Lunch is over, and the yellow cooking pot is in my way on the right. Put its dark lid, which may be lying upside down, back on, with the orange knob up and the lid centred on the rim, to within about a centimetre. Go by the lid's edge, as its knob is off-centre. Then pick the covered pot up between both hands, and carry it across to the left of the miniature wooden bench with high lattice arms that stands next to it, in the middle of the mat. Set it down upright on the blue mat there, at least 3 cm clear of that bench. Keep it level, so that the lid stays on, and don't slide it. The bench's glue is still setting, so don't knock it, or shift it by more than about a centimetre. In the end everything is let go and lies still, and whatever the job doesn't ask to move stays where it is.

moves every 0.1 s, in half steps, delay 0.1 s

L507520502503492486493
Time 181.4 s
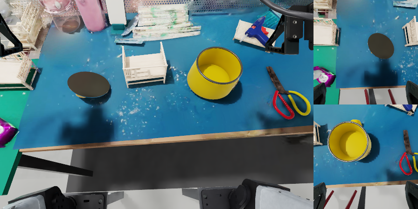C565 R567563311496590544600502505098 L429561303496588548600500508098

L515540502507484472493
L524556502511480459488
L525550507519476453492
L526540514524474453488
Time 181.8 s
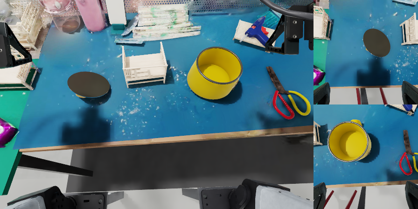C565 R567563311496590544600502505098 L430570302503589546598489515087

L529536519526474451492
L532536522527474450488
L529538522526472449492
L529536522526472449488
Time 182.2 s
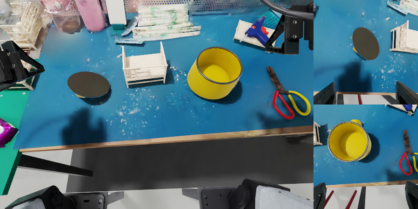C565 R567563311496590544600502505098 L434581302516583553590466527072

L527534524526472449492
L526532525527474450488
L525530524527474450492
L525530524527474450488
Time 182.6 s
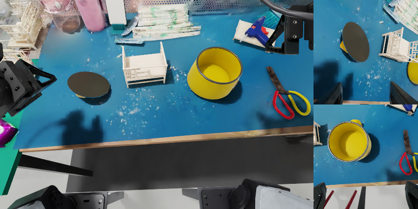C565 R567563311496590544600502505098 L438591302526575561574444537056

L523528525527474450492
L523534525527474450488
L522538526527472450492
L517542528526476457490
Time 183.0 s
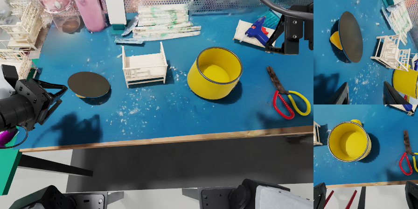C565 R567563311496590544600502505098 L442603302532564570553427542041

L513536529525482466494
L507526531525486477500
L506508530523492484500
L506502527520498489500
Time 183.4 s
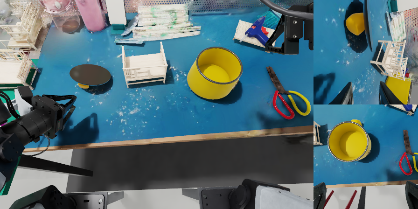C565 R567563311496590544600502505098 L443614303533555577534417545034

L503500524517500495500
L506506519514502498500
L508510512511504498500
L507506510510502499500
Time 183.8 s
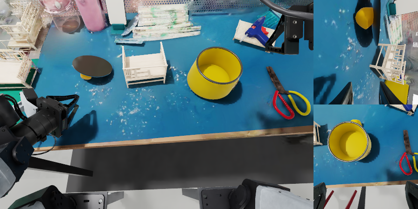C565 R567563311496590544600502505098 L443618305533551579531415542034

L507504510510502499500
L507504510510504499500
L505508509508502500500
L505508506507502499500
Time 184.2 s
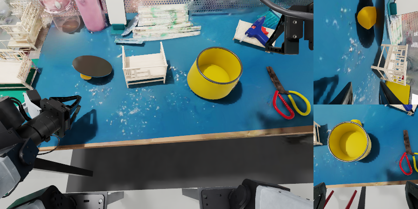C565 R567563311496590544600502505098 L444620306533550580530414541034

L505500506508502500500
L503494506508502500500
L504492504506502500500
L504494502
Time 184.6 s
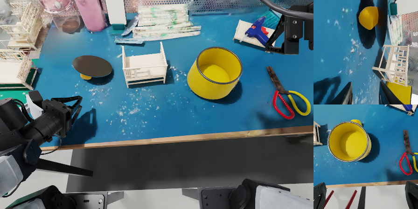C565 R567563311496590544600502505098 L444621307533549581530413540034

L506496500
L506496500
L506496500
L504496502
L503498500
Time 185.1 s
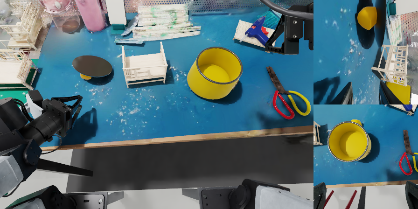C565 R567563311496590544600502505098 L444621307533548581531413539034

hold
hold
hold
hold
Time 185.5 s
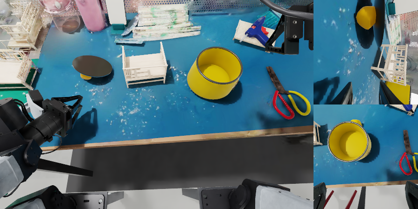C565 R567563311496590544600502505098 L444621307534548581531413538034

hold
L506500527505486506500
L509502554510472510500
L501502551510472510500
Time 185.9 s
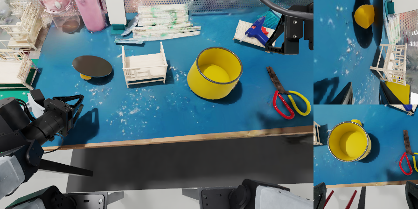C565 R567563311496590544600502505098 L447621308534547581531413538034

L481496562514460512500
L466484567518454513500
L478486567518456513500
L474482551515462510500
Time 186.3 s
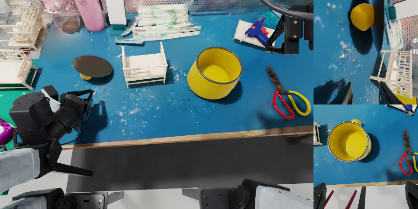C565 R567563311496590544600502505098 L451624314524548585532414540034

L467472553518464511500
L470468553518468508500
L477476549515472508500
L480482540512474508500
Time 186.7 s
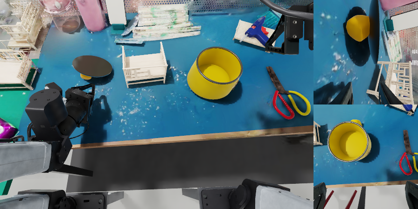C565 R567563311496590544600502505098 L450624320512544589530413539034

L482484536510476507500
L482484536510476507500
L480486535510478507500
L482490530508480506500
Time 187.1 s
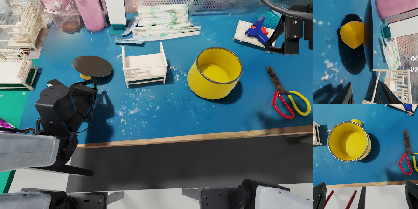C565 R567563311496590544600502505098 L450623324504542591530413539034

L482490522507482505500
L484488518506486503500
L484488515506488503500
L485490514503490503500
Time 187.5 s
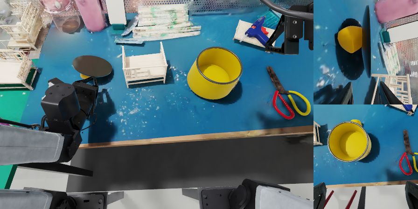C565 R567563311496590544600502505098 L450623325500540592529412538034

L487492512503492503500
L490492512503492503500
L491498508501494501500
L494502503
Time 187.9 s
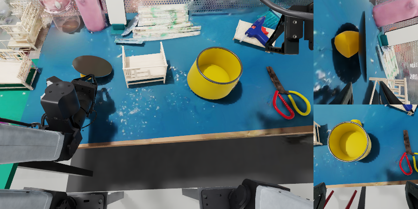C565 R567563311496590544600502505098 L449622327497539592529412538034

L496504501
hold
hold
hold
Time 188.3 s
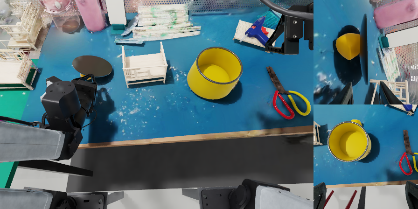C565 R567563311496590544600502505098 L448622327496539592528412538034

hold
L498502510
L498506521
L499510528
L498508527
L495504521
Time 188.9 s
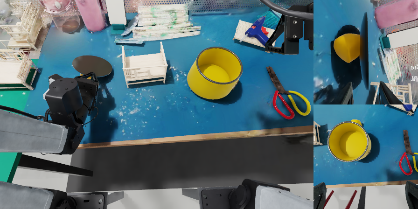C565 R567563311496590544600502505098 L448624330496540592528412539034

L495500513
L498500513
L498504513
L498506515
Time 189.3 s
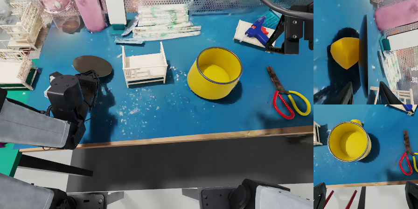C565 R567563311496590544600502505098 L448624333495539592528412539034

L498506515
L498502510501504501467
L498500504501504501467
L499500501500502503488
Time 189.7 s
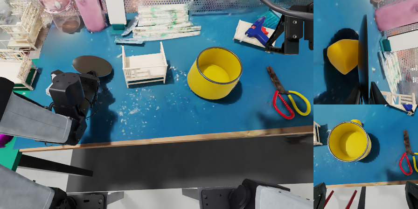C565 R567563311496590544600502505098 L448625335495539592528412539011

L499496501501502501493
L499496501501502501493
L499496501501502501493
L499496501
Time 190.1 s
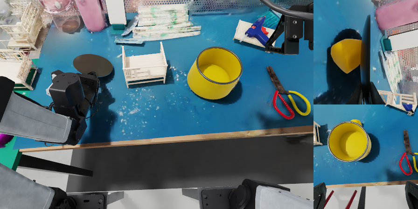C565 R567563311496590544600502505098 L448626335496539592528412539009

L499496501
L500496500
L501496501
L501496501
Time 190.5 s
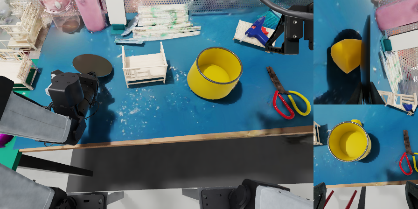C565 R567563311496590544600502505098 L447626335496539592529412539009

L501496501
hold
L501496501
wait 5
L501448501504506513493
L501400501506514524493
L506358503510518537493
L508348503511522544493
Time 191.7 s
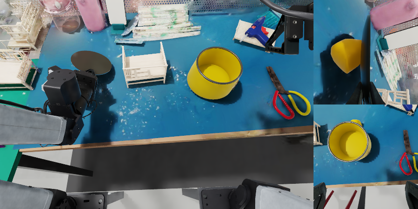C565 R567563311496590544600502505098 L448617335497536593535413535009

L520392495501522551493
L535440484490522553493
L552472482487522556493
L561476484491522558493
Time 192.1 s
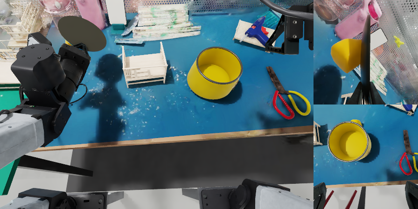C565 R567563311496590544600502505098 L451594336500526596557420522009

L564470487498520557493
L563464488505518555493
L564462490509518554493
L565462491511516556493
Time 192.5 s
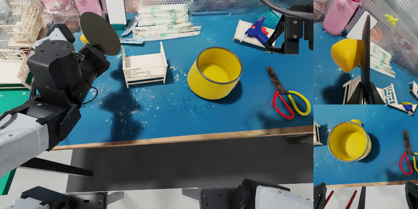C565 R567563311496590544600502505098 L464591333507529595578439513009

L567462493514516556493
L568460494515516554493
L567464495515514554493
L565470497515514554493
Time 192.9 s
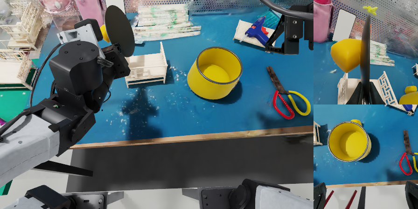C565 R567563311496590544600502505098 L477587331513526596592461498009

L564476498514512556493
L562478497515512554493
L561478498518512554493
L559478499519512553493
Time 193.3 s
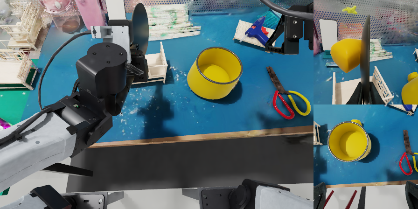C565 R567563311496590544600502505098 L489585329518525595598487485009

L557478499522510553493
L558476501524510552493
L555476501526508549493
L554476502528508548493
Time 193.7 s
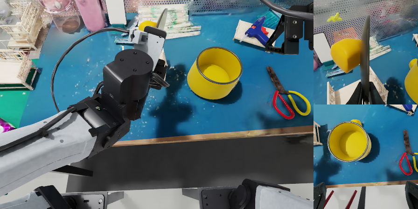C565 R567563311496590544600502505098 L500586328521523595596515475009

L549478503528506548493
L548478502529506546493
L548478502531506545493
L550478500531508545493
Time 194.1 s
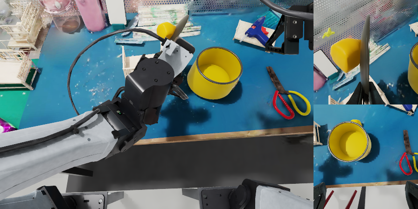C565 R567563311496590544600502505098 L509587327523519596586542471009

L550480500531508545493
L552478501531508545493
L554478499531508545493
L555480498531508545493
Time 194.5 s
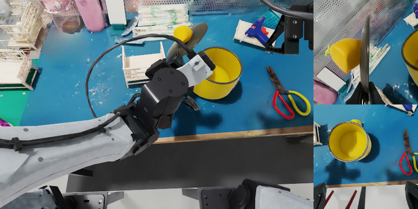C565 R567563311496590544600502505098 L517589326525514596569566472009

L554482496530510544493
L552484498530510544493
L552484498528510545493
L555486498528510545493
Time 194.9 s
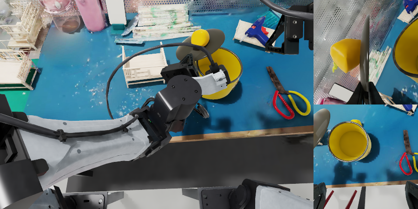C565 R567563311496590544600502505098 L525589325530509595548584477009

L558488495528510545493
L558490492528510545493
L558492492528512545493
L554492494525510542493
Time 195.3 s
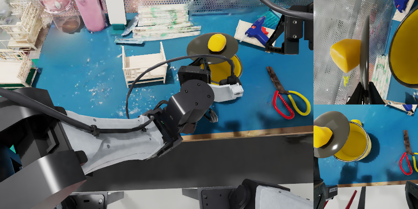C565 R567563311496590544600502505098 L533590325534506594524596485009

L540490496520508530493
L531498495516506520493
L524504497512506513493
L524510497510506510493
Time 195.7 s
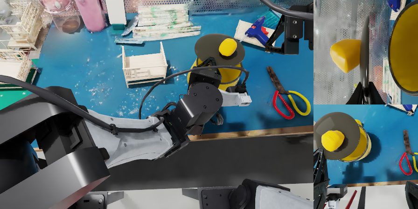C565 R567563311496590544600502505098 L538591324536504593505600493009

L524510497508506506493
L523504495507506502493
L523500495507506502493
L523500495506506500493
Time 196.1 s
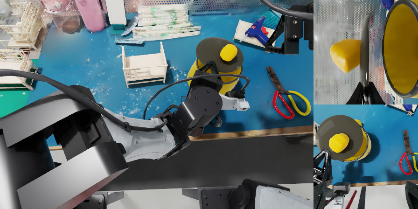C565 R567563311496590544600502505098 L539595324537505593497600496009

L523498495507504499493
L519498496504504496493
L516496496503504494493
L511492498502502493493
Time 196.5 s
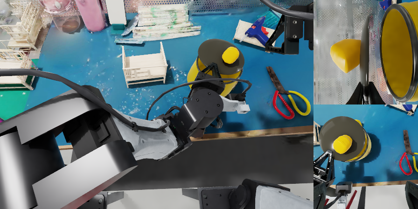C565 R567563311496590544600502505098 L541596324538505592494600498009

L511490498503502492493
L511490498502502493493
L511490498502502493493
L510492499502502493493
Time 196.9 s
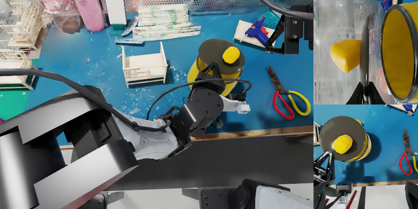C565 R567563311496590544600502505098 L541596324538504592494600498009

L507496499500502494493
hold
hold
hold
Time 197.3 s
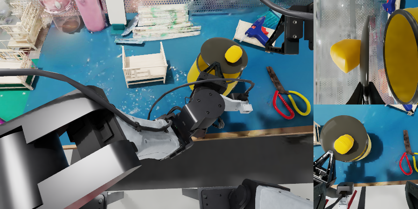C565 R567563311496590544600502505098 L542595324539502592496600499009

hold
R488508511501516499494
R475516523503532497494
R466520534504548499490
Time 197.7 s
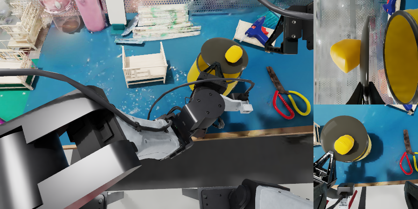C565 R566564312497590544600502503094 L542595324539502592497600499009

R470516539509558497493
R480516543511568498490
R481522547509570497493
R483526549509572497490
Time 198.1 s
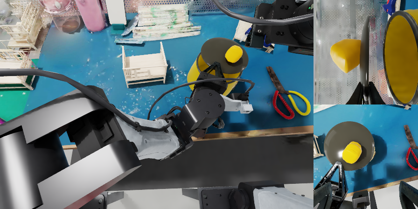C565 R558568316507589544599500483082 L542595324539502592497600499009

R483522549510572496493
R483518546512572495490
R481514545514572495493
R493532539514562495493
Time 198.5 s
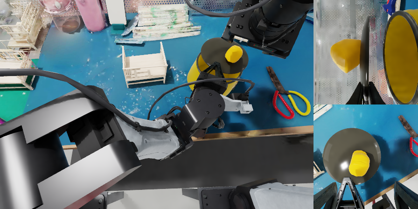C565 R552574323522589540589499455069 L542595324539502592497600499009

R505548528512550495500
R513546520509536495500
R514544517507524493500
R511540520507514493500
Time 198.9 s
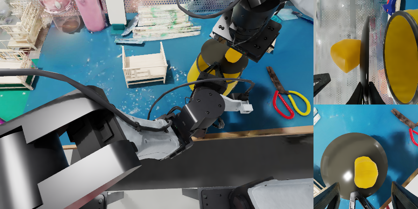C565 R551581326531588537577499437064 L542595324539502592497600499009

R511538517506508495500
R509532516506506495500
R511520515506504495500
R512514513504504496500
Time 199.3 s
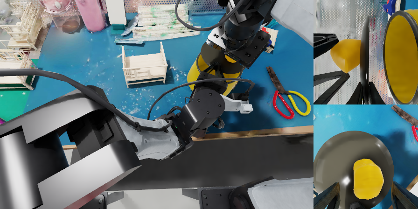C565 R551587327532587537576499435064 L542595324539502592497600499009

R512512510504504496500
R514514509503504494500
R515518508502502493500
R515516508502502493500
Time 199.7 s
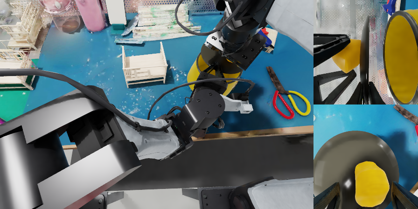C565 R551590328532587538575501434064 L542595324539502592497600499009

R515510508502502496493
R514504506500502494493
R513500505500502494486
R510500502500502494486
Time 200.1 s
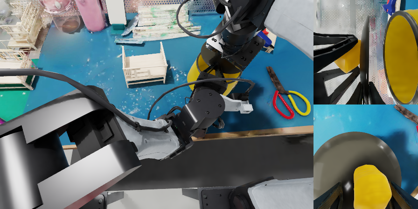C565 R552592329532587538575501434055 L542595324539502592497600499009

R510500502500502494486
R508500503500500494486
R507500505502500496486
R504500504502500496486 L504502496
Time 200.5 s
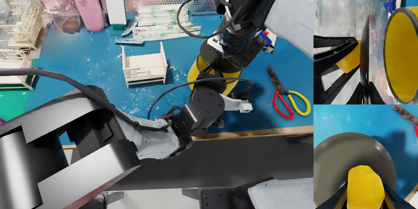C565 R552592329533587537575500434038 L542595324538502592497600499009

R503500506502500496493 L504502496
R504500504502500496493 L504502496
R504500504502500496493 L503502497
R503500506 L503502497
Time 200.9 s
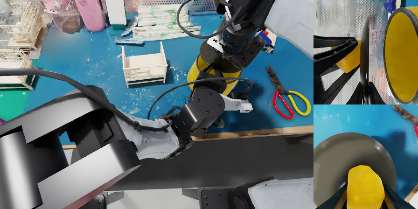C565 R552592329533587537575500434038 L542595324538502592497600498009

R503500506 L503502497
R503500506 L503502497
R503498506 L503500497
R503498506 L503500497
R504498504
R504498504
R504498504
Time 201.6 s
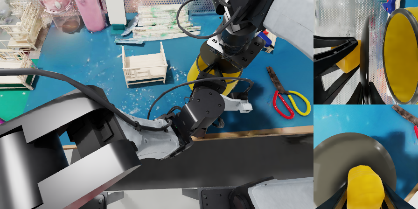C565 R552592329534587537575499434038 L542595324539503592498600498009

R503496506
R501498504
R501496504
R501498504
R501498504 L501498499501500501519
R501498504 L501498499501500501519
L499500499500500500515
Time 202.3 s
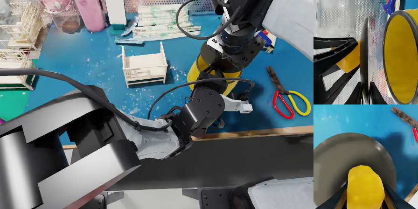C565 R553592330536585538575498434038 L543595323541502591497600499019

R495500486497502508490 L487508509497494500500
R494502479493500510490 L481512515496490501500
R494502479493500510490 L483512511496492501500
R492502480493500510490 L476512492496492501500
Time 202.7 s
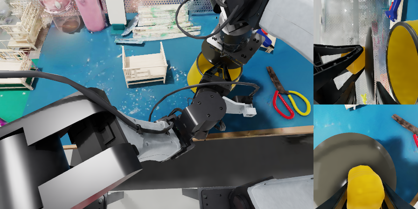C565 R554591332538583540575498434038 L545593322543500590498600501026

R492500483494500508490 L471512475496494501500
R493496487498500507490 L469510463496494501500
R496494493 L477496469
R499492499 L486482470502498493508
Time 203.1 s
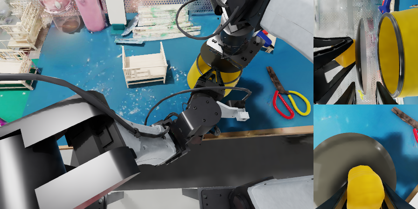C565 R553592329535586537575498434037 L541597319541504591494600498026

L485482473502498493508
L481488471500498494505
L484486474
L485484475
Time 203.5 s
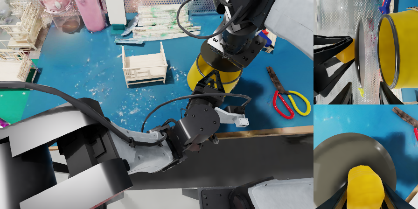C565 R553591329534586538575499434037 L540597316541504591495600498034

L485486478
L484488477
L487490480
L489490485
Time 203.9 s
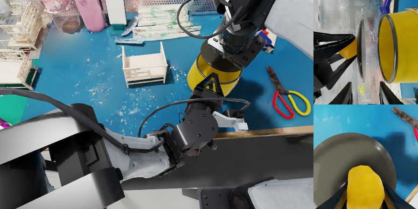C565 R553591329534586538575499434037 L539596313540503591495600499034

L493488490
L493490493
L493490493
L493490493
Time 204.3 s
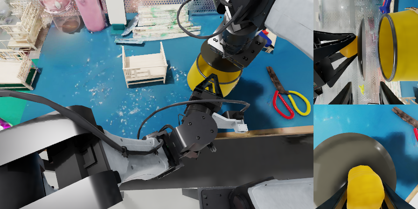C565 R553591329534586538575499434037 L538596312540503592495600499034

L495492494
L496494496
hold
hold
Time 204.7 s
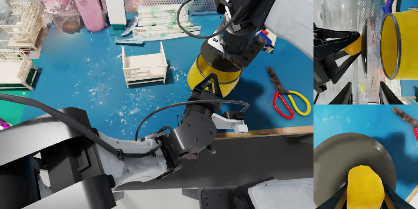C565 R553591329534586538575500434037 L537595312540502592497600499034

hold
hold
R500514497500500497490 L485524511496502504505
R500526494502500496490 L468546521491504505505
R499534490503500494490 L455564531487504507507
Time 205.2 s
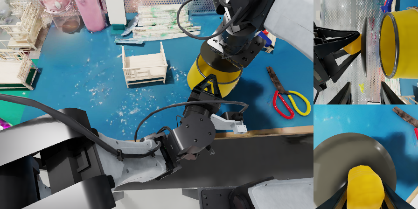C565 R553593329534586538575499434037 L536596311540503592497600498038

R499530493507500493490 L449572539484506506505
R496508501512502495490 L471550527489506502500
R493498504516500496490 L476556525487510504500
R493494504514500498490 L478566526486510505500
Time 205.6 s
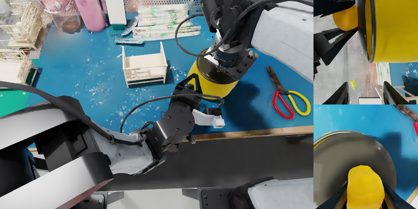C565 R554601327537586536575495434037 L528603316539510591495600492043

R497500500511500498490 L473584533483510508508
R496502498509500497490 L475592537483508511508
R496500498507500499490 L489574524486510508505
R496502498 L499562520488510505500
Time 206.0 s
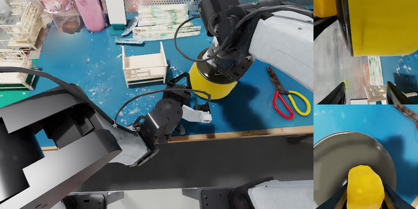C565 R553602327538584539575497433037 L523612321541516590492599486051

R497504497 L504552519490508504500
R497504494 L502554523490508504500
R497502491 L503544521491506505500
R496504490 L506536521493504504507
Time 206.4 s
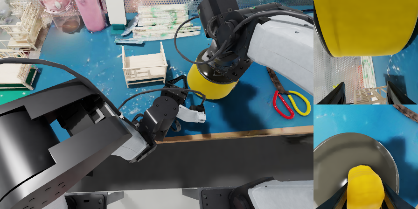C565 R553602329538583542574499433037 L522618323543521588490598482051

R498504489 L509534519494504503507
R498504489 L508540520493504504500
R498506489 L502544520491504505500
R496506487 L502540520491502505500
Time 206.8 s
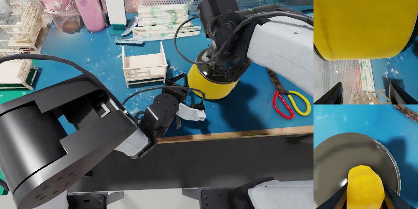C565 R553603329538582542574500433037 L523620325544522587490598481058

R498508486 L502538520491502505500
R498506486494498497490 L504538516491502505500
R498506486494498497490 L500540511493502507500
R498506486494498497490 L500540508493502507500
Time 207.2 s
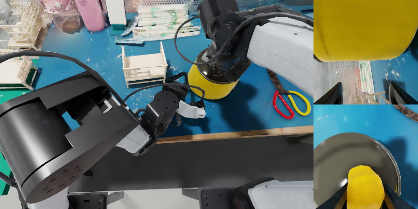C565 R553603329538582542574501433037 L524620327544521587491598481058

R498506486494498497490 L500538508493502507500
R498506486494498497490 L500534508493502507500
R499506487494498500490 L500532508494502505500
R498506489 L497528506494502505500
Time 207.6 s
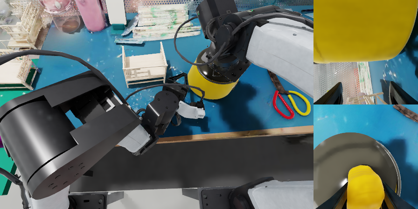C565 R553603329539582543573501432037 L524622327544523587490597480058

R498506489494498500490 L499520501496502504500
R499506490494498500490 L500510500
R497506491494498500490
R497506491494498500490
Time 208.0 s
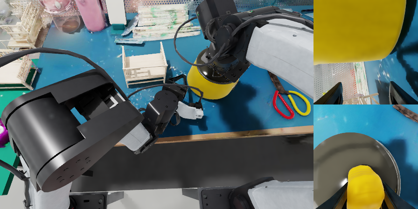C565 R553603329539581543573501432037 L524625328545525586488597477058

R497506491494498500490
R499506493494498500490
R499506493
R499506493
R499506493
R499506493
R499506493
R499506493
R499504493
R499504493
R499504493
R498504489
R496504484
R498504486
R498506489
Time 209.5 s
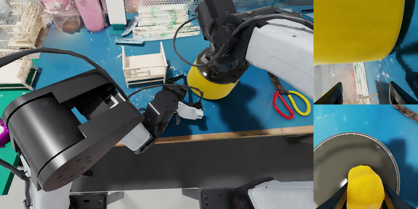C565 R552603328539582542574500433037 L524625328545526586488597477058

R502506496499500499529
R504508499500500500529
R503504506504502502520
R494506517507502505500
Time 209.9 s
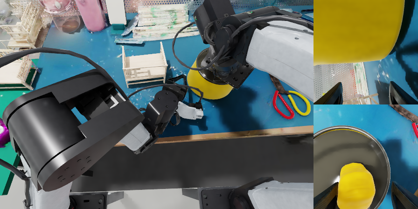C565 R553602324541582539575495434064 L524625328545526586488597477058

R495506518508502506500
R495506518508502506500
R494506517507502505500
R495506518505502506500
R495506518505502506500
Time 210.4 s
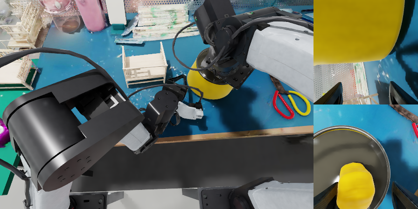C565 R553602324541582540575495434065 L524625328545526586488597477058

R494506517505502506500
R495506518505502506500
R494506517505502506500
R494506517505502506500
R495506518505502506500
R494506517505502506500
R494506517505502506500
R495506518505502506500
R495506518505502506500
R495506518505502506500
R495496510503500503505
R497488503500500500505
R489450500503496497500
R480414499507492496500
R491384505517482486500
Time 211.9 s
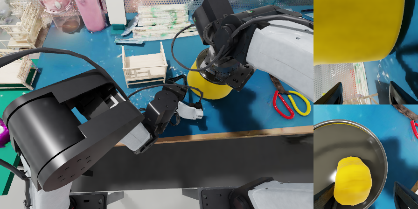C565 R552602321540584536577491436069 L524625328545526586488597477058

R509360519530474480500
R549384523537462466500
R577404530543452455500
R592430535546446447495
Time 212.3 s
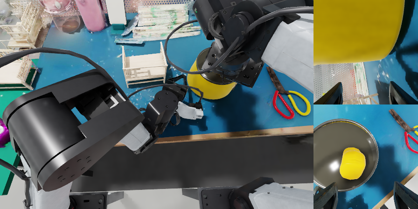C565 R552592317539582542587483453069 L524625328545526586488597477058

R597436549547444442495
R588424563553440443495
R582412571556436443500
R571410571557432444500
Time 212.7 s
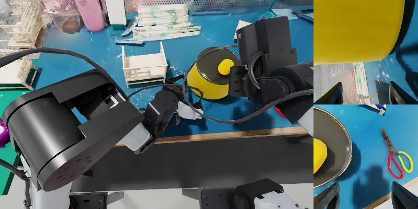C565 R568596314541571557591463481064 L524625328545526586488597477058

R561410572559428443500
R547418571559426443500
R536420571560422439500
R521424570562422437495
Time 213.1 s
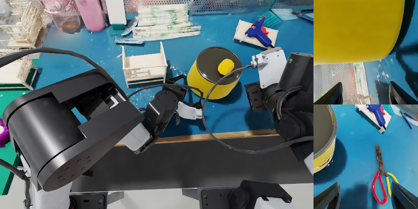C565 R579602315531560573584446509063 L524625328545526586488597477058

R513426567565420434495
R503434568565420432500
R500442565566420430500
R496444564568420426500
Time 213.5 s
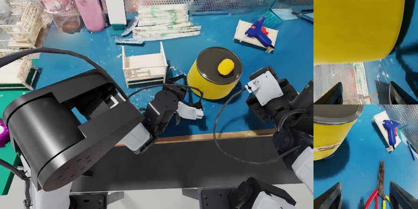C565 R580613318509551585566432534059 L524625328545526586488597477058

R499442561571422423500
R501442559574422421500
R504448557575424419500
R502458558572428419500 L508498512497500497500
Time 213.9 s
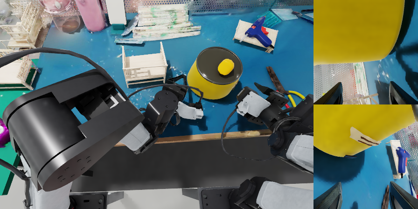C565 R577624321483542589537419546059 L524625328545526586488597477058

R503464565571430418500 L515498525496502496500
R500454571563450433500 L521500535495502494500
R496452569554472450500 L523508533490504493500
R496452561541490465500 L520518522489506497496
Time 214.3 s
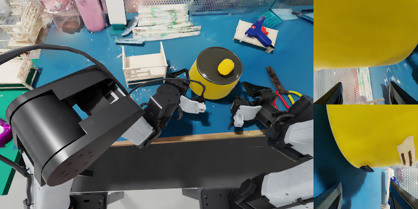C565 R573629326462533586503407536059 L526622333545523586491597479058

R496454558533498474500 L518520513489506500500
R512454554529506481500 L514520506490504501500
R514454550526506484500 L513518505490504501500
R513454543524504488500 L508518500490504501500
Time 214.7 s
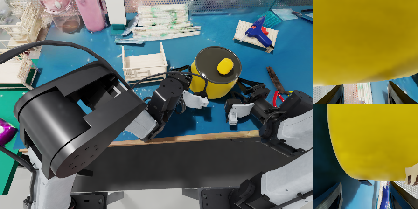C565 R570629330460530586493405530059 L528623336546523586493597478055

R516454537523504490500 L506518497493504501500
R514454533523504492500 L509516495493504501500
R514454533523504492500 L507514493493504501500
R514454533523504492500 L509510495494504500500
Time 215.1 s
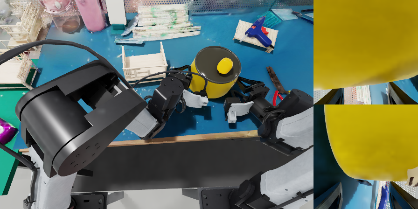C565 R570629331461530587492405530059 L528623337546524585492597476055

R513454532522502491500 L509510495494504500500
R513456529520502492500 L509510495496504501500
R512460522519502494500 L507508493
R512468513516502494500 L506508495
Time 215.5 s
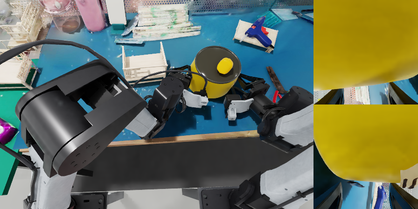C565 R570627334461527588491404526059 L528624337546525585493597475055

R512476508512504495500 L504506496
R511482506507502496500 L504506496
R508490503506502497500 L504504496
R507492502 L504504496
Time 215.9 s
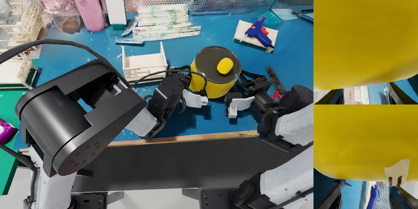C565 R571624335461524589490403522059 L528624337546526585493596475055

R504494502 L504504496
R503500500 L503504497
L503504497
L503504497
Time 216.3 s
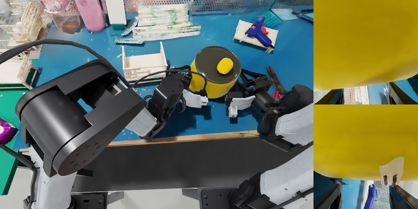C565 R571624335462523590489403520059 L528624337546526585492596475055

L503504497
L503502497
L503502497
L503502497
L503502497
R493498495498486504500 L504498502501506501494
R485496492500472508500 L504496504503508503494
R479496489501464510508 L507492507503510503493
R472500485500462511508 L507492507503510503500
R468508480497468511500 L511488503504510502500
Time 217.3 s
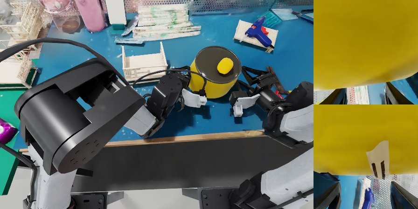C565 R571621336453519586490402516064 L528625338548526583491596475047

R468516480494478508500 L517488498503510500500
R471520481493484507500 L521484494504510499500
R472520485493488507500 L524482491504510496500
R474520483493488507500 L526482490504510496500
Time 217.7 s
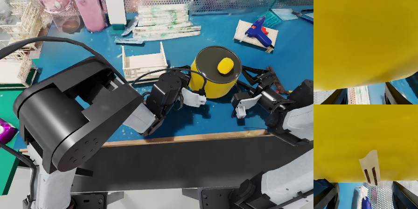C565 R569620335445517582490401514066 L528625338550527582489596475046

R475520485493490507500 L526482490504510496500
R475520485493490507500 L526482490504510496500
R475520485493490507500 L526482490504510496500
R475520485493490507500 L526482490504510496500
R475520485493490507500 L524482491504510496500
R475518485493490507500 L524482491504510496500
R476516486493490507500 L524482491504510496500
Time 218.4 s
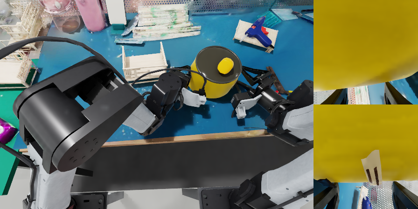C565 R570621335445517582490401514066 L528625338550527582489596475046

R476516486493490507500 L524482491504510496500
R476514486493490507500 L524482491504510496500
R476512486493490507500 L524482491504510496500
R476512486494490505500 L524482491504510496500
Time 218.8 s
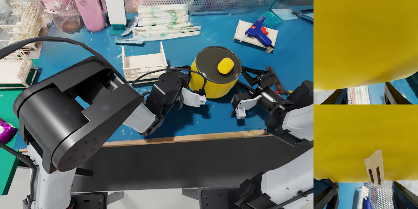C565 R570621335445517582490401514066 L528625338550527582489596475046

R476512486494490505500 L524482491504510496500
R476512486494490505500 L524482491504510496500
R476512486494490505500 L524482491504510496500
R476512486494490505500 L524482491504510496500
R476512486493490507500 L524482491504510496500
R476512486493490507500 L524482491504510496500
R476512486494490505500 L524482491504510496500
R483508491496492504494 L520484492502508496507
R489506494499494501494 L516486494500506494507
R485506492500492503500 L520484492502508493500
R483506491498492504500 L524478491503510492500
R469506485497486506500 L542470480506518489500
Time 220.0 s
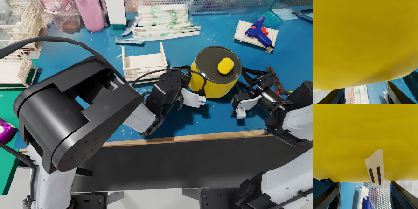C565 R570621334445517582490401514061 L528625338550528582488596474052

R453506478495478510500 L561460468506526486500
R436504469495468513500 L585446454509538481500
R419502460494460517500 L607430439512550475500
R408496454497452517500 L623404430518556470500
R397490448501446518500 L639376420525564463500
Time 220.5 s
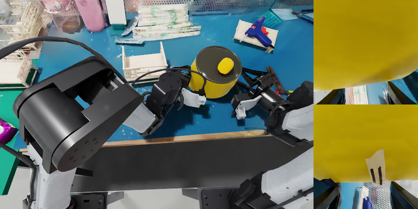C565 R570621334445517582491401514061 L528625338550528582489596473052

R393472449502442517500 L643346419531566460500
R390454449505440517500 L649314416537570455500
R390440452505440517500 L647302418537570457500
R390428455506440516500 L647288418537570457500
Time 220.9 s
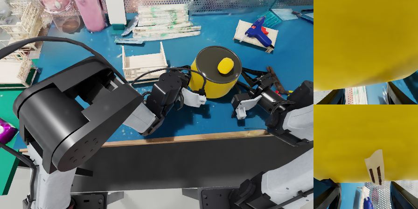C565 R570621334444518581492402516061 L528625338550528582490596473052

R391412459511440515500 L647272418538570459500
R394398465515440513500 L649258416538570456500
R395386469517440512500 L646246419540570455500
R393376473519440512500 L646238419541568453500
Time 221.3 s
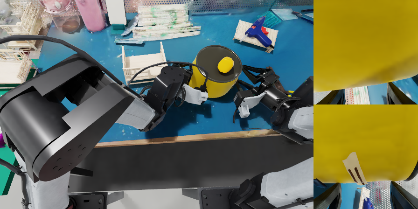C565 R569616334444519580494402519061 L529621338551532580488594470052

R391370473518440511500 L636232423543566452500
R388374473514440515500 L623234427541560453500
R376370473511442515500 L599248430535554459500
R396374479505456512500 L553270451530536464500
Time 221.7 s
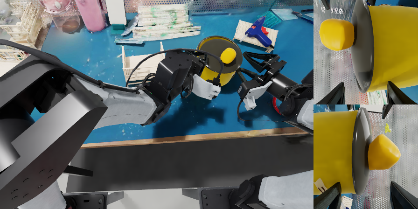C565 R560601334432514572491401511061 L542601333569522569490597479053

R434386499503486503500 L440334509518500481500
R441388513506500497500 L374398549504476496500
R426406517506504495500 L345444557498468504500
R418424524506510495500 L336466546497466506500
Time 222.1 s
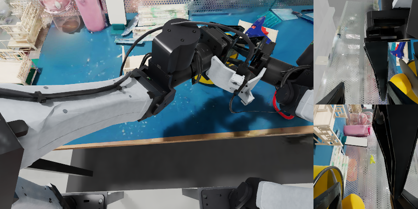C565 R542586330417509555493400507061 L545573326582505557500600491053

R418442527504516496500 L332486536498468507500
R420450528507520496500 L333498535498468507500
R423448528510522499500 L335506531498470507500
R421444527514522501500 L336506529501470507500
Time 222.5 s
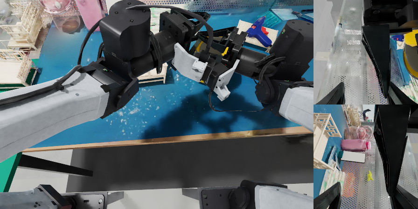C565 R523582329414512549491401508061 L525569328580507560498600491053

R420440523515520502500 L336508524501470507500
R419436521520520504500 L338510519501470507500
R417432520520520506500 L341514514500470508500
R418428524521522508500 L346516504498472507500
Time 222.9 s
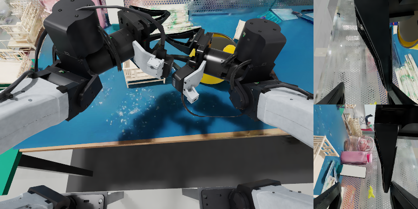C565 R505582325412514544489401509061 L504570330576509564496599491053

R420432528519524509500 L349520499498474507500
R420438528517524512500 L350524494498476507500
R423440525515526513500 L355528490495476507500
R424438524516526515500 L360530485494478505500
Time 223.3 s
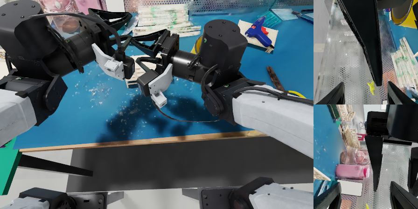C565 R486581321410514541488401507061 L484572329572511568494599491053

R426436523516526515500 L365532481493478504500
R426434523516524518500 L368534478493480504500
R427436521515524519500 L371538475491480503500
R429438520513524520500 L375540474491480503500
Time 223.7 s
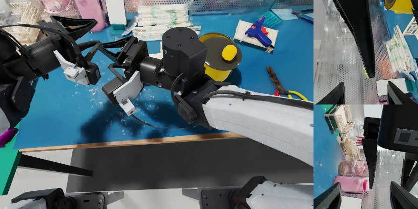C565 R470582316409514539488401507061 L466574327570513570493599489053

R427442519513524520500 L379546473492480500500
R427446519512524522500 L382552473490480498500
R433460522512524522500 L388572476489480497500
R438470525513524523500 L395588481487480495500
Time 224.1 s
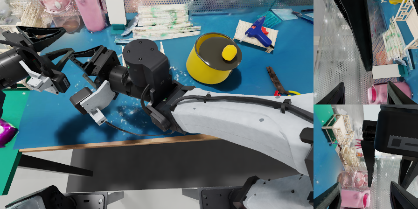C565 R454584311408513537488401507061 L449578323568513572494599488053

R455482531513524523500 L414600484489480497500
R468484536513524526500 L430600486492480497500
R483480540513524526500 L445592491496480501500
R491474544515524527500 L452584495497480506500
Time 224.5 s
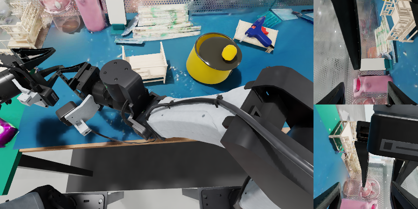C565 R445595308408514536487401507061 L440591320568513572500598483053

R500472544515524527500 L459576500498478507500
R504474543515522527500 L463574501500478508500
R508478541515522525500 L466572502497478508500
R513484540513520523500 L466568504497478508500
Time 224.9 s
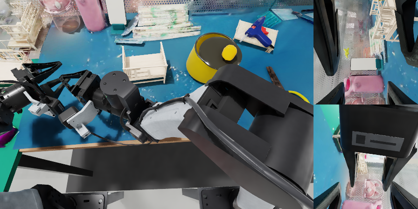C565 R443602309408511538490401506061 L439603319568513572501598482053

R515486540512520522500 L466560504498476510500
R517486539511520520500 L469560502497476508500
R518484540511520520500 L469556502495476507500
R520480542511522520500 L469552505495476507500
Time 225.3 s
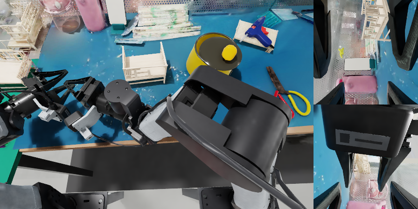C565 R443609309408510538492400505061 L439611319568513572500598483053

R518480543509522519500 L469550505495476507500
R517482542509522519500 L470552503494476505500
R524500546504524510500 L465548503487472504500
R529520549499526501500 L459546503481468504500
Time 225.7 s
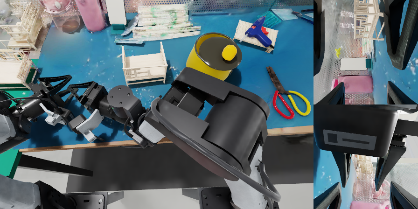C565 R443614309408509538492400505061 L439617319568512572499599484053

R546522564496536496500 L439538510480456508500
R559520581496544493500 L422538516478448512500
R570512596497552494500 L405538518481442515500
R577504603502556496500 L392532519484438518500
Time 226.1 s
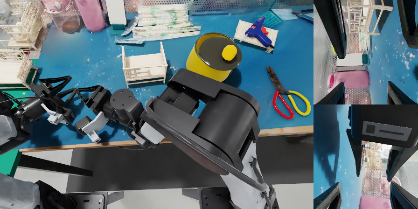C565 R446622312411516543486401509061 L436620321563516576498598481053

R574496598504554499500 L390526517487440518500
R572492592506552500500 L393522517488442519500
R569486578506544503500 L396516512491450517500
R570482566506536503500 L398514505491456514500
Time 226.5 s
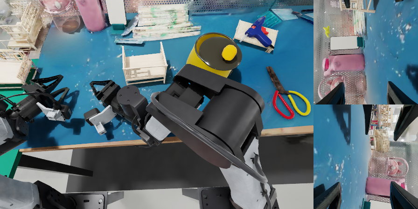C565 R454625320420521556483402513061 L428622323550521584496597478053

R557478553507530505500 L414512501491464511500
R541466547508526509500 L434516496490468507500
R525456542511522512500 L451520494488472505500
R521454540511522512500 L455520493489472502500
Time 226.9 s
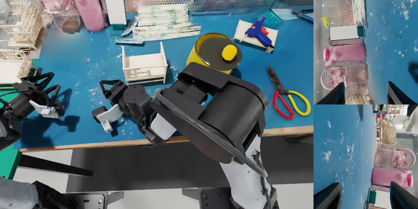C565 R459628323424525560480403516061 L421621324544522587494598479053

R521454540511522512500 L455520493489472502500
R521454540512522510500 L454520494489472502500
R518454537511520512500 L461518493489474502500
R516458532510516510500 L470516495490480501500
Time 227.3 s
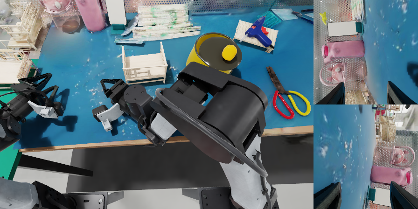C565 R460628324426524563482403515061 L419622324540523589494597477053

R508464520508510509500 L479510498493486501500
R502470511505504506500 L484502501497490503500
R497480506 L491496503500494503500
R496490501 L496494501
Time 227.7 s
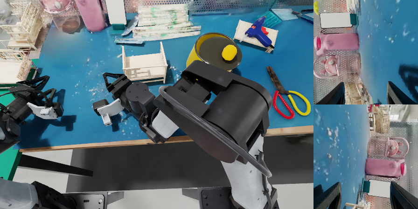C565 R462623327429519568486402512061 L416624323534527590496596473053

L499494501
L501496501
hold
hold
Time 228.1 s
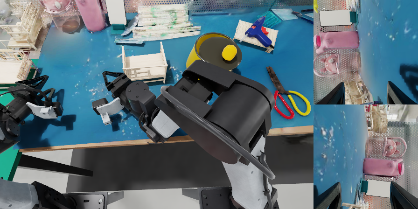C565 R462622328429518568487402512061 L416624323533527590496596473053

R499504499
R499506499
R499506499
R499506499
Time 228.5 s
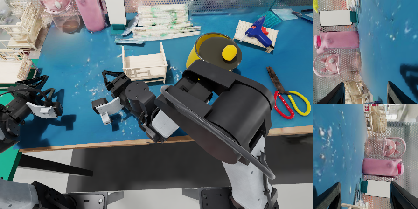C565 R462622328429518568487402512061 L416624323533527591495596473053

R501506499
R501506499
R501506499
R501504499
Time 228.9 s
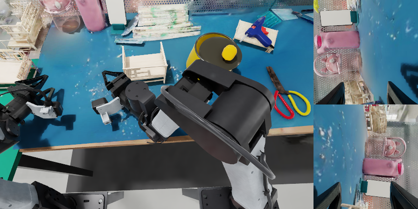C565 R462622328429518568487402512061 L415624324533527591495596473053

R501504499
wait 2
R512480492494512508500 L514494498
R522458485488524519500 L526488498
R533438480482534528500 L535482497500498500500
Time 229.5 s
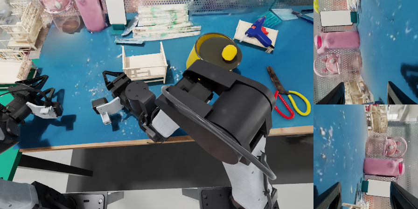C565 R463622328430518569488402514061 L416624323533527591495596473053

R536426477480540532500 L537478501
R540434479479544533500 L532478503501492501500
R550446483475546532500 L525480504500490500500
R557462488473548530500 L525480504500490500500
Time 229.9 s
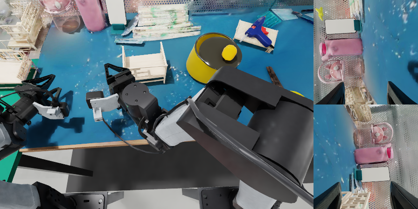C565 R466608325439513579507402521061 L424620322535526590495596474053

R563468488472548529500 L525478504500490500500
R565474491472548529500 L530478503499490501500
R570478493472548529500 L531480501499488501500
R575486496472548529500 L534482501499488501500
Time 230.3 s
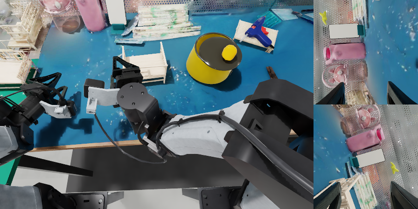C565 R474598323454513588528408528061 L430617322534525591496597475053

R578492496472548529500 L537486501497486500500
R582498497472548529500 L540486501499486499500
R582502497472546529500 L542484502499484499500
R583502502473546530500 L545486502499482499500
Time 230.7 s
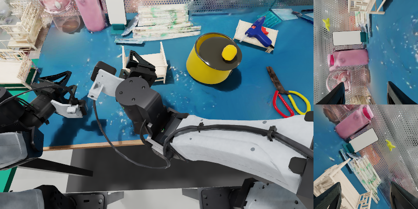C565 R484593324472518594549418530061 L440614321534526591496597474053

R586498505475546529500 L548486502500482500500
R586494507476548530505 L551490502499480499500
R586488510476548530505 L551492502499478499500
R585488509478548532505 L551492502499476499500
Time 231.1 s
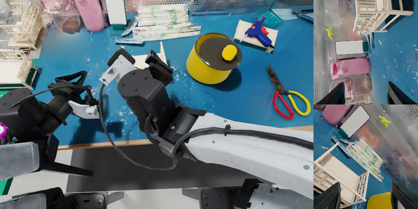C565 R495591324487526596566430528064 L453611320534525591496597474053

R586492507476548530500 L551494502499474499500
R588498506476548530500 L548496502499472499500
R588500506475546529500 L548498502499470499500
R588502506475546529500 L547500503499470499500
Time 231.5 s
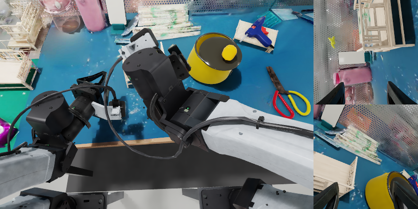C565 R507588326502536593582446519067 L467610319532525591497597474053

R586502505476544527500 L546498506500470500500
R557506499482530519500 L521498514501472499500
R552508498482528519500 L525494518503472500500
R554508502481530523500 L535494517504472499500
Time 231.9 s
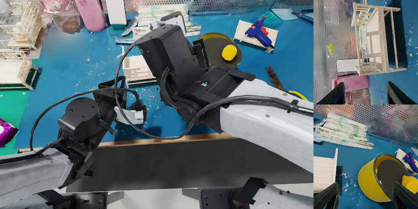C565 R519587329516546588591459505067 L479612316528527592498596472053

R545502504485526519500 L538488514506478497500
R548502507484528521500 L543490514507478496500
R549510506481526521500 L543492514509474495500
R541512506484522518500 L542492516509478495500
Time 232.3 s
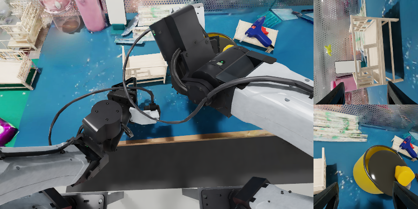C565 R527585330522553582595470494067 L487613316524528593498596471053

R546516509481526518505 L550492513509478495500
R544524509479526519505 L552492515510476493500
R538520508481522518500 L549494515509478492500
R545520510481524518500 L555502509507480493500
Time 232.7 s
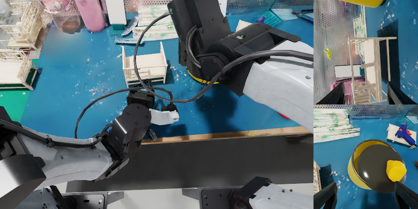C565 R535585332526561575596480482071 L499615317521527594499596472053

R544520509478526520500 L553504510507478493500
R539518510481524518500 L551506510506478495500
R541520509479524519500 L558512506504480496500
R538522506478522518500 L549516506504478499500
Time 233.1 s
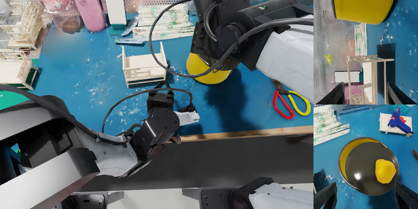C565 R543585335529569567595490470071 L510616317518525595503597474053

R538520508478522518500 L546520506503480500500
R525520504483516511500 L527518505501482501500
R518520499484512509500 L517514503501484501500
R516520499486510508500 L515512505503484503500
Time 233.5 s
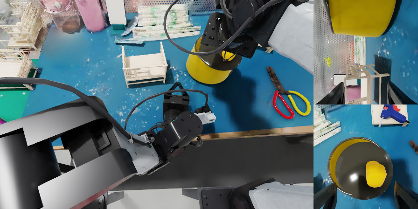C565 R549586337529575559592496460071 L519618317514524596506597475053

R517516503486512508500 L521514502503486503500
R517516503487510507500 L520516501503488503500
R513516502488508505500 L513514502503488503500
R511518500489506502500 L510512502501488501500
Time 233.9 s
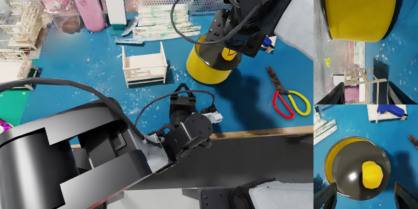C565 R552586337528579555589499455071 L524619317512524596507597476053

R510516502489506502500 L511510503501488501500
R511514503490506504500 L513510502501490501500
R511514503490508504500 L511512500503490503500
R510514502492506500500 L504512502501490504500
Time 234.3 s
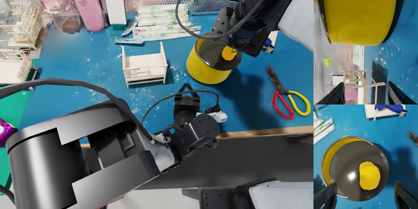C565 R553587338527581552588501452071 L526620317511523597508597476053

R503514500492502500500 L499510501501490504500
R501514499492500497500 L496508501501490504500
R500514500493500498500 L496506501503492503500
R501512501494502497500 L496506501503492503500
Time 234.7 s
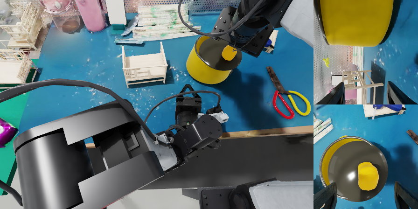C565 R554587338527582551587502451071 L527621317510524597508597475053

R501510501494502497500 L497506503503492503500
R503506500 L497504503503494503500
hold
hold
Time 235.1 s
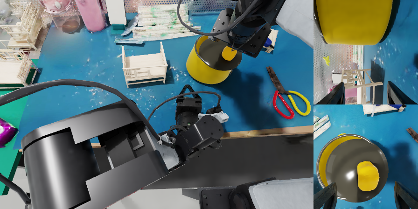C565 R554589338527583548587500451071 L527622317507523597507597476053

hold
hold
hold
hold
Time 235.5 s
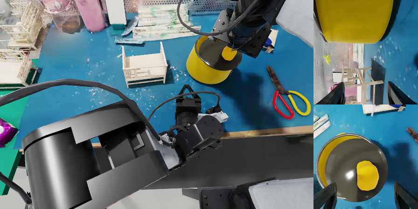C565 R554589338527583548587500451071 L526622318506523597507597477053

R505522506
R507542510
R508550512
R510556510
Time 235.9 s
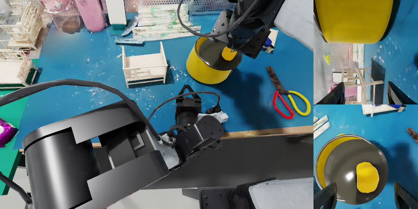C565 R555591338528583548587500450071 L526622318506523597507597477053

R508548514
R505542514
R504536516
R502530511
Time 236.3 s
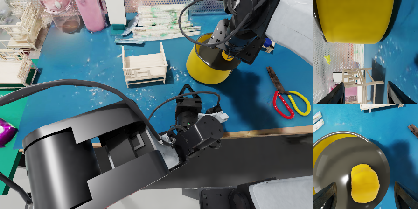C565 R556597339529583548586499449071 L526621318506523597507597477053

R501528510500496500494
R501530507500496500494
R504534507
R504536507
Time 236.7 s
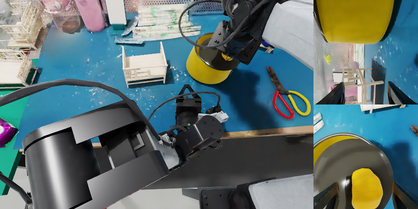C565 R556599341529582549586500449066 L526621318506523597507597477053

R503530506
R498524504499494501493
R499518501499494501493
R497518500497494500486
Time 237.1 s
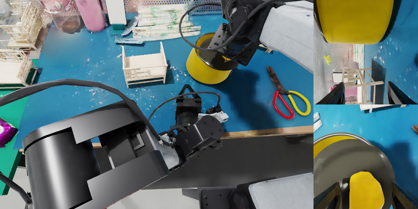C565 R557601342529582549586500449061 L526621318506523597507597477053

R499518499497494500486
R496518498497496500486
R497516497499496501486
R497508500499496501486
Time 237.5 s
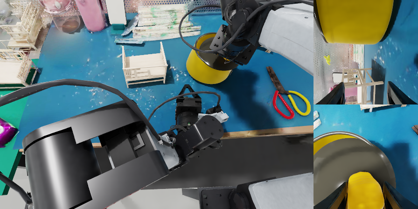C565 R557602342529582549586499450041 L526621318506523597507597477053

R497504500499498501486
R499504499499498501493
R497504497499500501493
R497504497499500501493
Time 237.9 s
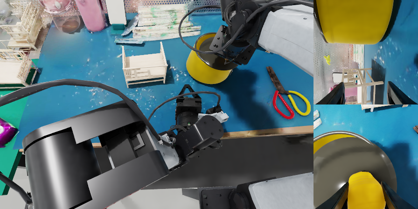C565 R557602342529582549587499450038 L526621318506523597507597477053

R497504497
R497504497
R497504497
R497504497
R497504497
R497504497
R499504499
R500504497
R500504497
R500504497
R500504497
R500504497
R500494500
R499486501
R494484508
R490480515
R492480515
R491484517
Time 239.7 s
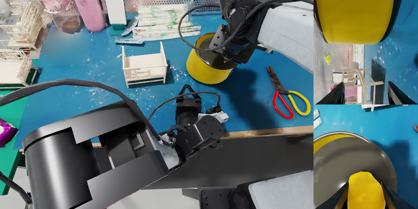C565 R557602342529583548587499450038 L526621318506523597507597477053

R490490515
R489492518
R490496515
R492502512
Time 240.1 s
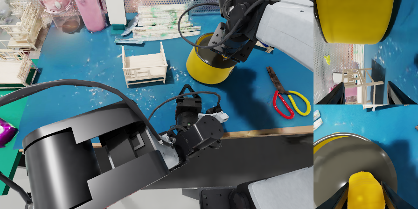C565 R556602344528583548586500449038 L527621318506523597507597477053

R494504511
R493504510
R494504508
R494504505500498497529
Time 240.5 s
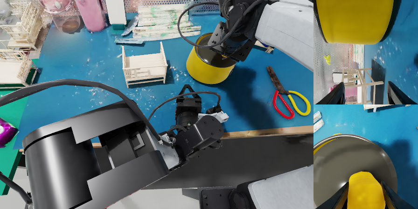C565 R556602344528583548586500449038 L527621318506523597507597477053

R494504505500498497529
R493502507500498497518
R494500505
R497500503
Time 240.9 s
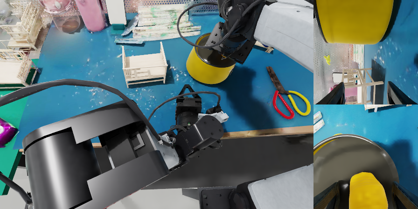C565 R555603345528583549586501449065 L527621318506523597507597477053

hold
hold
hold
hold
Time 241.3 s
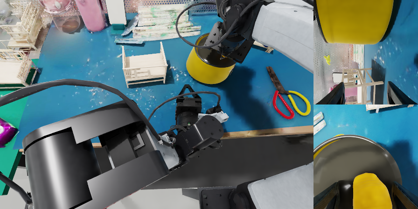C565 R555603345528583549586501450065 L527621318507523597507597477053

hold
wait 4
R496498501
R491498505
R486500508
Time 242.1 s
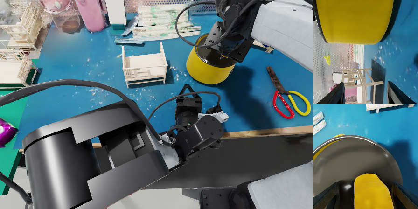C565 R555603346528583549586500450065 L527621318507523597507597477053

R483500511
R486500508
R491500505
R491500505
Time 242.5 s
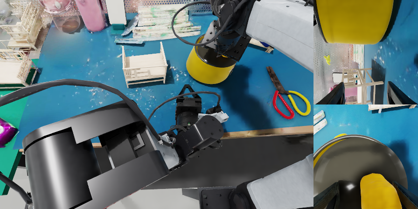C565 R553603346529583548587498451065 L527621318507523597507597477053

R493500507
R493474498504498504506
R492448491501496504506
R502422485501486504510
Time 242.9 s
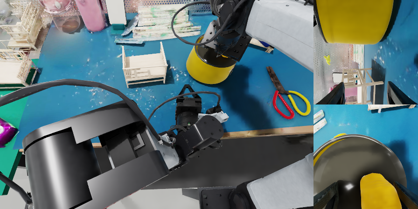C565 R553603346530583546587496451069 L527621318507523597507597477053

R511400482503478506507
R530408483505466506506
R547416483508456506500
R557432488510450505500
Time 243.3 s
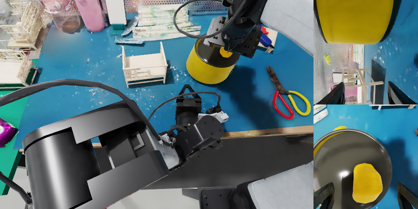C565 R556596342524587543592493461079 L527621318507523597507597477053

R551450491508442503500
R543464490507438502500
R538466494508434500500
R534468496514434501500
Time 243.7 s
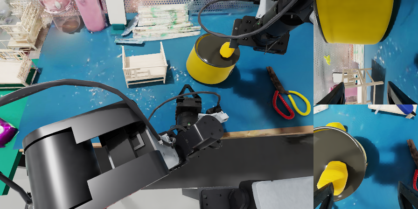C565 R567593339513589544598494483079 L527621318507523597507597477053

R533468497518434499500
R527472500521434499506
R525474507527432497506
R521478511533432497500
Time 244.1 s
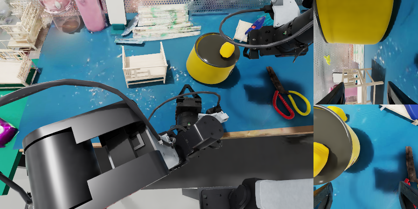C565 R575595336500590543599495510083 L527621318507523597507597477053

R519484515535434497500
R516484520540436496500
R516486526544436495500
R515492527544436495500 L500496506490506495500
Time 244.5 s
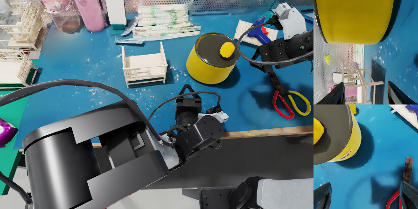C565 R580599334487588546593494537085 L527621318507523597507597477053

R515498527544438492500 L500490511482510492500
R510502529546440490505 L499482514474516489500
R506504530546440490505 L499468520471518483500
R503500533550442489500 L499468523470520482500
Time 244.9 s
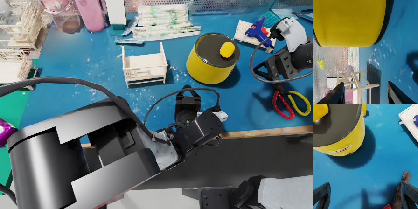C565 R583604334476583550579487560088 L527622318512530595507595469053

R502500534553446489500 L503478521467522485500
R497500532554448488500 L506488521465524486500
R494498535556450486500 L506488524465524486500
R494498538559452487505 L507488529465524486500
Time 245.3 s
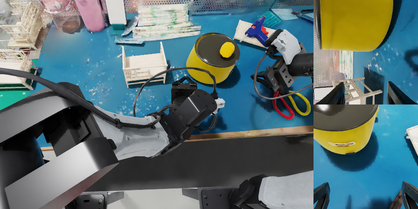C565 R583610336465576554562475575089 L526619323522543588511588454053

R494498538560454485505 L509486530465524486500
R494498538560454485500 L510486532467524485500
R494496538560454485500 L509488530468524486500
R492494538560456485500 L509490527469524485505
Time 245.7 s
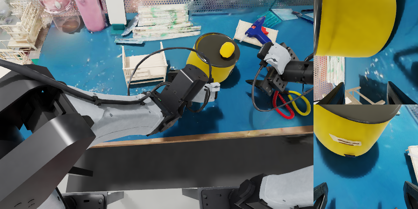C565 R581616339457568559543458580094 L526619330532554578512579440053

R490496536561458487500 L510494526471522486505
R486498538560460485500 L509502524471522489500
R486496538559466487500 L508510520473520492500
R489488535551472488500 L505520512475518496500
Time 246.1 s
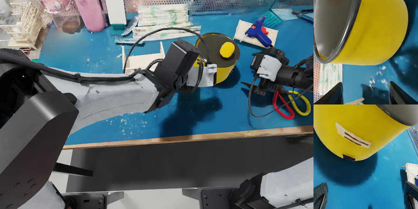C565 R580622342449559562525441577094 L527616337542559569513571431057

R489480532547476489500 L503520506479516498500
R490476531541480492500 L503516503482514498500
R486476526538482494500 L501510504485512498500
R484480521533484497500 L500506506487510498500
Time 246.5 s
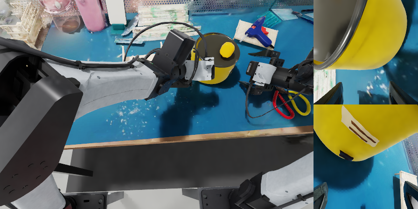C565 R579624345446553566514429569094 L528618339547564561511564424057

R484482521530486497500 L500506506487510498500
R484482521530486497500 L498506507490510498500
R487480518528488498500 L497508506490508498500
R488476514524490499500 L497506503492508500500
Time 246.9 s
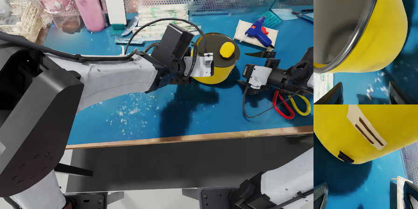C565 R578626347445549567509424564094 L528618341549566557510561421057

R491472511520492501500 L497504500494506500500
R491470508517492501500 L499502499496506501500
R491472505514494503500 L496502498
R493472507514494503500 L496502498
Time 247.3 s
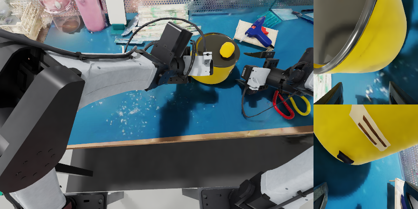C565 R577626348444548568507421561094 L528618341550567555509559420057

R494476505511494503500
R496480504508496503500
R497486503
R500490503
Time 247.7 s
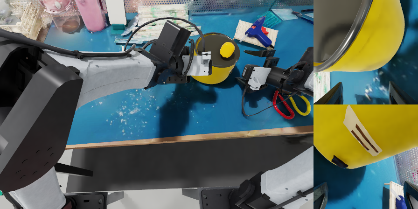C565 R576624348441543568507419558094 L528618341551568553507558419057

R501492501
R503494500
R501496499
R501496499
R503496500
R501496499
hold
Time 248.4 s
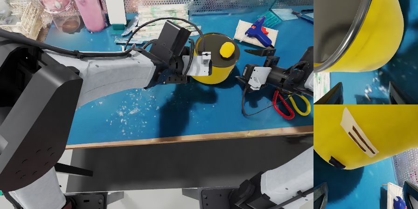C565 R576623348441542569506418556094 L528618341551568553507558419057

hold
hold
R501504499
R501504499
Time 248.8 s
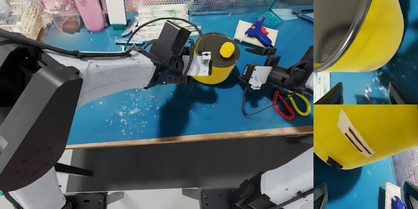C565 R576623349441542569506417556094 L528618341551568553507558419057

R486510508505498493500 L508504517
R473514515509494486500 L513508529
R465516521513492482500 L516512535
R476510525513494482500 L508512523
R488510519512498486500 L505512514
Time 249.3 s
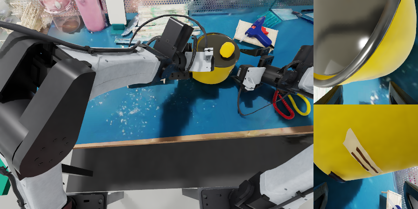C565 R571624349440542568502416554094 L530619345551567554508559420057

R492512512507500490500 L508510512
R488516508503502492500 L509510513
R488516508502502493500 L510510510
R487516507502500496500 L513508499
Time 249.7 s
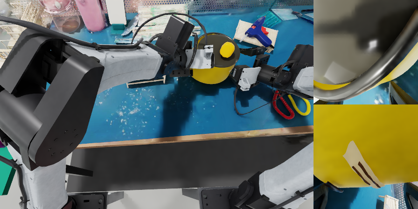C565 R569624350440542568499415552094 L530621348550567554508559419057

R487514504500498497500 L517504492500506497500
R483518502499496499500 L522500488502508496500
R482518501 L519500491502508496500
R483516499 L517502492500508497500
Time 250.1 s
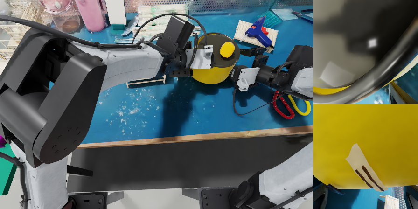C565 R569625350441543569499415552094 L530622349550568554508558419057

R483516499 L517500492500508497500
R483516499 L517500492502508496500
R483516499 L519500491500506494500
R483516499 L519500491500506494500
R483516499 L517500492500506494500
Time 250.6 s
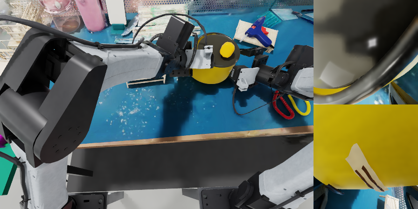C565 R569625350442543569498414552094 L530622349550568554508558419057

R485516498 L517500492502506496500
R483514497497494503500 L517500492500506497500
R485514495497494503500 L516500491500506497500
R485510492496494504500 L514500492500506497500
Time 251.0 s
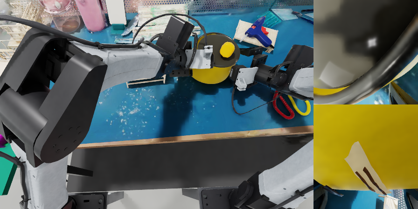C565 R569625351443543570497414550094 L530622349550568554508558419057

R486508491496494504500 L514500492500506497500
R486508491496496504500 L514500492500506497500
R486508491496496504500 L514500492500506497500
R486508491496496504500 L514500492500506497500
R486508491496496504500 L514500492500506497500
R486508491496496504500 L514500492500506497500
R486508491496496504500 L514500492500506497500
R486508491496496504500 L514498492500506497500
R486508491496496504500 L514500492500506497500
R474502489497490508500 L532492484502512493500
R462498486498486513500 L548484478503518489500
R445486482499478517500 L568470467505528485500
R430476480503472521500 L587460455506536480500
R419476474503466524500 L601452447508542476500
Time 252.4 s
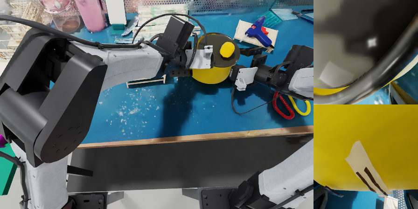C565 R569626352443543570497414550094 L530622349550568554508558419057

R405474468502462528500 L615444439508548473500
R402460471509458527500 L624432437511550471500
R398444472514454530500 L633418434514552465500
R395426475517452530500 L633402437514552465500
R395408478519450529500 L632386440515552464500
R393392479519450529500 L631372441515552464500
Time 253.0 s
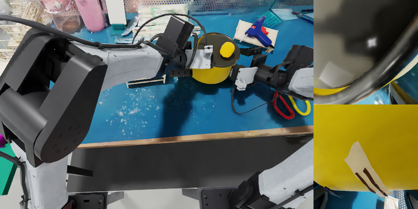C565 R569626352442543570498414551094 L530622349550568554508558419057

R392378480519450529500 L631358444515552464500
R392360480523452528500 L629340445517550462500
R393340485526452528500 L631322450520550460500
R394320489529454528500 L633302450521550458500
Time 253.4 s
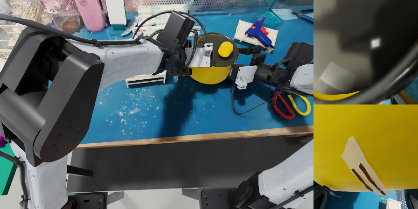C565 R567625351441546567497417555095 L529621349548572551506555417058

R397300495533454530500 L636284453524550456500
R391280497537452528500 L633266453527550453500
R385268497540452528500 L628256450529550452500
R372260491539450530500 L614248443527550450500
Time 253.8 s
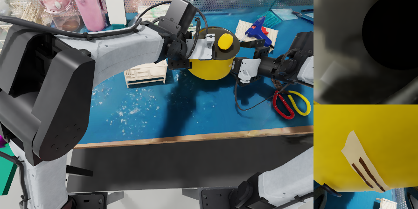C565 R566617351441549565496418558095 L528615350545574549505553415058

R358258482539448530500 L600248437526550451500
R337260471539446530500 L576254429526548451500
R319264461540444528500 L557260423526548451500
R301278450540444528500 L537278416527546453500
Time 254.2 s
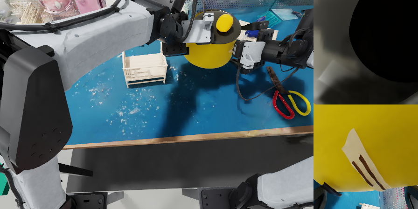C565 R559603352440548563495418557096 L521601351543574551507553416058

R293292444543442528500 L526294413529546452500
R289310437544442527500 L519316412530546450500
R290324430543444526500 L517334410529548452500
R293334427546446526500 L514348416530548453500
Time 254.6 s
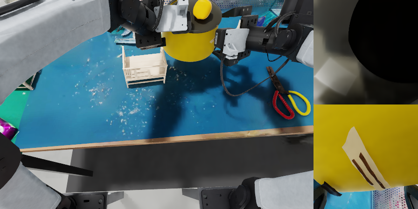C565 R541593350435547559492418557096 L503590346540575553512553416058

R296332430549446526500 L513352423533548453500
R297328432551448529500 L510354428536546453500
R297322432555448530500 L505356432537546455500
R297322432558448533500 L504360436540546455500
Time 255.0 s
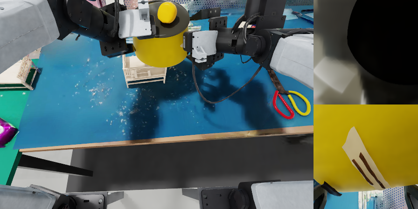C565 R520592344432550553488420559096 L482590338536577552518549415058

R299320430558450536500 L502366441541546456500
R302322430557450537500 L502374443543546458500
R303324429555452542500 L501382448541544459500
R304326431555452544500 L503390451542544461500
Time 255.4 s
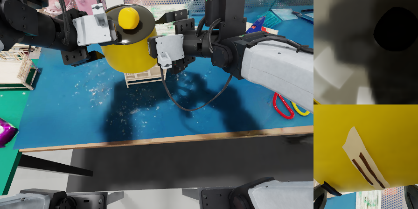C565 R500591338429550550484419557096 L462588331535577554523548416058

R304328433552450547500 L502398455541542462500
R304328433551450549500 L506404459541538462500
R307324433550450551500 L507406463541538462500
R311316432550452554500 L511404468544536462500
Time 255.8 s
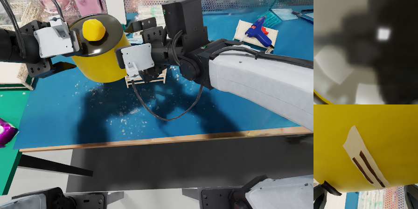C565 R482594333427550547480419556095 L445591324533577554527547416058

R313312431550450557500 L515404469544536462500
R316314428549450558500 L521412472544534462500
R317316424547450560500 L522420474541532462500
R325326423547452560500 L532438476540532460500
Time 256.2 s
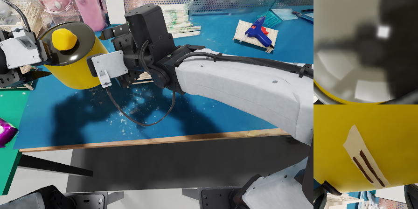C565 R466596330425549544478419554095 L429592319531576557530549419058

R329334419546452561500 L538454479537532457500
R342346421546452561500 L550476486536532456500
R350348424544452562500 L558486492536532456500
R364346430546454564500 L572488498537532457500
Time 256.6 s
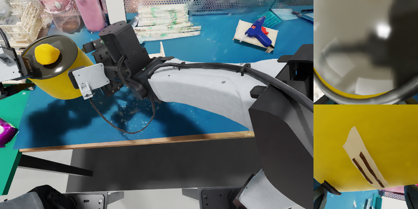C565 R454605326424550542476419554095 L418599313529576559533550420058

R371342434547456568500 L581486504537530457500
R381336439548456570500 L589486508537530460500
R386334439548456573500 L595488508534530457500
R389330439548456573500 L597488508530530456500
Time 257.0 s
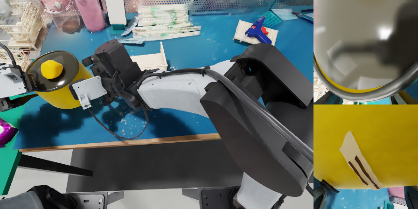C565 R451616325426553541473421555095 L415609312529575560531552421058

R389324442550456574500 L597486508529528454500
R392324442548456573500 L595482508527524456500
R396340438544454568500 L593490503523522457500
R401356434540454564500 L596502495516522455500
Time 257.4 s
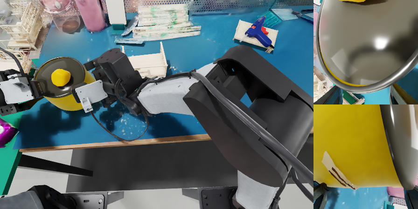C565 R450618326424547545478416550095 L415613313530570565528559424058

R403370431537454558500 L601512488509522454500
R406382429533454554500 L607522480502524452500
R409394429531454551500 L611532473496524449500
R421430426518456537500 L613532466489522447500
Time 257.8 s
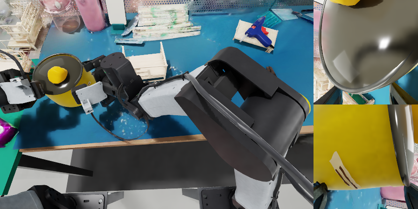C565 R448617326420539546482412543095 L413614317528564572525567430058

R500500500500500500500 L500500500500500500500
R500500500 L500500500500500500500
L506500497
L510502493
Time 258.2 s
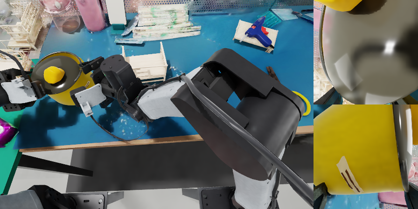C565 R447617325418537545482411541095 L412614319528561574523570433058

L512500492495500494500
R503500503 L513502491495500494500
R503498503 L513500491495500494500
R517492498 L491490481489492491500
R531486493 L467478470485484487500
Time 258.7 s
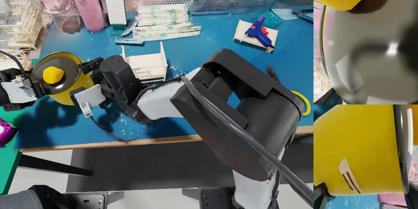C565 R447617324418537544482411541095 L412614319528561574523571433058

R550478481 L466472455477472481500
R565472475 L470474441471462478500
R572464474501508501500 L488486429464454476500
R570452479507510505500 L494488423460450477500
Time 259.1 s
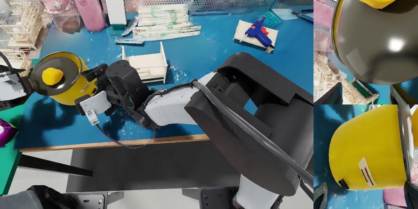C565 R452620316418542538476414545095 L410610316527563573534565432058

R563416488515514513500 L494494421458446479500
R557390496522516521500 L495502418454442477500
R538396517523516522500 L497508418451440477500
R523414536522518521500 L502510419451440477500
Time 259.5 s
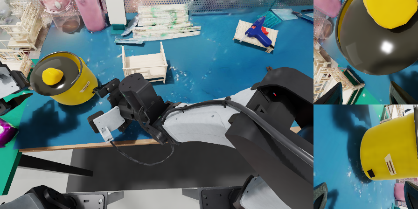C565 R462619305419547534472417548095 L411605310520569569553552433058

R511430550519518518500 L507512425451440477500
R511436553518518516500 L512510431453442478500
R511436553518518516500 L519508441454442480500
R511434553519518518500 L519506447455440481500
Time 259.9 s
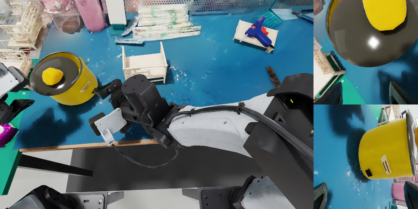C565 R463618304418547534472416547095 L415606303515578560572533439058

R507434548519518518500 L520504454455440484500
R504442543518516516500 L521504458455438484500
R500456530512510513500 L520504463458440487495
R498474518508506509500 L513504464462444492495
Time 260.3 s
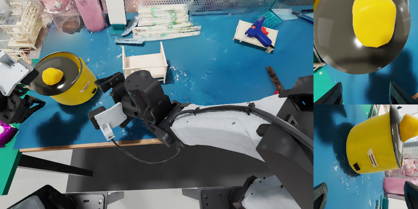C565 R464612308419541541478413543095 L422606301514586549586514451057

R497484508503502506500 L504504463466450493500
R497490503 L493504466475460499500
R497496500 L490504468476464501500
L490504471477468502500
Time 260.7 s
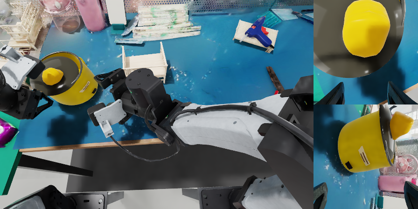C565 R464610309418538543481411542095 L427606300513590542594503465054

L494502473476470503500
L492502474476472503500
L494504473476472503500
L488504473480474505500
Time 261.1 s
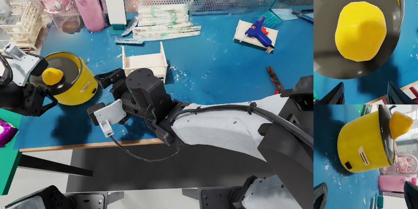C565 R464610310418537544482411542095 L430606300513592537596497473054

L483504472484480506500
L478502474487484509500
L476500474488488511500
L474500475488488511500
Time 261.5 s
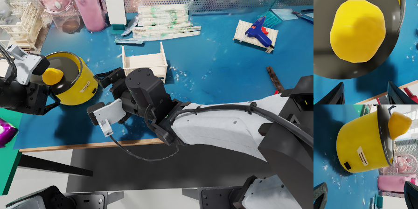C565 R463609310418537544482411542095 L431607300514593535597494478054

L475500476488490511500
L478498479491492511500
L484498485494494508500
L488498490497496506500
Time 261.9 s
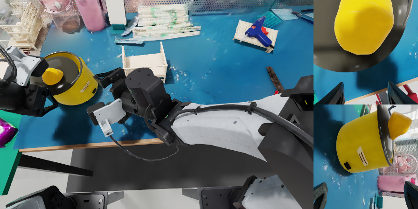C565 R463609310418537544482411542095 L429607298510595531598496481054

L490496495
L494496500
L499496501
L500496503
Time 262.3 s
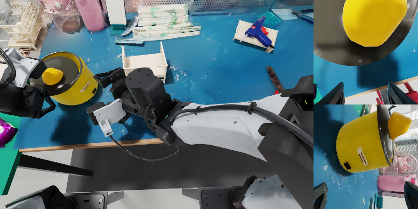C565 R463609310418537544482411542095 L428607297508595529599497483054

hold
hold
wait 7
L491506517500506500500
L481512529500510500500
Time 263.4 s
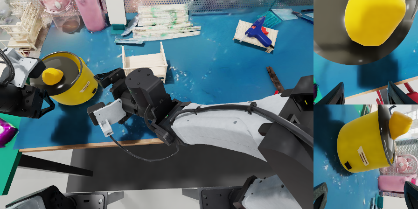C565 R464610310418537544482411542095 L428607297508595530599497483054

L479514530500512500500
L489514529500510500500
L502510526500506500500
L506506527
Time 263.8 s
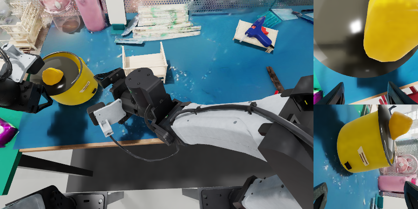C565 R464610310418537543482411542095 L425608301509595530598498480054

L508506526
L509508519
L511508517
L509508519
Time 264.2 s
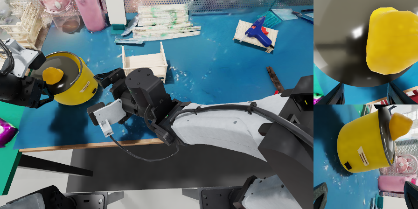C565 R463610310418537543482411542095 L425608304509595531598498478054

L508508517
L508508520
L508508520
L506506519
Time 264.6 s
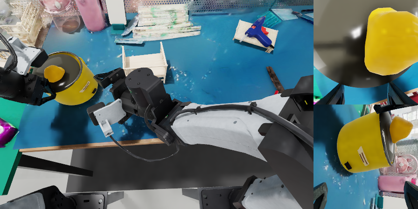C565 R463610310418537543482411542095 L426608306510595530598497478054

L504506513
L504508510
L502506511
L503508509
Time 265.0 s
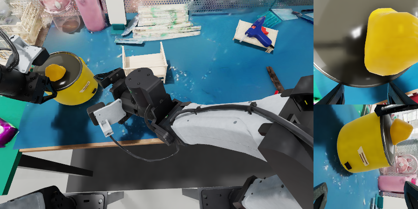C565 R463610310418537543482411542095 L427608307510595530598497478054

L501506507
L500504506
L500504506
L500502506
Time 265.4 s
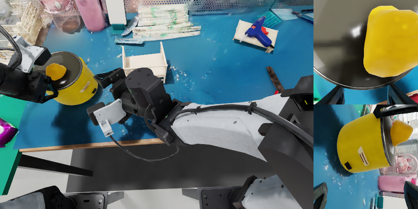C565 R463610310418537543482411542095 L427609307509595529598497479054

L500498506
L500498506
L500498506
L500498506
L500498506
L500498506
L500498506
L495488486507502499500
L490476466510502499500
L489458456523500495500
L491446446530500491500
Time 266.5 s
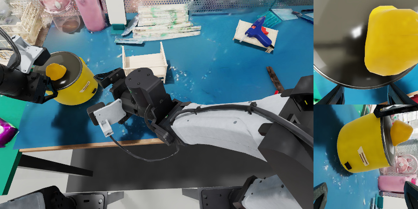C565 R463610310418537543482411542095 L426607307509594533598498479054

L501450442530502488500
L509460445529506484500
L515466448528508483500
L515466451530508483500
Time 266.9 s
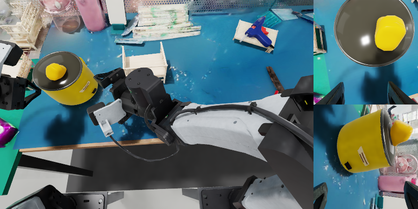C565 R463610310418537543482411542095 L422596302509584553598502481054

L521480461519508485500
L525496471508508488500
L526510478498508489500
L522518477493506490500
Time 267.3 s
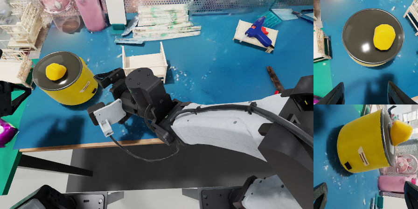C565 R463610310418537543482411542095 L422591300512575565598502480054

L521520475490504490500
L519520474490502490500
L515518475490500490500
L511512479492500494500
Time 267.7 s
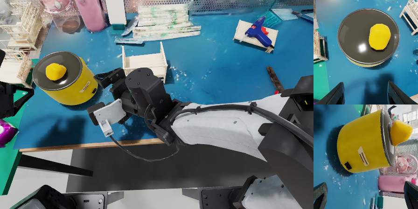C565 R463610310418537543482411542095 L423592299515575564598500478054

L508506485494500497500
L506502492
L502502496
hold
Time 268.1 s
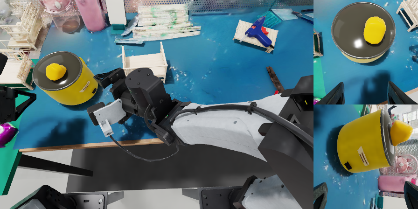C565 R463610310418537543482411542095 L424593297517577562597497478054

hold
hold
hold
hold
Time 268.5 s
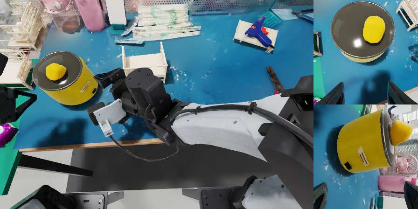C565 R463610310418537543482411542095 L424593297517577562597497478054

hold
hold
hold
hold
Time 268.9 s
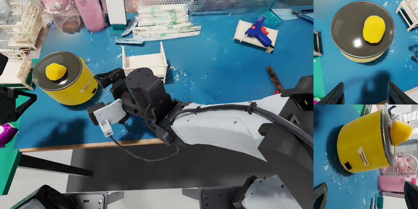C565 R463610310418537543482411542095 L424593297517577562597497478054

hold
hold
hold
hold
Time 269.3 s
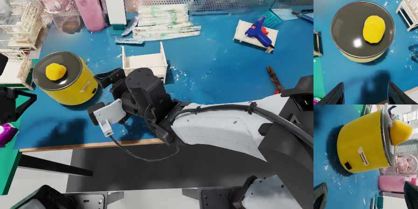C565 R463610310418537543482411542095 L424593297517577562597497478054

done
